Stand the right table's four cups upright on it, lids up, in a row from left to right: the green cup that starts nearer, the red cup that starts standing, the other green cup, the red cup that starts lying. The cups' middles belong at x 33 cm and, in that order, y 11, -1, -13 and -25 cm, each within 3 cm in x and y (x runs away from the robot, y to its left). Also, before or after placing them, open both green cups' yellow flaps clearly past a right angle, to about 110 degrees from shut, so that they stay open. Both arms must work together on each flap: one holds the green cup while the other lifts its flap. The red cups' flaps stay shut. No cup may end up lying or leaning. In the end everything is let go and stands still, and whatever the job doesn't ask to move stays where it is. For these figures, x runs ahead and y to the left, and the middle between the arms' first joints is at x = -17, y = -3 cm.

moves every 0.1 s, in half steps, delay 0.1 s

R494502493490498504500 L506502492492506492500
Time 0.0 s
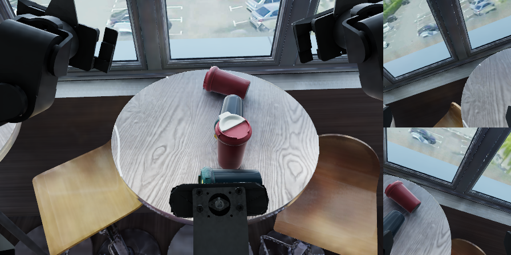C546 R560565372498537593594470514099e631560310 L454564369501535594594532487099e384561305

R488502488480496507500 L509506484482510486500
R482492486478494511500 L509502482478512480500
R477488488476494512500e490464492 L508508482474512479500e487500475
R478484486476494512500e488458488 L502502484475510477500e486498470
R484480487477498508500 L494492482478506480500
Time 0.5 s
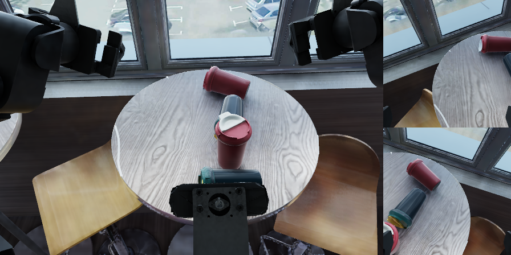C546 R557567367489558580595483525099e630558309 L460568363521554582594513468099e382564303

R481496488472496510500 L501488483477510477500
R477490488474494511500 L505494483475510477500
R479492489473494513500e490474494 L501504487473508476500e487514484
R478492491473496513500e489468491 L504504484473512476500e488510482
R487484490477500508500 L496496488474508479500
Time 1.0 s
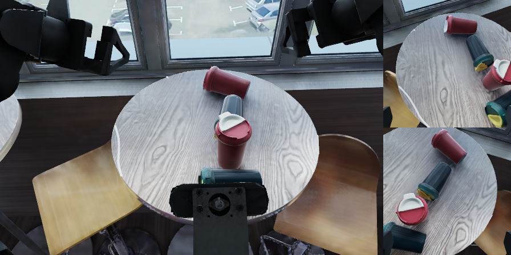C546 R552567362479577560595500532099e628553309 L465569356542565563588488455099e380566301

R480494490472496510500 L501492487475508477500
R486494496486496507500 L500500496483504484500
R489492500491498507500e495476487 L497502497486504488500
R489500495487498505500e494470482 L501502492482506486500
R499490502491502501500 L498502495482504486500
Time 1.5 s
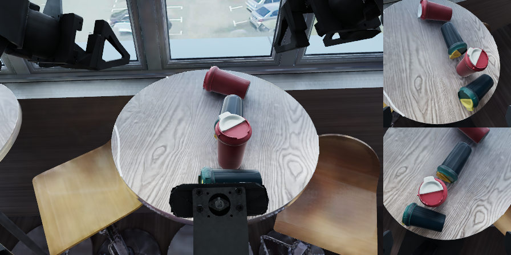C546 R548568358472585544593512534099e627550308 L467569352555568549582469451099e379570300

R497494501492500503500 L496500498488502488500
R497498503 L496500498489502489500
R495500502e496476483 L499502493483506489500
R497500503e495472481 L499502493484506487500
R506492507 L496500500489500491500e501528513
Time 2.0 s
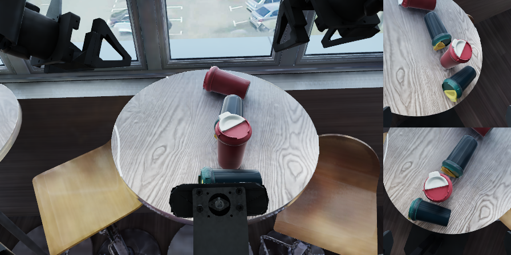C546 R548568358471587540593515534099e626547306 L469569349564567538575457450099e379573301

R498498504 L492500503493498495500e502522512
L498496504
hold
hold
hold
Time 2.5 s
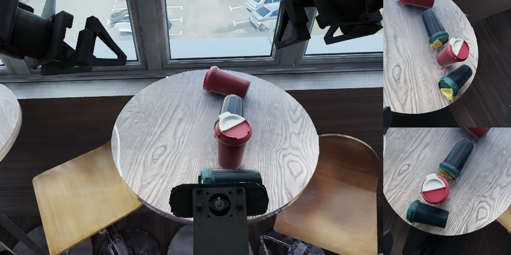C546 R548567359471586541593515534099e626545305 L467569350564567538575455452099e378575302

hold
hold
hold
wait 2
R495510496502494496500
R491520490503488493500
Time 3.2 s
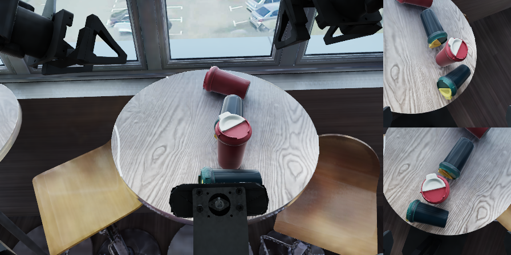C546 R547567358471586541592514537099e626545305 L467569350565567537575454452099e379576302

R485540483503482488500
R480556475502474484500
R477568471502470479500e495500507
R475576470503470477500e492496510
R475574466501468477500
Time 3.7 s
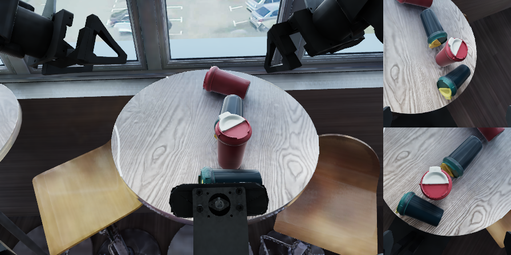C546 R542578354473588539584501554099e625545306 L467569350565567537575454452099e379576302

R471570464503466477500
R474572468503468477500
R473578465501466477500
R474576463503466477500e473486523
R474576463503466477500e467482523
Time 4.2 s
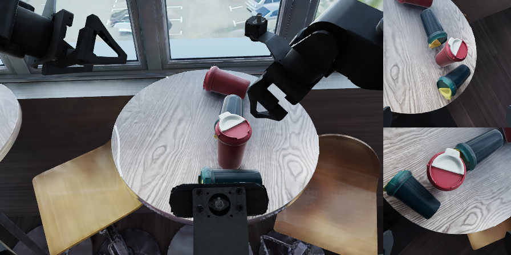C546 R535592348478590537564485576099e620543312 L467569350565567537575454452099e379576302

R479574463502466475500
R474562463505466478500
R476566464502468479500
R475574461500466478500
R475576461500466478500
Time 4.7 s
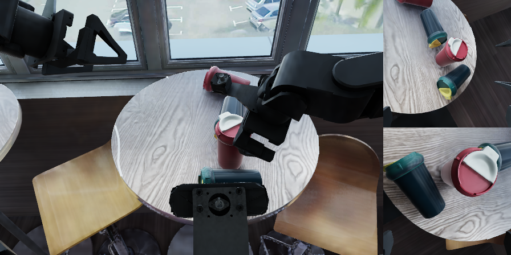C546 R527608341486591538534468589099e607540321 L467569350565567537575454452099e379576302

R476574460501464477500e431494547
R479572461500466478500e429498546
R483566467499472480500
R490550472497480486500
R493544480498484490500
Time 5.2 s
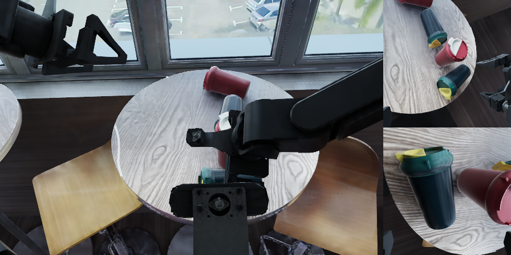C546 R522621336491592538508462592099e593539330 L467569350565567537575454452099e379576302

R494540489500486494500
R497542486497488492500
R497534486496490494500
R498522488497492497500
R499520491497494497500
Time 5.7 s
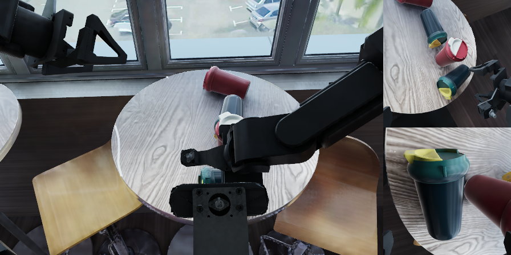C546 R521627335493592538499462592099e587541334 L467569350565567537575454452099e379576302

R500520496e501532520
R499524497498496499500e503538523
R496526494496496500500
R496518498
R498514499
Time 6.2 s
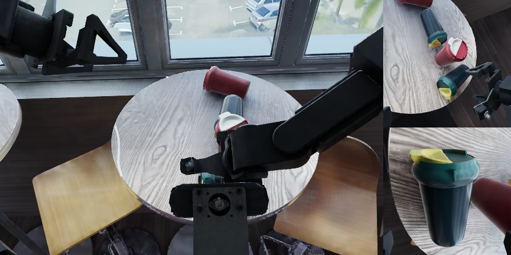C546 R520630335493592538496462592099e586544337 L467569350565567537575454452099e379576302

R499512497
R498506499
R498506499
R499506497e506516507
R499506497
R499504497
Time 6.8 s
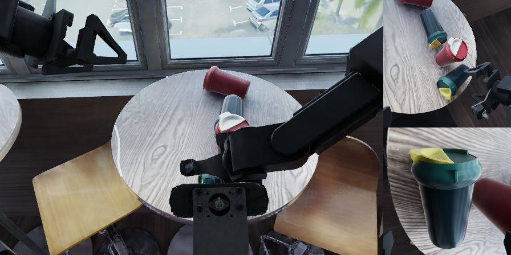C546 R521632335494593537496463593099e586546338 L467569350565567537575454452099e379576302

hold
hold
R494516504510498502493
R492536508519500501493
R502566496510498496500
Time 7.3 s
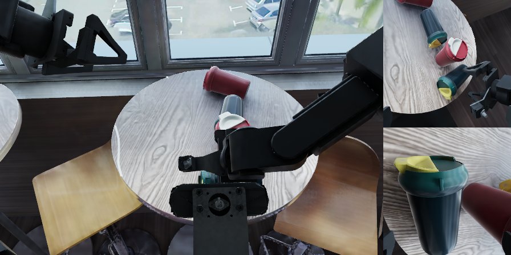C546 R518633340491588547500453588092e584549340 L467569350565567537575454452099e379576302

R503568493505494493500e462568540
R508554501502500494500e487568531
R503546503
R504532517
R504528517e513540510
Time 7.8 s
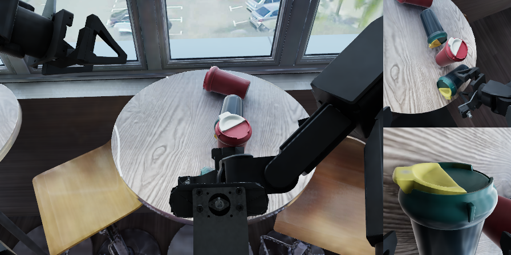C546 R518644340491586550497450586092e577560347 L467569350565567537575454452099e379576302

R504526512e520546510
R504524506
R502508512
R501508509
R502514510e518532503
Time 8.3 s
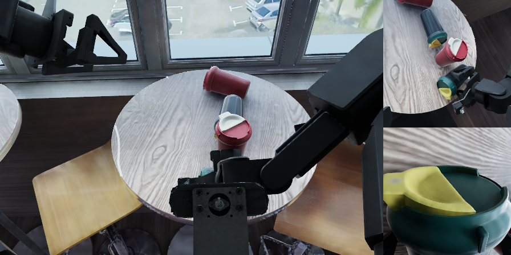C546 R517648342492586550496450586092e579567348 L467569350565567537575454452099e379576302

R503518508e522538505
R503516508
R501504507500502500466
R502500505502502501466
R501500503500502500480
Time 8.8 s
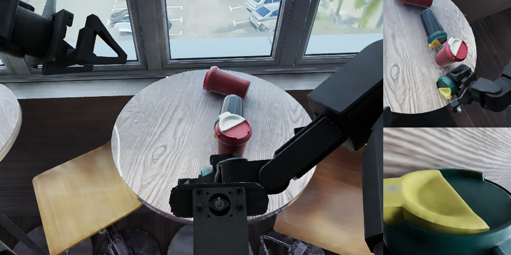C546 R517651343492586550496450587078e581571349 L467569350565567537575454452099e379576302

R502500501500500500481
R502500501500500500481
R504500502
hold
hold
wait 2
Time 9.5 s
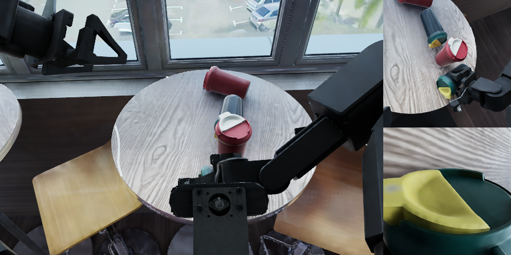C546 R518651343492586550496450587078e581570348 L467569350565567537575454452099e379576302

R500482500 L500502500500500500460
R500466500 L500500500500500500460
R497440501 L500502500500500500460
R496418505505498504490 L500500500500500500460
R493432501506496507490 L500500500500500500460e504512510
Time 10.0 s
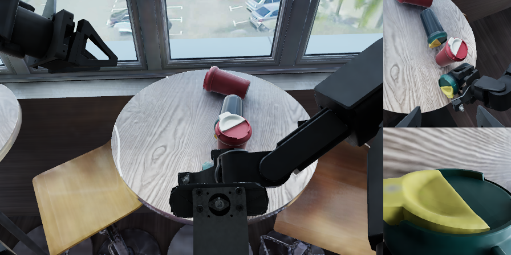C546 R518643344493587548497452587078e584565346 L467569350565567537575454452031e379576302

R497436497505498504490 L500500500500500500469e504512512
R499432491501498503490 L504500502502500501489
R494412500506496507490
R496412500506498507490e517414453
R497416501507500505490e512412449
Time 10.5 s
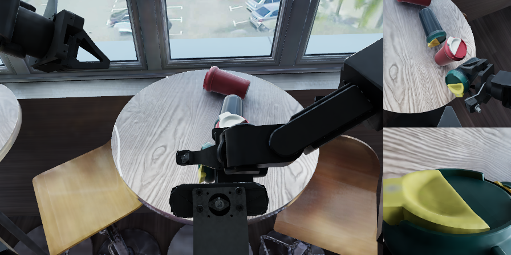C546 R518627343490588547500453588078e590554340 L468569350565567536574453452000e379577303

R499412502510498502490
R498448499
R496446505505500504490
R497434503503502503490e514444452
R493412512510502508490e519432439
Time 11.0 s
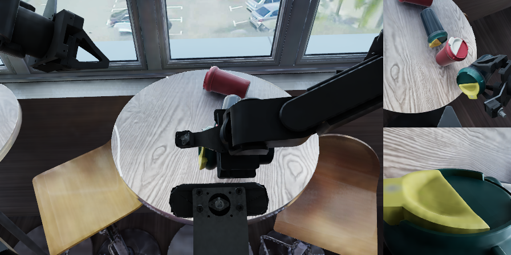C546 R518613342488588547499453588078e594542331 L467569350565567537575454452000e379577304

R489412521512504512490
R482426523506508518490
R469446533507510525490
R459460541510510532490
R456482543510510532490e487510516 Le502508505
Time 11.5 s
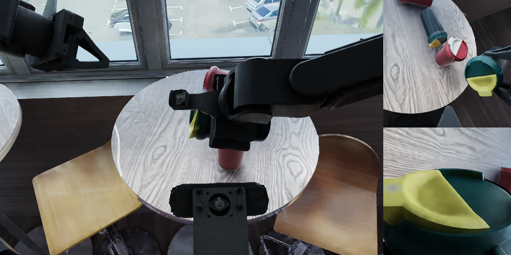C546 R512597348477581554514448584078e597536325 L467569350565567537575454452000e379577304

R453496541508512534490e480520528 Le502508505
R455504540505512530490 L503504499
R450510538505510530490 L500508500
R450506542507510531490 L500506500
R447506539506508533490
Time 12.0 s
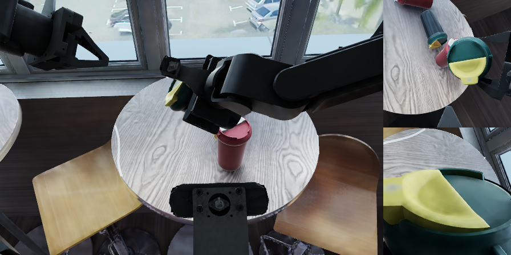C546 R501596359460566563540451577078e593543332 L467568350565567537575454452000e380578304

R449504540506510533490
R448502537506510533490
R443496537508508534490
R445498538508508534490
R447498539507510535490
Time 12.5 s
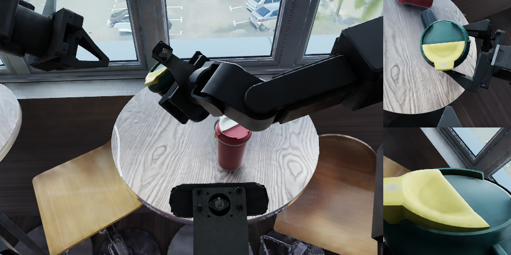C546 R490596371449547572562462569078e584555342 L467569350565567537575454452000e380578304

R445498538505510535490
R443498537507510535490
R443496539508510534490
R445500538506510533490 L497518507506506500500
R449500540507512535490 L493538517510510502500
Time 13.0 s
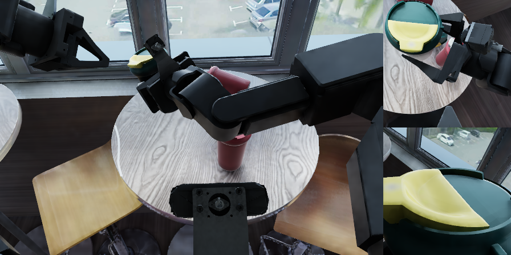C546 R478596381446526580578480559078e574572350 L468570350566566536573455449000e379580304

R458514528506508528490 L482560527511508505500
R466530520502506520490 L472562532516508504500
R477526514502504516490 L471560527511506505500
R481534509504504512490 L473560530511504505500
R483544504504502510490 L474560537516506504500
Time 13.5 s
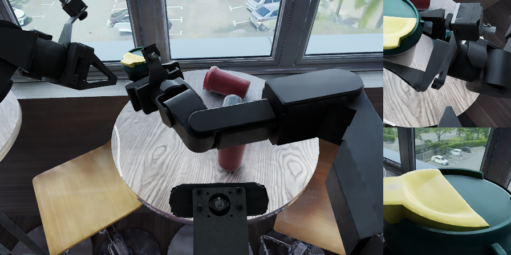C546 R473602388448513584584492553078e567590353 L467583356568563537567468433000e377589300

R481560499501500509490 L471574538510506506500
R486542496 L471550533503500503500
R487544495501500503490 L470546535506500502500
R484548496505500504490 L468552541516504504500
R483568493502500505490e488580486 L462576545508504506500
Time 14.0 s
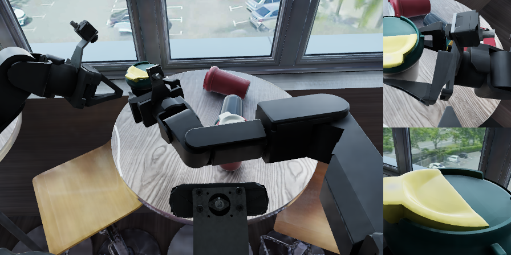C546 R472614389450508586586496551078e566604352 L466597361570560538559481422000e375595297

R486556492e492564488 L466550536
R488552493 L468548536504498502500e495500487
R486540496502498505490 L471554540516504504500
R487552495502498505490 L461578542508502508500
R490564494 L466576540505500504500
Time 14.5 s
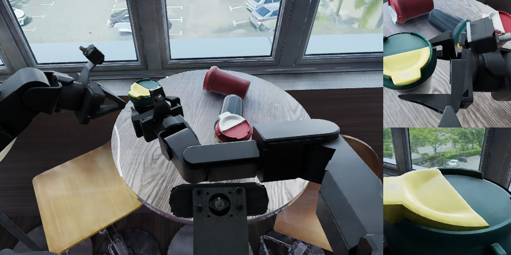C546 R471630389449508586586499551078e566617349 L464611368572558538551492415000e375598296

R491542496501500503490 L471568538503498503500
R491526496 L479560530501498503500
R489516495 L485550526
R486508492 L492542518
R487506490 L494536515
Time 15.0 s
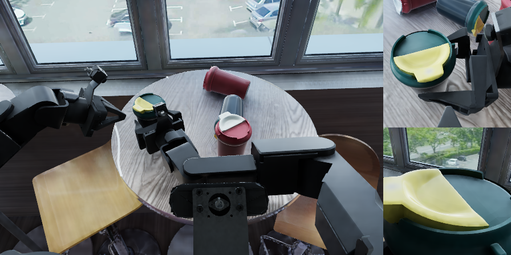C546 R471637390450507586587499550078e566624346 L461622372571558540551496414000e375602296

R489510491 L490532513
R489510491 L490526513499498502500
R489510491 L490524513
R489510491 L492522514
R489510491 L490524513
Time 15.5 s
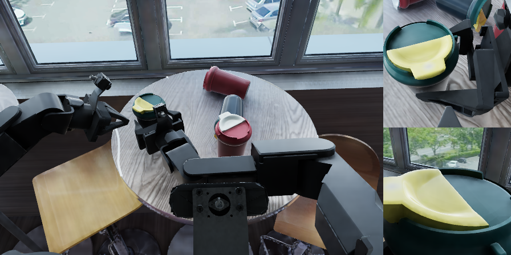C546 R471637390450506586587499550078e566625346 L462627373572557539550497414000e376604297

R489510491 L491526511
R489510491 L490522513
R490508492 L489514511
R492506492 L489510511
R492506492 L487510510
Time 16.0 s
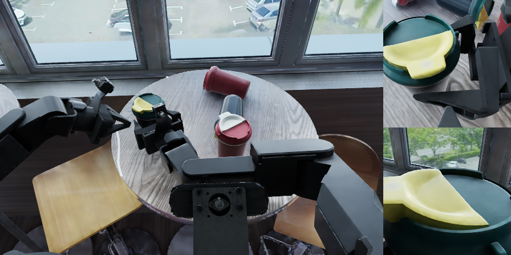C546 R471637390450505587587499550078e565625346 L462629374572558539550496414000e376605297

R494506493 L487510510
R496506494 L487510510
R497506497 L491506507
R497504497 L495504502
R499504497
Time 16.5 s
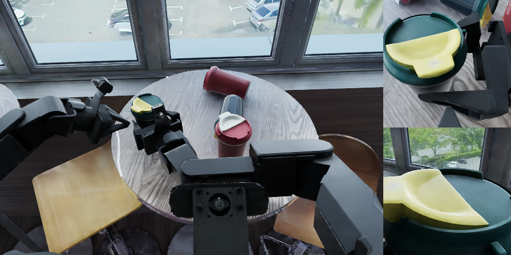C546 R470637389450505586586500550078e565626346 L461630375571558540551496414000e377605297

R499504497
R499504497
R499504497 L501496503
R499504497 L504492506
R499504497 L510488508
R499504497 L514484512
R499504497 L515486511
R499504497 L512482514
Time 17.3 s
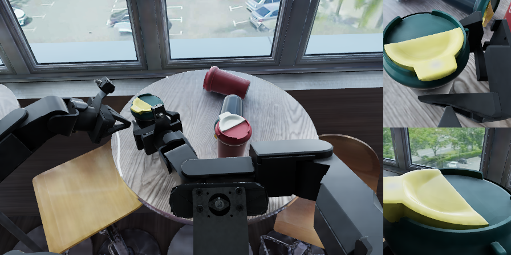C546 R470637389450505586586500550078e565626346 L462631376571559539551495414000e377606298

R499504497 L512480514
R499504497 L511480511
R499504497 L510482506
R499504497 L505486504
R499504497 L505486504
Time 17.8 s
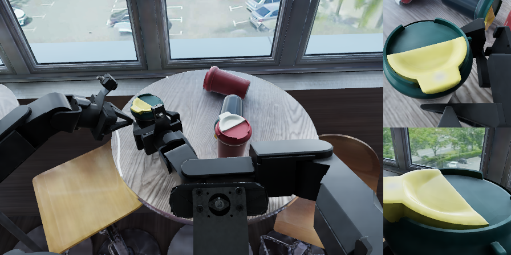C546 R470637389450505586586500550078e565626346 L463630377570559539552495415000e378606300

R499504497 L505486504
R499504497 L505486504
R499504497 L506488502
R499504497 L504494500
R499504497 L503496499
R499504497
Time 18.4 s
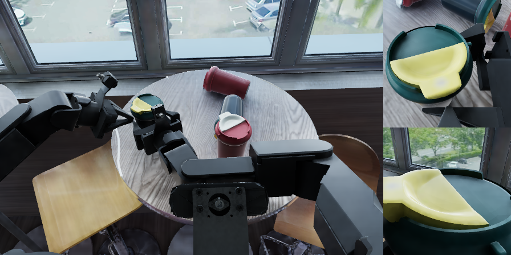C546 R470637389450505586586500550078e565626346 L463629378571558540552496414000e378606301

R499504497
R499504497
R499504497
R499504497 L506496502
R499504497 L508492506
R499504497 L508492506
R499504497 L506492507
R499504497 L502492510
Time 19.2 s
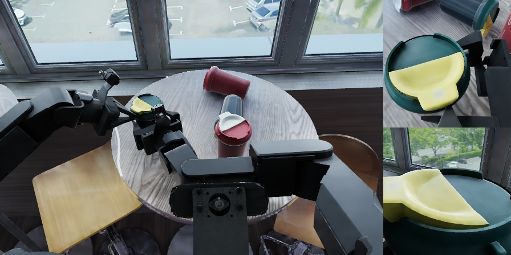C546 R470637389450505586586500550078e565626346 L465627378571559539551496414000e379606302

R499504497 L502494510
R499504497 L499494508
R499504497 L499490508
R499504497 L499484508
R499504497 L499484508
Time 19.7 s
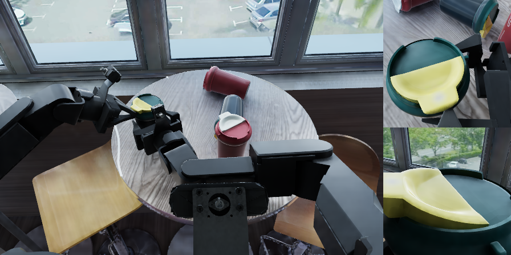C546 R470637389450505586586500550078e565626346 L465625379571559539551496414000e379605303

R499504497 L500484506
R499504497 L498484506
R499504497 L498484504
R499504497 L498486504
R499504497 L498490504
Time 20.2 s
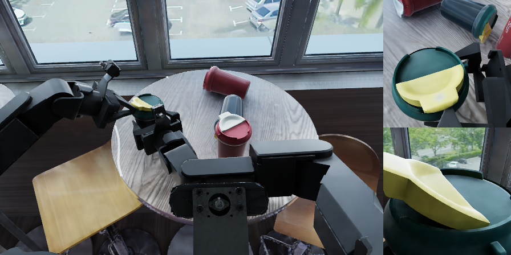C546 R470637389450505586586500550078e565626346 L466622379571559539551495414000e380604304

R499504497 L498494504
R499504497 L498496504
R499504497 L498496504
R501504498 L497496503
R499504497 L497496503
R499504497 L497496503
R499504497 L497496503
R499504497 L499498502
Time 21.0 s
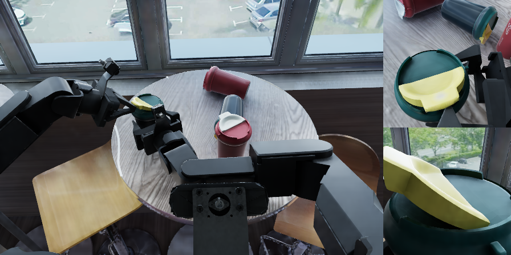C546 R470637389450505586586500550078e565626346 L466621380571559539551496414000e380604304

R499504497
R499504497
R499504497
R499504497 L505494504
R499504497 L509490510
R499504497 L512486514
R499504497 L510486513
R499504497 L510488513
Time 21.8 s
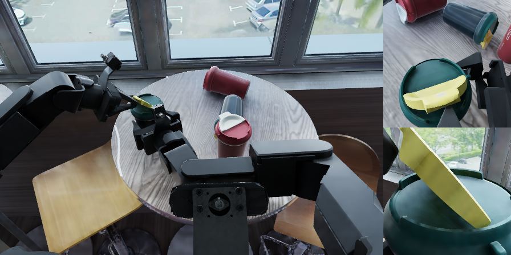C546 R470637389450505586586500550078e565626346 L467619382571558540551496414000e381604307

R499504497 L512488514
R499504497 L513490516
R499504497 L513494516
R499504497 L513498516
R499504497 L512502514
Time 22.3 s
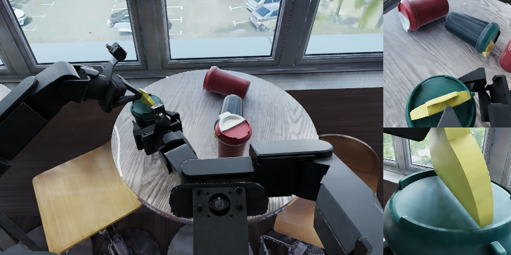C546 R470637389450505586586500550078e565626346 L471615386571558540551496414000e384604311

R499504497 L508502512
R499504497 L506506511
R499504497 L506508511
R499504497 L506510507
R499504497 L506512507
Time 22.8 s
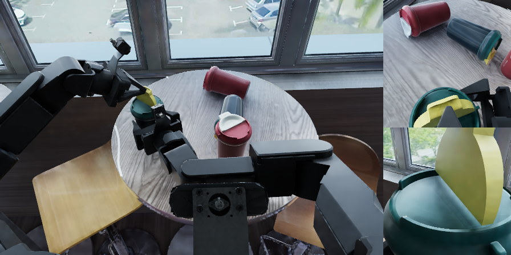C546 R470637389450505586586500550078e565626346 L472614388572557540551495414000e386604314

R499504497 L505514509
R499504497 L502512505
R499504497 L499512502
R499504497 L498510499
R499504497 L497510501
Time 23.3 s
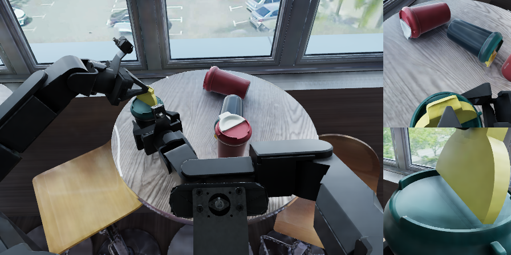C546 R470637389450505586586500550078e565626346 L473615389572557540551495414000e387604315

R499504497 L498510499
R499504497 L498510499
R499504497 L498508499
R499504497 L498504499
R499504497
R499504497
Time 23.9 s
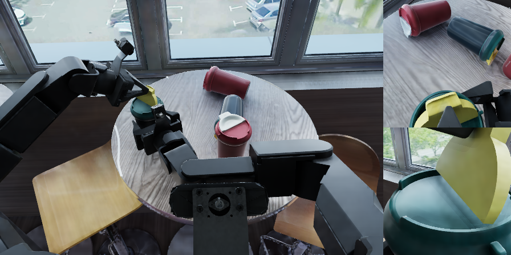C546 R470637389450505586586500550078e565626346 L473616389571558540551495414000e387604315

R499504497
R499504497500500500523
R499504497500500500523
R501502498500500500518
R505486509
R505484509
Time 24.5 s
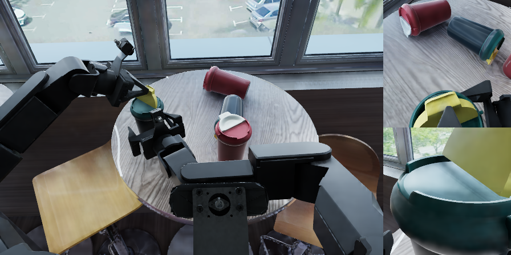C546 R469640388449507586586500551099e565627345 L473616389571558539551495414000e387604315

R506488507
R504492506
R510488491
R518484477
R525474454
R532470439
R529454441
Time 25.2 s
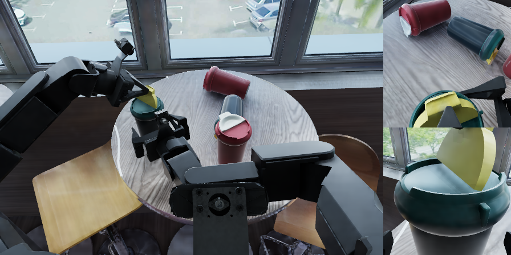C546 R475637382452507587587500548099e566625346 L473616389571558539551495414000e387604315

R525440445504494502500
R515446463506494502500
R513446475
R518438483
R517424485
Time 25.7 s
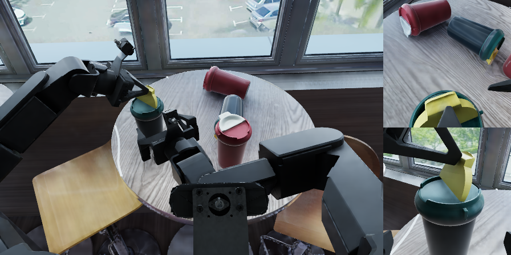C546 R479625375450507587587500550099e569617349 L473616389571558539551495414000e387604315

R514424488e511454511
R516428492e514456508
R519420497
R518410499 L495496491
R517414496 L489490485
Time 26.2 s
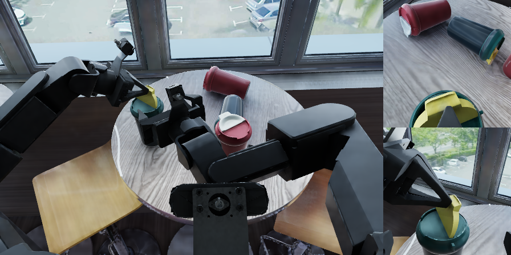C546 R482608374449507586586499551099e571603351 L473616389571558540551495414000e386604314

R519416497 L488484478
R519418497 L490476466502500496500
R521418496e520452498 L500466457
R521422496e523460497 L507466451504504495500
R533430499 L527466446508504492500
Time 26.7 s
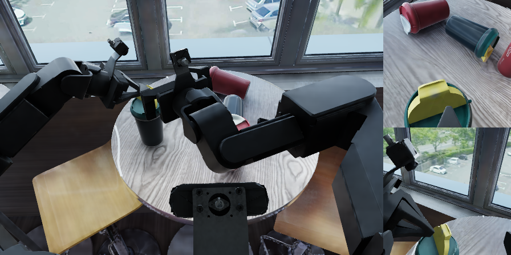C546 R487590374450507586586500550099e576589352 L472612383571558541552496415000e384603311

R543438496 L540468439508502490500
R545448497 L546472437508506492500
R548464494 L550486436508508492500
R555478492 L552496442509504489500
R567482495e573526476 L560502434509504489500
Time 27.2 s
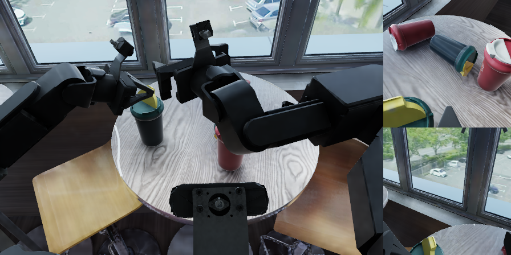C546 R497580374449506586586499551099e587585349 L481605373574548546554498416000e383603309

R544488494e545530484 L546502447505508493500
R547500496 L547504450505508493540
R561506493 L551510456507502488540
R586504497 L565520436507510488540
R584500496 L558536439504510491540
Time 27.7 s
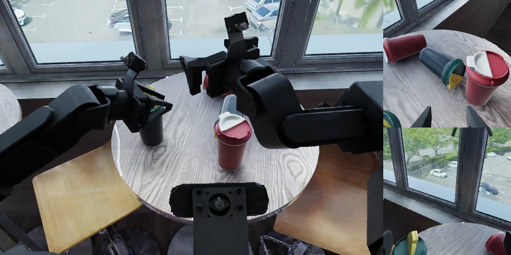C546 R512578374450506586586498551099e603590341 L491606364577538550555500416043e384608310

R577502493 L547550448503508493540
R578500493 L541560454500506494540
R578502495 L536568461498506495525
R578500495e573536428 L533572466497506497510
R578502495e569532422 L529578473494504498500
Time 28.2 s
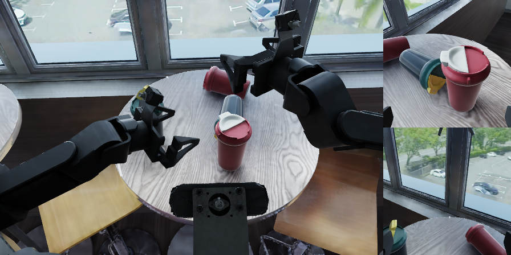C546 R530578374448506585586498552099e623596325 L498619357579533551554503416098e388618311

R580506496 L532568481495506496500
R581508497 L534560490497504497500
R577512497 L530554501
R574526500 L527546507494500498500
R572536504 L523536512
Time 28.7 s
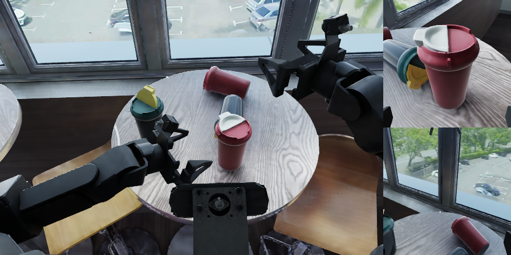C546 R548581372447504585585499553099e639600304 L506631355582530549551502414098e392626311

R566542508496506498500 L521526513
R557540508496508498500 L512520507
R540538503 L506516502
R533540503 L501514503
R531532504 L502514501
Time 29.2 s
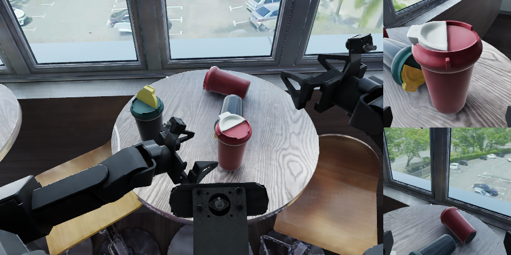C546 R557589372448505586586499552099e645599291 L508632356582530549551502414099e394628313

R524524504 L502514501
R521520502 L502512501
R516518502 L502508501
R518520503 L502504501
R518518503
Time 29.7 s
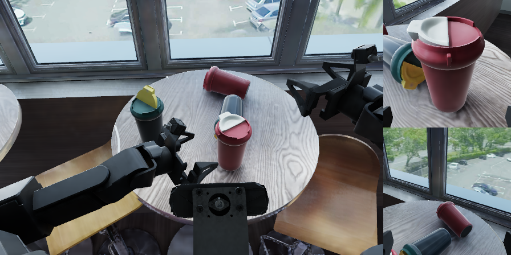C546 R561593372449505586586499551099e646598286 L508633356582531549551501414099e395628313

R517520501
R516520502
R513516501
R510512502
R506508500
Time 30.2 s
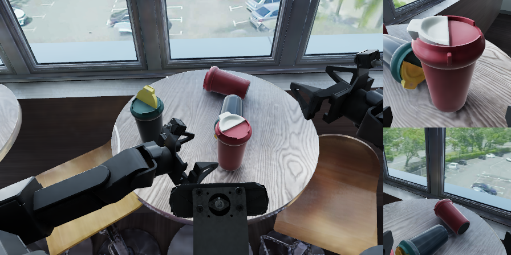C546 R562595373449505586586499551099e647597284 L508634356582531549551501414099e395628313

R506508500
R506508500
R506510500
R504506502
hold
hold
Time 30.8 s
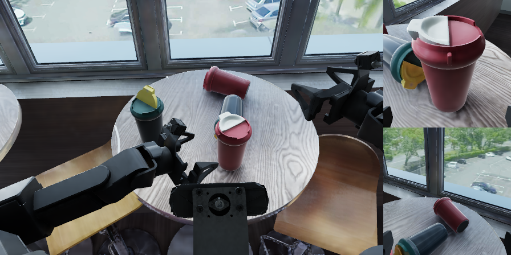C546 R563596373450506586586499551099e647597284 L508634356582531549551501414099e397630314

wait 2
L517506505500488500500
L537512511500478500500
L567514500498486495500
L562514506499490497500
L542512513500492500500
L526514521
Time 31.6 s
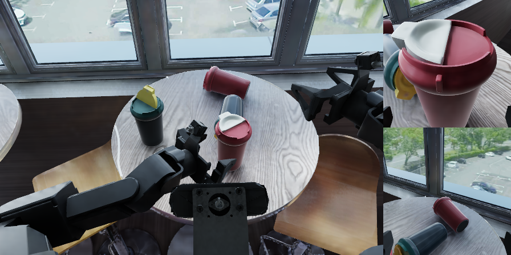C546 R563596373450506586586499551099e647597284 L519637361573530562565500424099e410638320

L521512524
L518508525
L515502521
L511500515
L508498512
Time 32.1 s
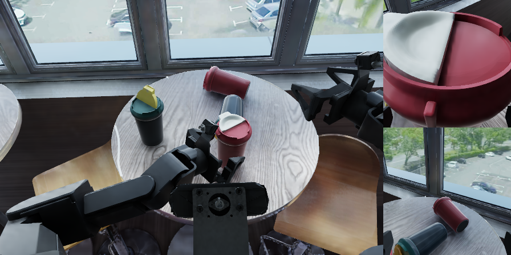C546 R563596373450506586586499551099e647597284 L523641364572532562566499424099e415641322

L508496512
L509496515
L511496515
L509494515
L504490510504500500460
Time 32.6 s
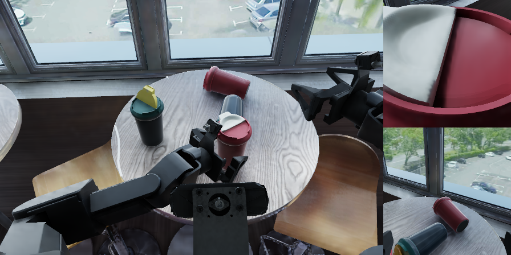C546 R563596373450506586586499551099e647597284 L525643366572532562566498425099e417641323

L501486509504500500460
L499488508502500501474
L499488508504500502480
L499486508504500500480
L499486508504500500480
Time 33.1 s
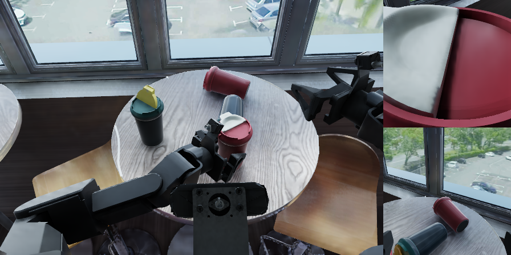C546 R563596373450506586586499551099e647597284 L526643367572532562566499424079e418641324

L498488506
L499490502
L500490500
L500492500
L500494500
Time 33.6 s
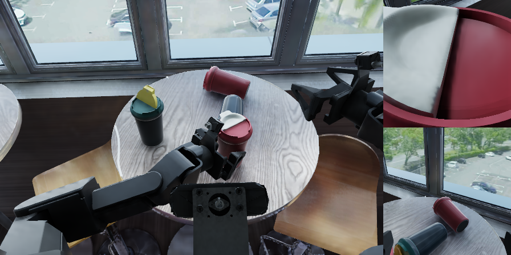C546 R563596373450506586586499551099e647597284 L525642368572531562566500425079e418640324

hold
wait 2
L498484499
L497470501
L500436500501496498490
L501406498502494496490
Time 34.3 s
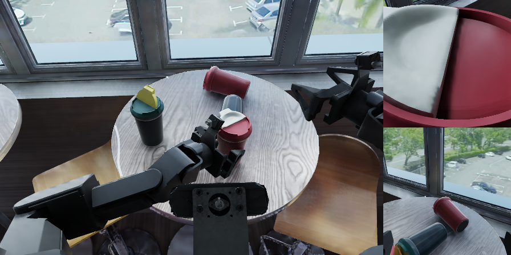C546 R563596373450506586586499551099e647597284 L523638370568536564569501428079e419637328

L507382494506492492490
L500380496506488492490
L487408505505482493490
L475428518507478494490
L465462527503472497490
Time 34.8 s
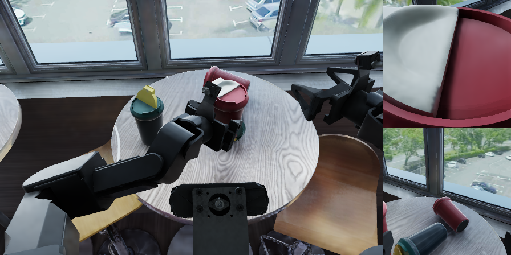C546 R563596373450506586586499551099e647597284 L519619374557533575580500440079e423630334

L456476534503468497490
L457494536500468500490
L454502544500464500490
L458514545500468500490
L461524542499470502490
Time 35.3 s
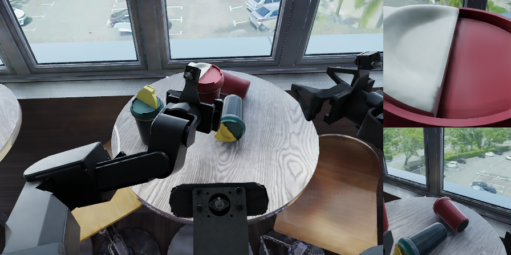C546 R563596373450506586586499551099e647597284 L506615383531530590595499467079e424626337

L470552531497474501490e507512499
L481570525497482501490
L492560510497490503490
L495570502493492501490
L500568500
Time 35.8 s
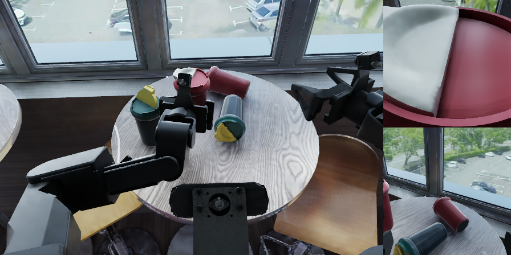C546 R563596373450506586586499551099e647597284 L501625389518529594598501481079e425629335

L501570498496496500490
L501560498494496500490
L503546499494498500490
L505542498
L503538497e507534479
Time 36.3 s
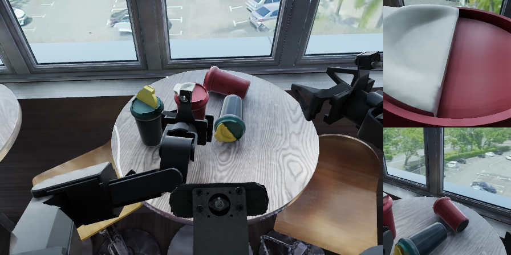C546 R563596373450506586586499551099e647597284 L500634389516528595599501483079e426637332

L502536496e506534481
L499534497494496498490
L498522499
L500518500
L500520500
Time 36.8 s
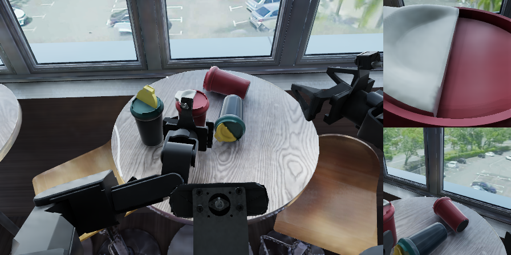C546 R563596373450506586586499551099e647597284 L500640389515530594599501484079e426640329

L500524500
L502524496
L502518496
L503512497
L503510497
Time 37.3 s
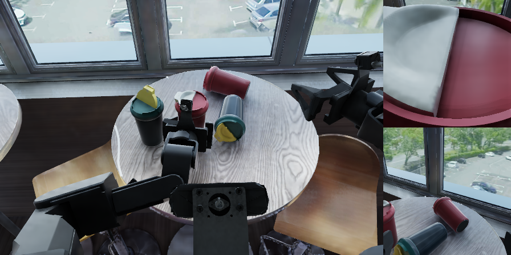C546 R563596373450506586586499551099e647597284 L500641389515529594599501484079e426642328

L503510497
L503512499
L501510498
L498508499
hold
hold
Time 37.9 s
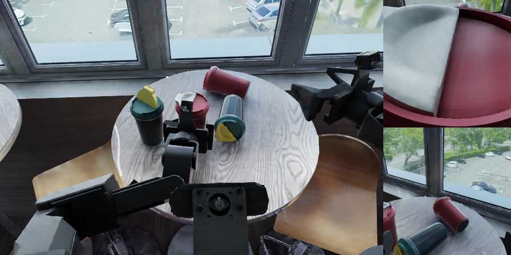C546 R563596373450506586586499551099e647597284 L500642389515531594599500485079e426642328

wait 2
L500500500500500500514
L500500500500500500512
L500500500500500500510
L503504499
L503504499
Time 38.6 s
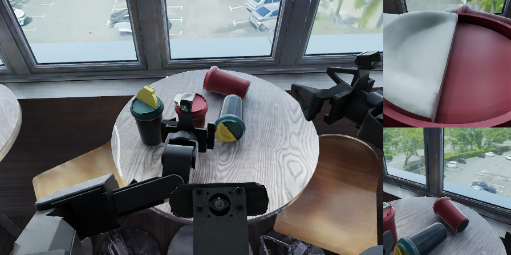C546 R563596373450506586586499551099e647597284 L500642389515530594599500485089e426642328

hold
R497502501502496494500 L499500482
R494506504504492491500 L495498465
R495508511507488483500 L492482445
R494512515507484477500 L493468428
R503506514505494487500 L496476453502506501500
R501496518507492488500 L490458468506506500500e483498493
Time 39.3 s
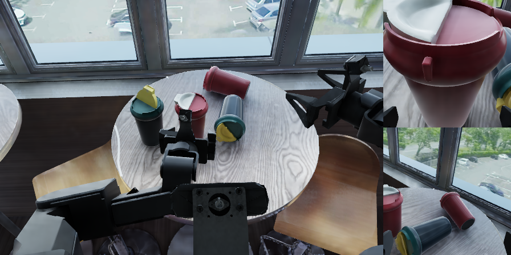C546 R561599374441510580579487560099e647597284 L500641378514533593599499485089e426642328

R488504512510482480500 L480440464506504500500e482498492
R497500518508490486500 L481444468506502496500
R495502517507490488500 L481444479507504499500
R484502513509484482500 L479428489508504501500
R489502517509486484500 L473412491512504498500e475470509
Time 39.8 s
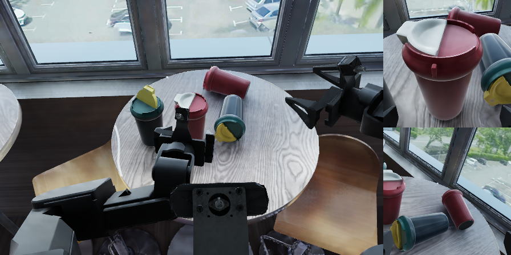C546 R559602375432516572566471569099e646597286 L498631372517532593598502482089e424639329

R489498517508486486500 L476404496514506497511e475466509
R489502517509486484500 L474414494512506498511
R488500519509486482500 L473410497513506501506
R487502516509486484500 L473406497513506501500
R487500516509486484500 L474410496513508501500
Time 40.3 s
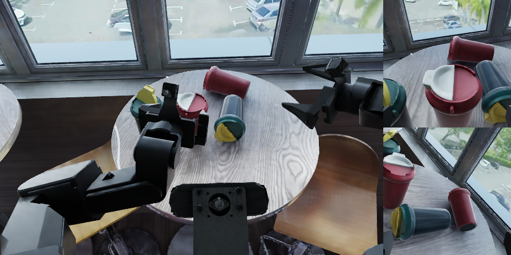C546 R556604377426523563551458575099e645597291 L494612372522526594597503477099e418630332

R487502516509484484500 L474412496513508499500
R485502520510482480500 L466414494517508501500
R483506521512480477500 L464416494521514502500
R479504524513478475500 L456434492527516503500
R480504522510478476500 L450452490529518503500e406478435
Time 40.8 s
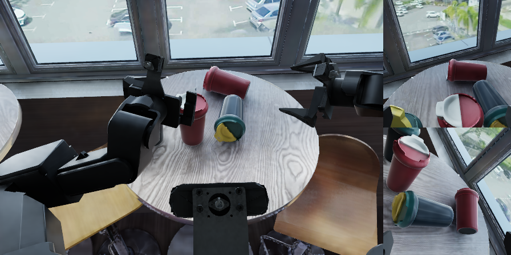C546 R553609379421536550525444579099e642597299 L489594373534513593593509465099e407619329

R481502525512478477500 L451480488526520504500e401490414
R482504523513478475500 L446494490528518505500
R479504524512478477500 L449506492524518505500
R478502521512478477500 L447502498527514503500
R478504521511478474500 L445502503528512501500
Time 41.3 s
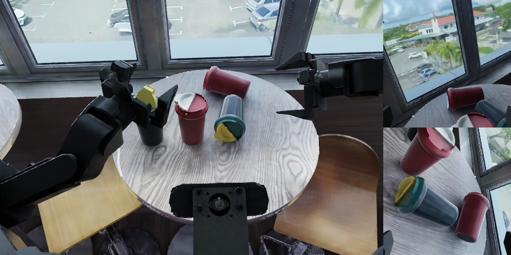C546 R550613383422550538495435576099e636596310 L482589369555488583582523449099e387617310

R476502521513476475500 L443512513524510499500
R475500520512476477500 L439512516511492500500
R475504518510476476500 L441514517494476500500
R477504519513476475500 L456502501488472497500
R473502517513476475500 L462498493486470498500
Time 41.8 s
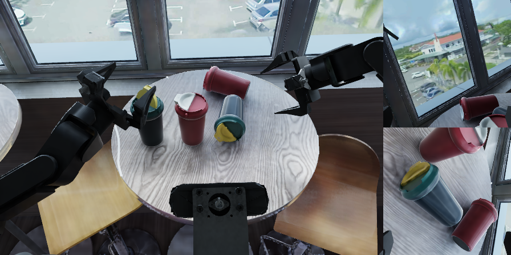C546 R546618387430567525460434564099e628590321 L466592374543486589589523461099e380615299

R474504515511476474500 L476490479482480497500
R472502515511476474500e463442537 L480490481476486495500
R475504513511476472500e462436534 L478482485477488493500
R481506516513476469500 L476478486479488493500
R475508513511474472500 L473486487478488495500
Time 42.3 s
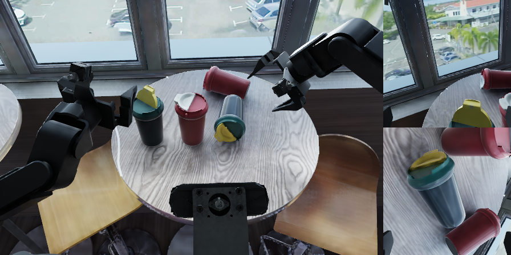C546 R543621390442579519435441549099e621581328 L458595373527508596595511472099e380613300

R473508513511474472500 L469494487476486495500
R477510514511476472500 L466498488478486495500
R476512516511476472500 L472500489480488496500
R478516512509480478500 L479496489488490497500e499490502
R480516511507486483500 L488492493496494500500e499496502
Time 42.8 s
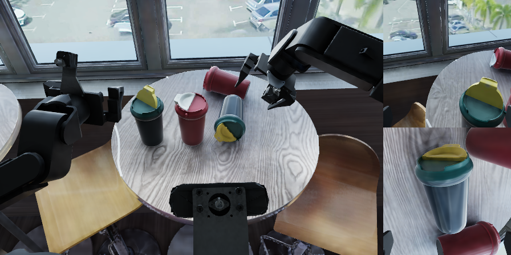C546 R538626392457589515416455529099e612573335 L451598372517530594598501482099e380609302

R487512510507490488500 L492492494498496499500
R489504511506492492500 L493492495498498499500
R488500508505492493500 L494488498
R488500508507494494500 L496484498
R487502505505494493500 L497488497
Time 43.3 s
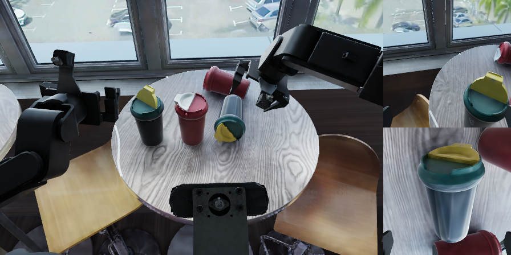C546 R537630393462592514412460524099e607572337 L450599371515532593599500484099e380609302

R487504505505494493500 L497488497
R487504505504494495500 L497490497
R491498507 L498492499
R494498504 L501494498
R494496504 L501496498
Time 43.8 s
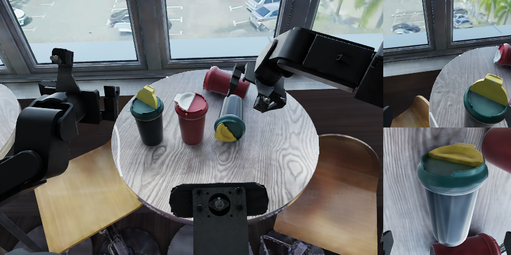C546 R536632394464592514410462521099e606572338 L450597371515531594599500484099e380609302

R492494503
R492496503
R492496503
R493494501
R499494502
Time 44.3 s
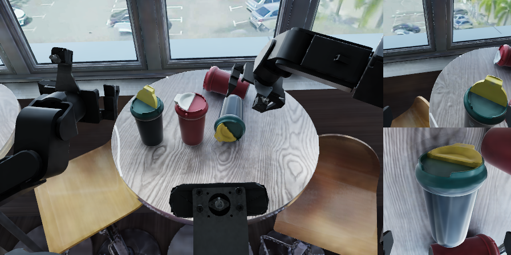C546 R535632394464592514410462520099e605571339 L450597371515531594599500484099e380608302

R499494502
R499496502
hold
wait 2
R492518503
R484536507500502500500
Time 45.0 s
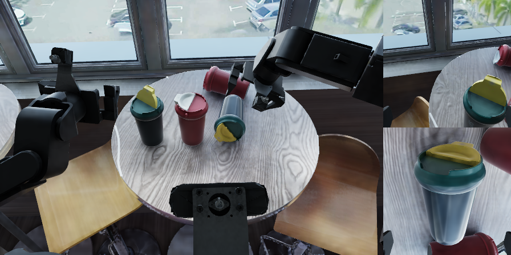C546 R534631395465592516410462520099e604572339 L450597371515531594599500484099e380608302

R478558506
R478572502
R483562499
R488546502
R490540502
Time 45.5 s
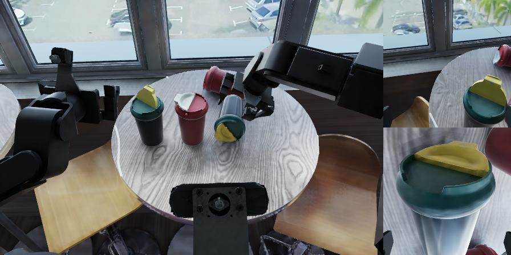C546 R530642397465592517410462520099e601577342 L450597371515531594599500484099e380608302

R491538501
R492536499
R494530500
R497526497
R497526497
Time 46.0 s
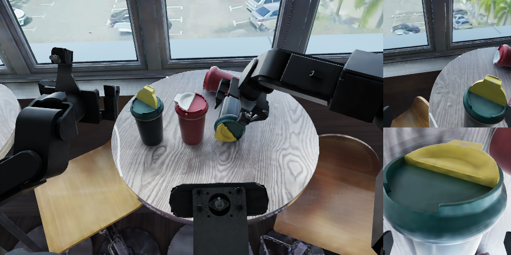C546 R528647398465592517410462520099e599581344 L450597371515531594599500484099e380608302

R494526498
R494530498
R495528496
R500524494496502498460e495504502
R502518494498502499460e497500501
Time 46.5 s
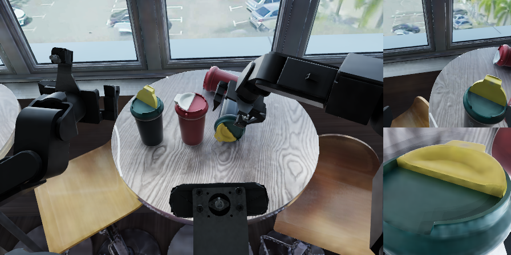C546 R527650399465592517410462520079e597582345 L450597371515531594599500484099e380608302

R500512494496500500474
R500508496497500501487
R502508496497502501487
R500506496497500501487
R500502496
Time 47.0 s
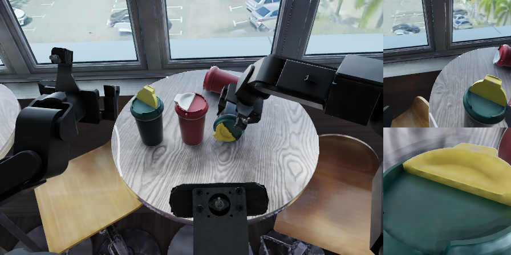C546 R527651399465592517410462520073e597582345 L450597371515531594599500484099e380608302

hold
R501504498
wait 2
R503484499 L500500500500500500460
R500466500497502501490 L500502500500500500460
R498442499494502504490 L509502504499506502460
R497416507495504507490 L519502506497512503460
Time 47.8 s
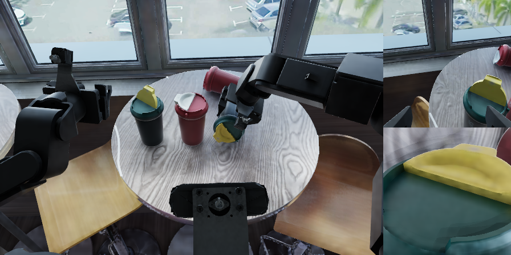C546 R527649396465593510410463523073e597580344 L451598371517532593598501482048e380608302

R498422516500504506490 L510502506497508501460
R495418517499506508490 L510498513500508500469
R496416509492508510490 L522502515497514501489
R495400513493508512490 L521504522495514502500
R492394514489508515490e489436489 L530504527493520501500
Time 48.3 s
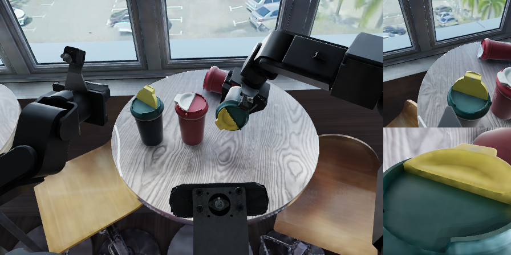C546 R528633395460592502413462532073e597571343 L458598371529535589595504468000e380609302

R491398511487510516490e485436489 L537500531495524502500
R498424516493508506490 L522494531497514501500
R501444509487510510490 L527498533496518500500
R499452502477512514490 L543500533492528503500
R499460502476514516490 L544498540492528503500
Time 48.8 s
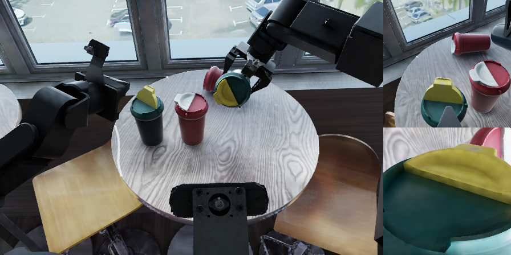C546 R527618394449585488421459546073e595562342 L470599374549540577582506444000e382609307

R500470506478516517490 L546496541495528502500
R500480500475514518490 L546504541492528503500
R498488499473514519490 L548508541490530504500
R496490498471514518490 L548506541490530504500
R497496497471514518490 L547506543490528504500
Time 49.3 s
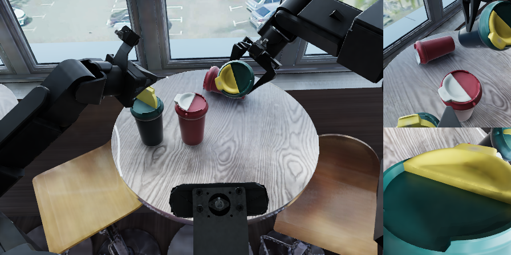C546 R529614392436572475434464566073e594563342 L484598379569546556559508420000e389608317

R495492496473512519490 L550506542490528504500
R497492497472512521490e494506504 L552508543490530504500
R498492499472514521490e494504504 L550508542490530504500
R508504501471514512490 L549508544489528506500
R502494496469514517490 L552506543489528506500
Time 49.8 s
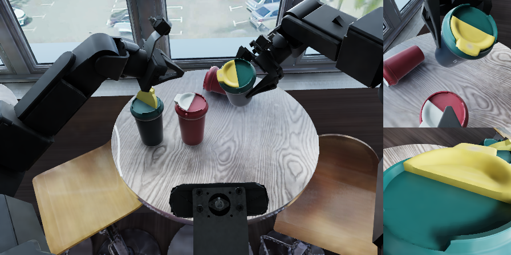C546 R528613390422551465447475581073e593567344 L499599383580553528529507405000e401604330

R502498496472514516490 L553506544488528504500
R502502496471514518490 L550514542490524504500
R502502496473514519490e504514502 L543520542490520504500
R507516499475514518490e504516502 L536532532490516504500
R519542501478512506490 L529540529492506503500
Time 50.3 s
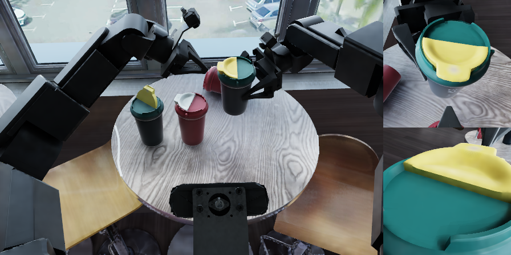C546 R527616387412530462458492590073e594573345 L511601388582558504503503400000e415600340

R513522505485510509490 L514534519493502501500
R508524501491506505490 L505536513
R504514502493504506490e497502501 L505538513
R506512502496504505490e495498502 L508544508
R506518502496504498490 L508544506495498502500
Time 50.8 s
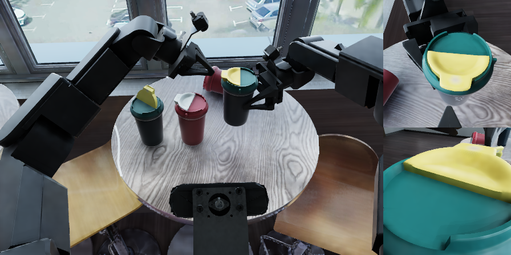C546 R529624386409521464463500593073e594577346 L514605390581558503501503400000e420601342

R498498504 L505538504
R498498504 L506532502
R498494504 L507534503
R500492504 L508536501
R498492504e491486501 L508534501
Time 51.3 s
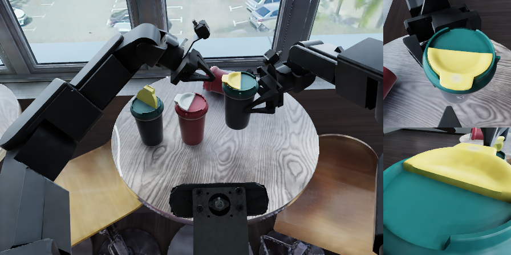C546 R529624387409520465464501593073e593577346 L514609390581558503502503400000e420603342

R499494502e493488501 L506528500
R504502500 L504524502
R497488501 L504520502
R496488500 L504522502
R497492501 L504520502
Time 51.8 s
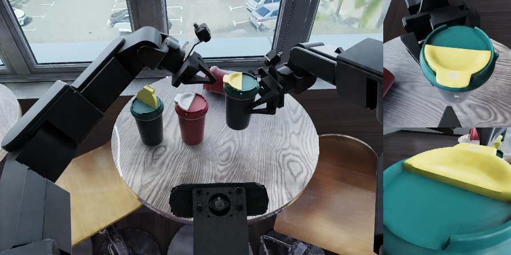C546 R529624387408520465465500594073e593576346 L515610390581558503502502400000e420604342

R498496499 L504520502
L504516502
L500510504
L498504504
L498502504
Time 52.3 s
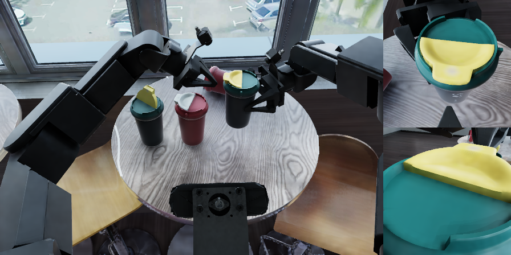C546 R529623387408519466465500594073e593576346 L515612390581559502502501400000e421605342

hold
hold
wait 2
L503498499
L506494500
L509490499
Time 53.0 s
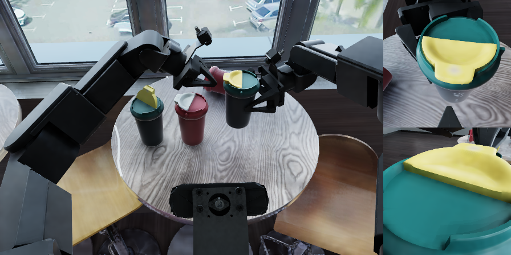C546 R529623387408519466465500594073e593576346 L516612390581559502502501400000e421605342

L511488500
L509486499
L509486499
L504488500
L503490499
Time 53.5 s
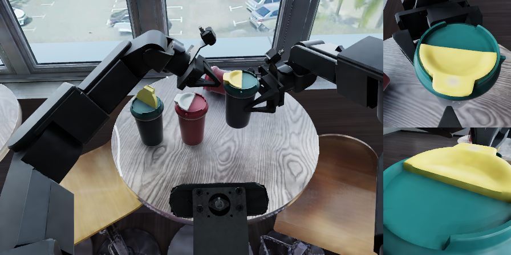C546 R529623387408519466465500594073e593576346 L518612390581559501502500400000e422605343

L500490500
L500490500
L500490500
L500490500
L500490500
L500490500
L500492500
L500496500
hold
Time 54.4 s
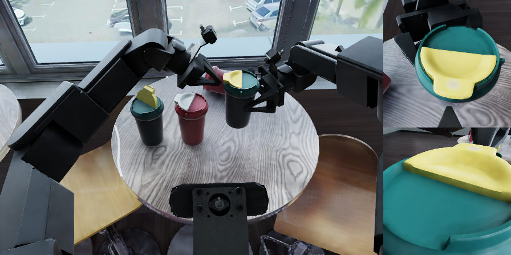C546 R529623387408519466465500594073e593576346 L518611390581559502502500400000e423604343

hold
L503494497
L508490497
L510488496
L515488495
L513492495
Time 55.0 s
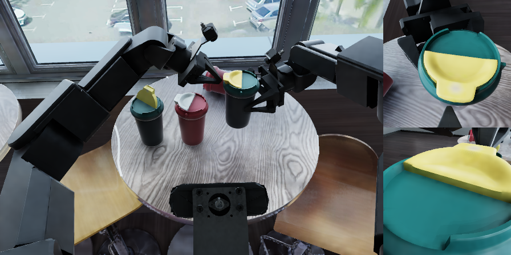C546 R529623387408519466465500594073e593576346 L519610390581559503503501400000e423603344

L509490495
L506488496
L506484496
L506484496
L504484495
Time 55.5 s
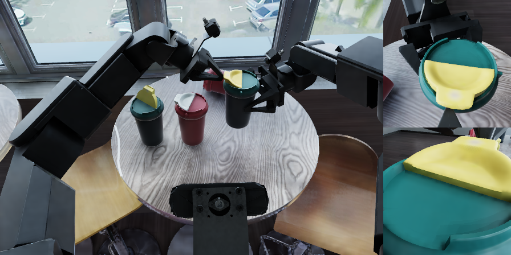C546 R529623387408519466465500594073e593576346 L519607390581559502503500400000e424602344

L503484497
L505484498
L505484498
L506490496
L504494495
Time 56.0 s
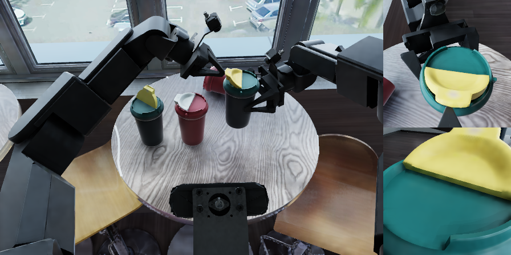C546 R529623387408519466465500594073e593576346 L520604390581559502502501400000e424600344

L503498497
L503498497
L503498497
L503498497
L503498497
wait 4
L505496498
L512490498
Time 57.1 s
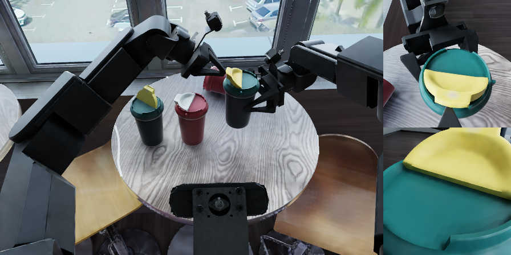C546 R529623387408519466465500594073e593576346 L520604390581559502502500400000e425600345

L516484498
L518480499
L519482497
L519484497
L521488496
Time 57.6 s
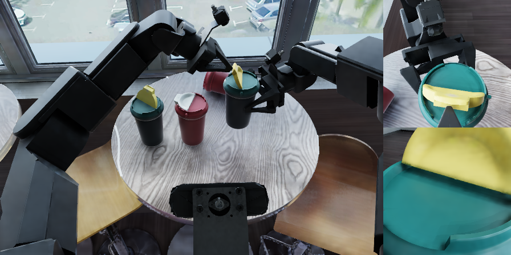C546 R529624387408520465465500594073e593576346 L524600389581559502502500400000e428598346

L523488497
L521492496
L518496499
L513500501
L510500502
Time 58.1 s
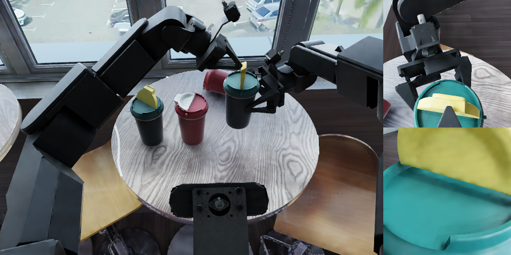C546 R529624387408520465465500594073e593576346 L529598387581558501501500400000e431597347

L512502503
L508504506
L507506505
L506508507
L503508508
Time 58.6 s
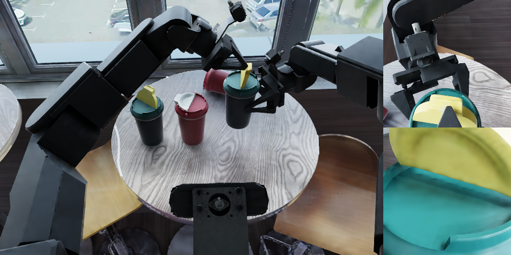C546 R529624387408520465465500594073e593576346 L532598387582558500501500400000e433597348

L500506506
L497506507
L496506509
L496506509
L496506509
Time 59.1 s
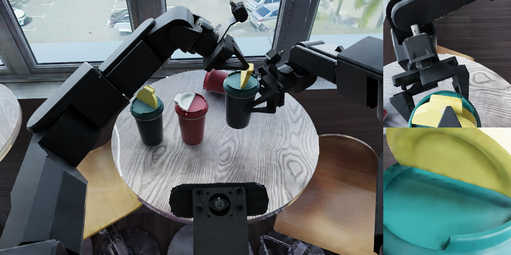C546 R529624387408520465465500594073e593576346 L533599387581558500501500400000e433597348

L497504507
L496502505
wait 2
L483494504
L468486504
R500516500500506500490 L446480499
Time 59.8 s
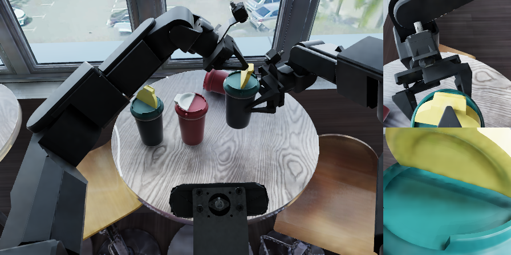C546 R529624387408520465465500594073e593576346 L532598387581559501500500400000e431597347

R500532500500512500490 L422478500
R506534496497508501490 L435482499
R517546496496512500490 L445482486
R512560496496516498490 L442484472502506496500e442488474
R513564490494512500490e522530494 L434486471502504496500e435486469
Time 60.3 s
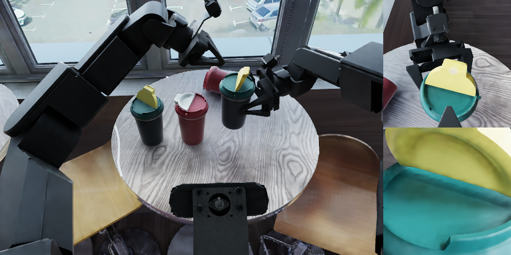C546 R527629389405519476475497597073e596579345 L515595387581558501502499400000e420595343

R515562491494510498490 L415498480
R512558492495508496490 L426502469
R513552490494508498490 L433504464
R512540492494506498490 L455502473
R513534490 L452508476e455494468
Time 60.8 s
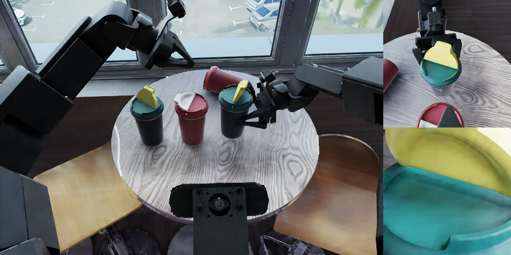C546 R527636388404519481481497598073e598583344 L499594384580559504504501400000e407593336

R513532495 L442510467e449492462
R513536495 L420516469
R513534495 L448506479
R510528496e508520497 L458506476
R510522496 L448504468501506498500
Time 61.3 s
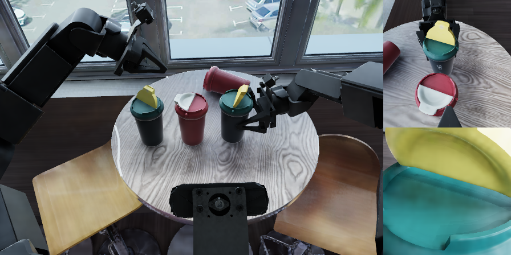C546 R527639388404519481480498598073e598584344 L486595380581558503503501400000e397592327

R511516500 L429508466
R514516502 L444512479e460488460
R514514502 L452510476e466486462
R513514501 L444512468497504503500
R508508501 L430500471
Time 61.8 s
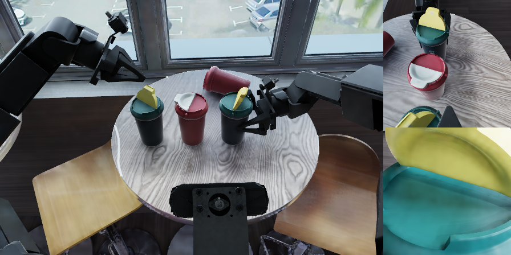C546 R528641388404519482481499598073e599586344 L471597375581558501501500400000e389590319

R504506502 L447500480
R503506499 L459502483
R501506498 L459504479e478482469
R501504498 L456506482e477478467
R501504498 L452500486
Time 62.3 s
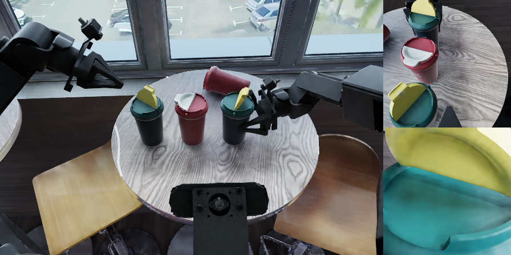C546 R528641388404519482481499598073e599586344 L461598371580559500500500400000e384588313

R501504498 L467496491
R501504498 L474500494
R501504498 L477500493
L474500494
L476500495e490480483
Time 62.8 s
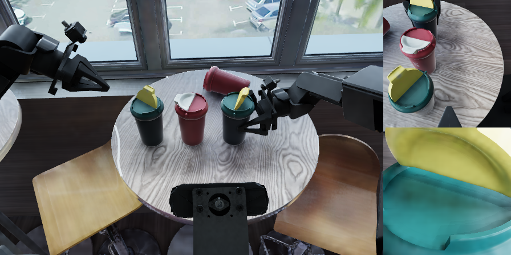C546 R528641388403519482481499598073e599586344 L456598369581559500500501400000e382586309

L476500495e492478484
L474500496
L480500496
L488500497
L493498497
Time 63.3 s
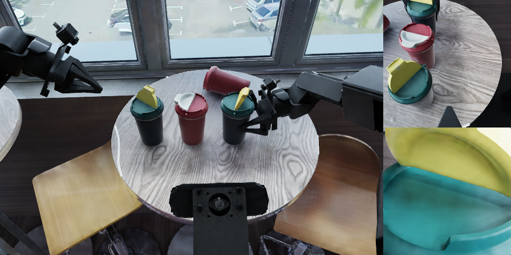C546 R528641388403519482481499598073e599586344 L453598369581559501500500400000e381583307

L493498497
L493498497
L493498497
L494500498
hold
hold
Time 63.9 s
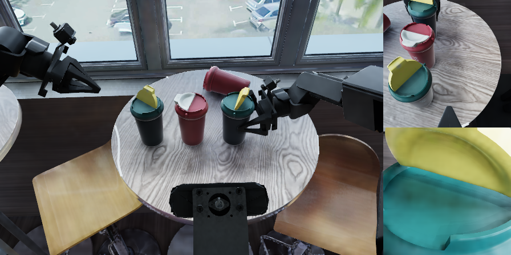C546 R528641388403519482481499598073e599586344 L452598369581559501501500400000e380583307

hold
R500500500500500500529
R500500500500500500529
R500498500500500500521
R499492502
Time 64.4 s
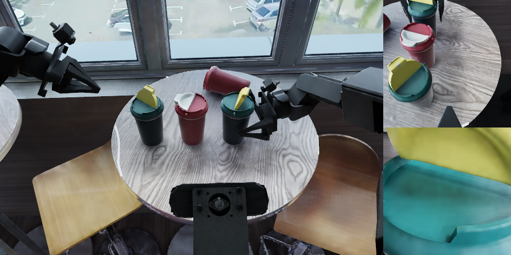C546 R528642387403519482481500598099e599587344 L452598369581559501501500400000e380583307

R498490504
R498490504
R499494502
R516494504
R532490507
R556482517
R570470525
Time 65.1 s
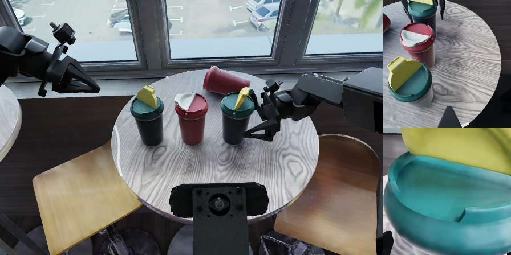C546 R535641387404518479479502598099e601585343 L452598369581559501501500400000e380583307

R564446529505506498500
R553432528506508496500
R532410526506508492500
R520400525505510489500
R505392526507510488500
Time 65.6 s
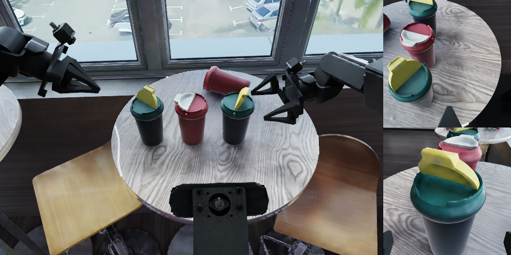C546 R543625392404524485484501599099e603575340 L452598369581559501501500400000e380583307

R498402525507512483500
R496426526507514479500
R490446528506514474500
R480474528505514472500e469446496
R474490531507516468500e470458499
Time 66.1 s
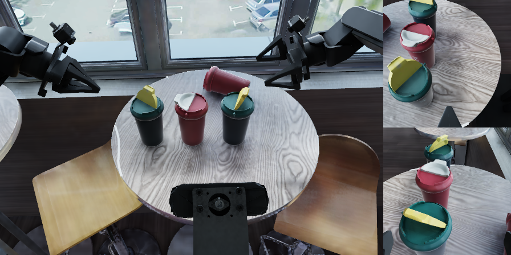C546 R542608400409542501500498600099e600558337 L452598369581559501501500400000e380583307

R475496529505516472500
R472498525504514469500
R465496527506516470500
R466496525505516472500
R467496521503514471500
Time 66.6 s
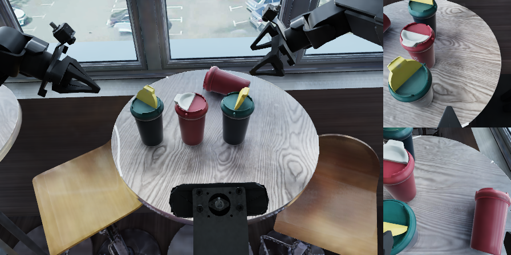C546 R539608410426564520519491598099e593550337 L452598369581559501501500400000e380583307

R462494523505514472500e473482502
R464494524505514472500e473484502
R458488524505514478500
R454492527506514474500
R457492526507514473500e459492509
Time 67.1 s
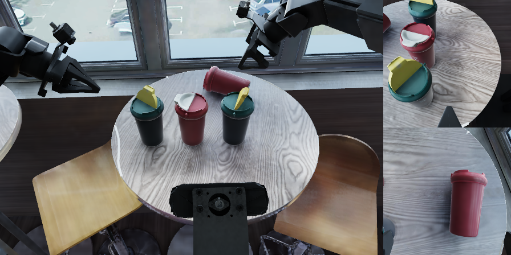C546 R533609419450580534532480593099e586547338 L452598369581558501501500400000e380583307

R466512525505516472500e468510515
R459524526506514481500
R463564521500510478500
R466576519500508478500
R485562520501508483500e488554530
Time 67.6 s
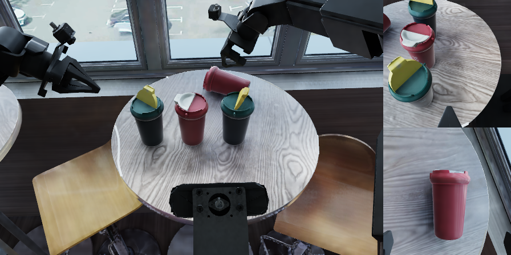C546 R526616426474586544540468586099e576549342 L452598369581558501501500400000e380583307

R495552517500506489500e505558526
R480542518500506506500
R495532517502506496500
R494526515502504494500e496538514
R486526507500500494500e501542513
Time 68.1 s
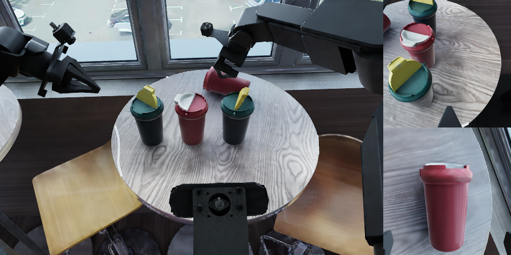C546 R527625430486587547540462583099e574558346 L452598369581558501501500400000e380583307

R481526505
R494514510500502500500
R492508510503504499500
R486514507
R486522503499498497500e494528508
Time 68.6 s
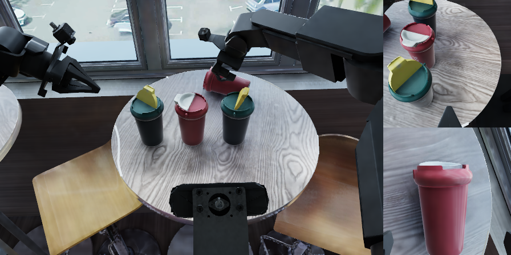C546 R526629432486587547543463582099e573563348 L452598369581558501501500400000e380583307

R490520504e496528509
R487512501
R493502501
R491498501
R491500501
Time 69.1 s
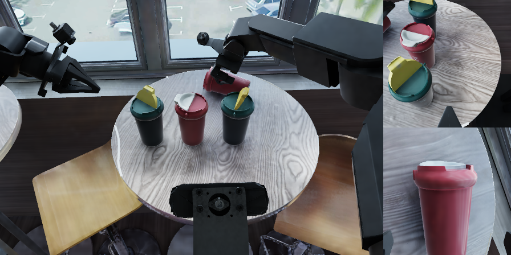C546 R526632433487588546542463583099e573566349 L452598369581558501501500400000e380583307

R491498501
R492500499
R494502500
R498502499
hold
hold
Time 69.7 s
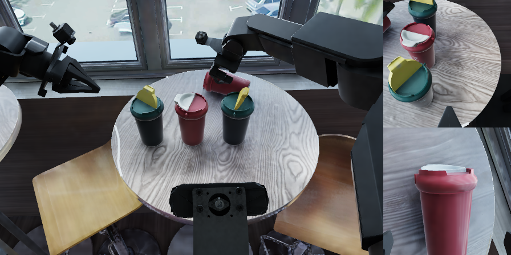C546 R525631433486588546542463583099e572568350 L452598369581558501501500400000e380583307

hold
R500522506
R498538514
R496558520498498499500
R496558524
R505546526
R510536524
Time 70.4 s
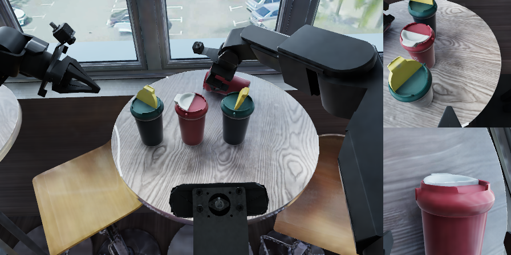C546 R522643436484588545540464584099e566574352 L452598369581558501501500400000e380583307

R511528522
R508524518
R505522515
R507516514
R509512510
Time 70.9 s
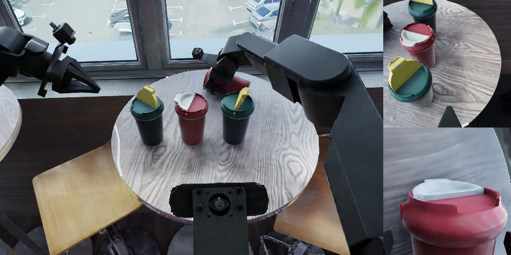C546 R521649440484588545541464584099e559580353 L452598369581558501501500400000e380583307

R507510509e493516501
R505512509
R495514507
R497510507
R501502507500500500460
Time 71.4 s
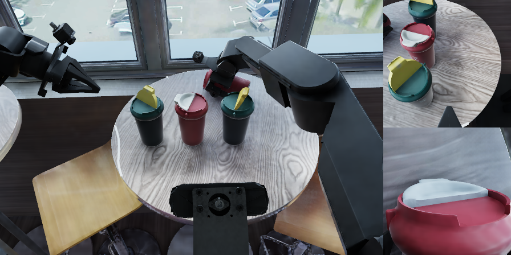C546 R522652442485588545540463584099e556583353 L452598369581558501501500400000e380583307

R505500504501502498460
R506500502501502498474
R501500498501500498479
R503500499501500498479
R499500497500498500479
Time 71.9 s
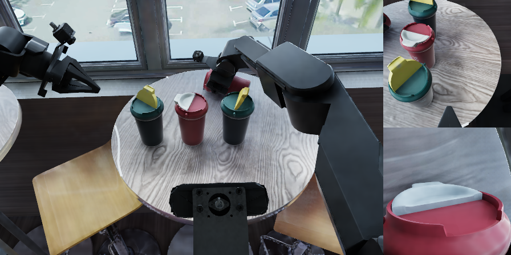C546 R522652442486587546541463583080e555584353 L452598369581558501501500400000e380583307

hold
hold
hold
hold
hold
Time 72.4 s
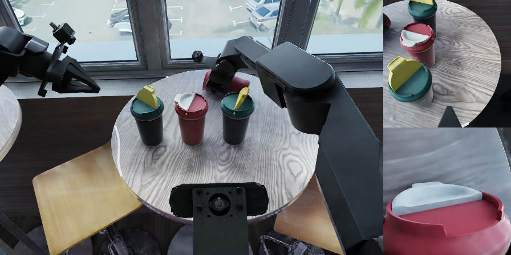C546 R522652442486587546541463583080e556584353 L452598369581558501501500400000e380583307

hold
R503486499
R503472497501500503490
R506452490502498512490
R513430490505498519490
R522404489510498528490
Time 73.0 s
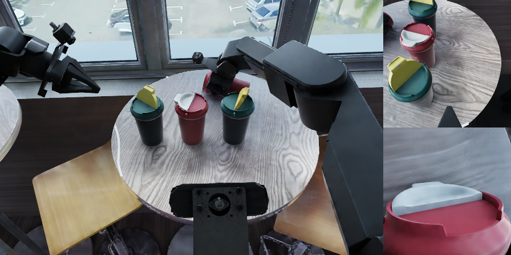C546 R522649438481588544540466585080e564581352 L452598369581558501501500400000e380583307

R519394486513498536490
R518410482513496538490
R518430483511494537490
R519448495510494539490
R527454509512496540490
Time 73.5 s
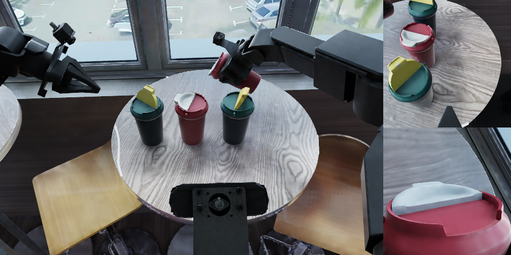C546 R527633435453572550546471584080e586576348 L452598369581558501501500400000e380583307

R535474519512500540490
R542490524510500539490
R548502526507502535490
R558494537510506534490
R563486522511506535490
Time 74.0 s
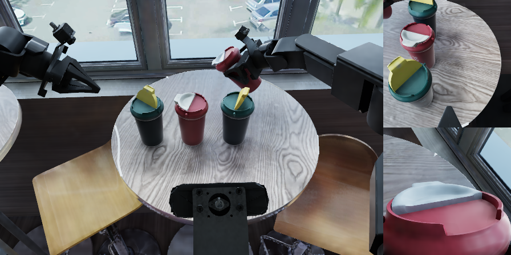C546 R531630436428547550547481586080e596582345 L452598369581558501501500400000e380583307

R562484506510506534490
R559488472509502530490
R548490453508502527490
R523494449504498521490
R514494445503496519490
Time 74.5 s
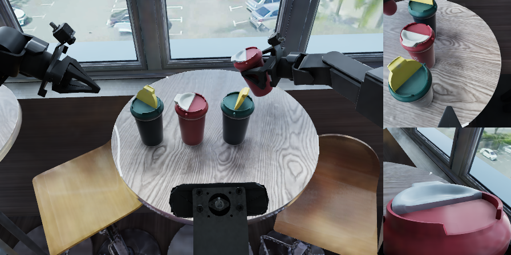C546 R544629429420526554553488584080e608588338 L452598369581558501501500400000e380583307

R514484441507496520490
R520484430508496523490
R524484462505502515490
R519494458504500512490
R517484449508498518490
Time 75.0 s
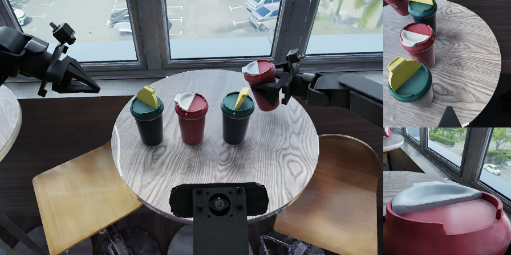C546 R547629416416512553552491585080e621592329 L452598369581558501501500400000e380583307

R522484431506496522490
R527494461504502512490e536518461
R522496462504502512490e531520463
R522484451508500523490
R525490439509496521490
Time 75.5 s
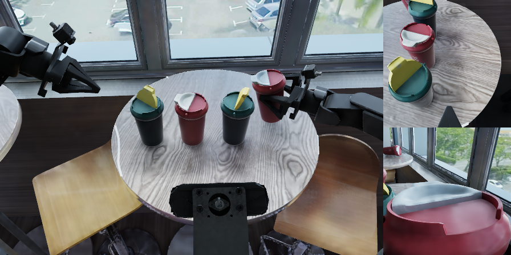C546 R551628402413496550550496586080e629596320 L452598369581558501501500400000e380583307

R533508451506500518490
R525508465504500517490
R516508472505500515490
R514500486504502510490
R515504495504502506490
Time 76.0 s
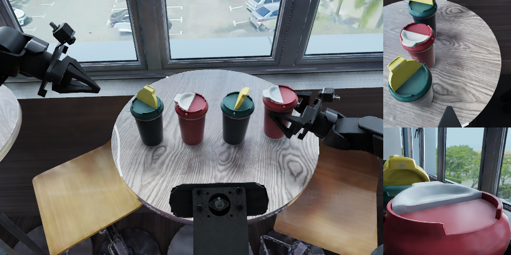C546 R555632391413484548548500588080e633599314 L452598369581558501501500400000e380583307

R515504500504502506490
R516510504502504505490
R516510504
R516506509
R514506512
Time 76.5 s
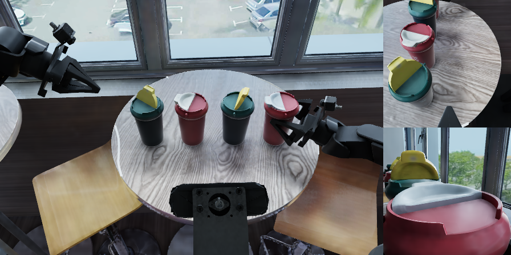C546 R555634388413480546547501588080e633601313 L452598369581558501501500400000e380583307

R514510512
R514516514
R514516512
R514514514
R512514514
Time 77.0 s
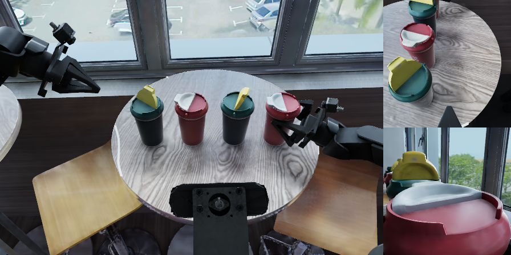C546 R556634388414478546547500588080e633602313 L452598369581558501501500400000e380583307

R512514514
R512514514
R512514514
R511514511
R508512506
R507512505
R507510505
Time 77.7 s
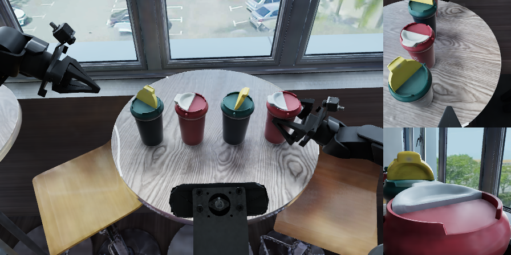C546 R557634390415478547548500588080e633602313 L452598369581558501501500400000e380583307

R506510502
R504510502
R504510502498502499521
R504510502500502500521
R503508499500500500517
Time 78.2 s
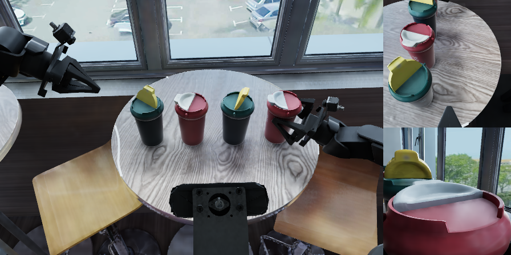C546 R558637390415480549550499587097e633602313 L452598369581558501501500400000e380583307

R494492498
R494488500
R494490500
R494494498
R511492489 L500500500500500500540
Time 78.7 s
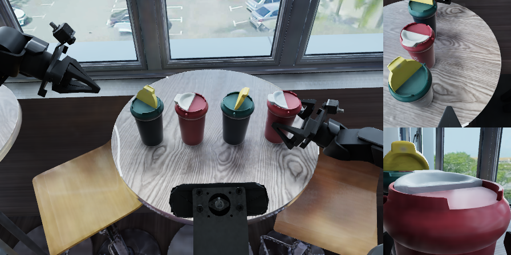C546 R558637390415480549550500587099e634602312 L452598369581558501501500400000e380583307

R527490483 L498500499500500500540
R547484474 L500500500500500500540
R565476468 L500500500500500500540
R565462468 L500500500500500500540
R555448471 L500500500500500500540e501486498
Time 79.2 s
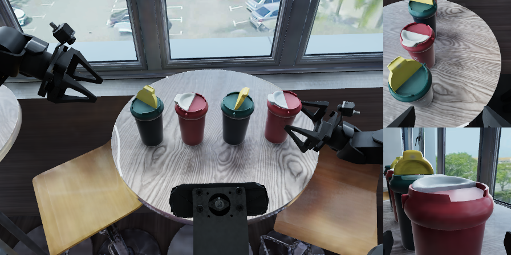C546 R569633384415480548549501587099e638598306 L452598369582558501501500400082e380583307

R541448478 L500500500500500500524e501486498
R533450483 L496500500501500503510
R525452487
R524450488
R521454491
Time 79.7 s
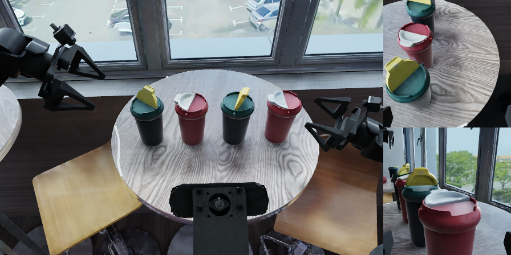C546 R575626380414481548548501588099e642593299 L452598368581558500500499400098e380582306

R515462495
R513466495
R512468496
R514466497
R512466496
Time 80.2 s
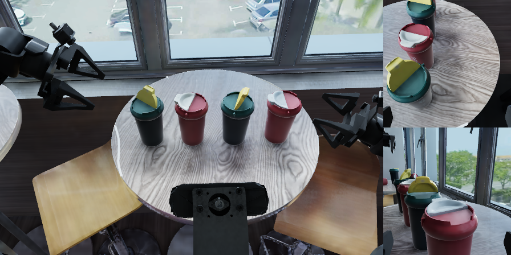C546 R577622379414481548549501587099e643591296 L452598368581558500500500400098e380582306

R511468494
R513468495
R510472498
R506476500
R504480500 Le501490498
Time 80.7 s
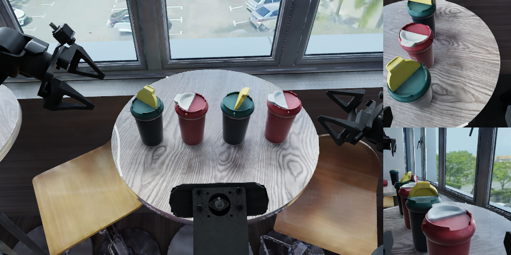C546 R579619378414481548549501587099e644590294 L452598368581558500501500400098e380582306

R504482500 Le501490498
R504480500
R504482500
R505486498
R503494499
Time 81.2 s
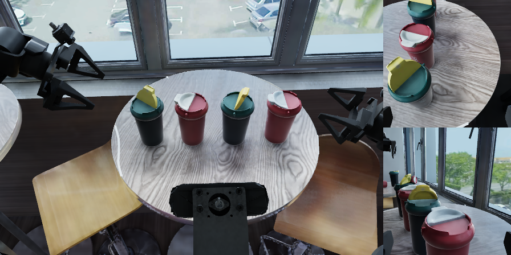C546 R579618378415480548549500587099e644590294 L452598368581558501501500400098e380581306

hold
hold
hold
hold
hold
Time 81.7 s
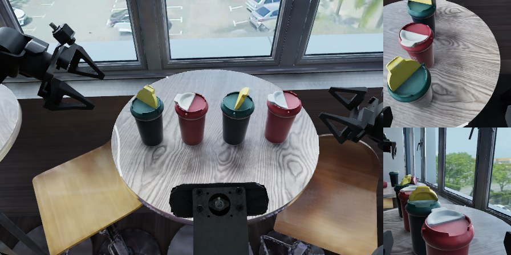C546 R579617378415480548549500587099e644589294 L452598368581558500501500400098e380581306

hold
hold
hold
hold
hold
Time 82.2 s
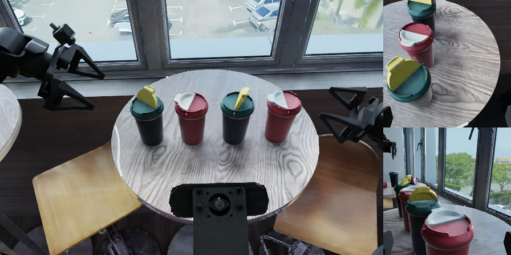C546 R579617378415480548549500587099e644589294 L452598368581558500501500400098e380581306

hold
hold
hold
hold
hold
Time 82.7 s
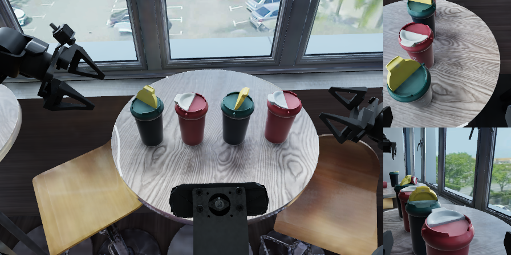C546 R579617378415480548549500587099e644589294 L452598368581558500501500400098e380581306

done
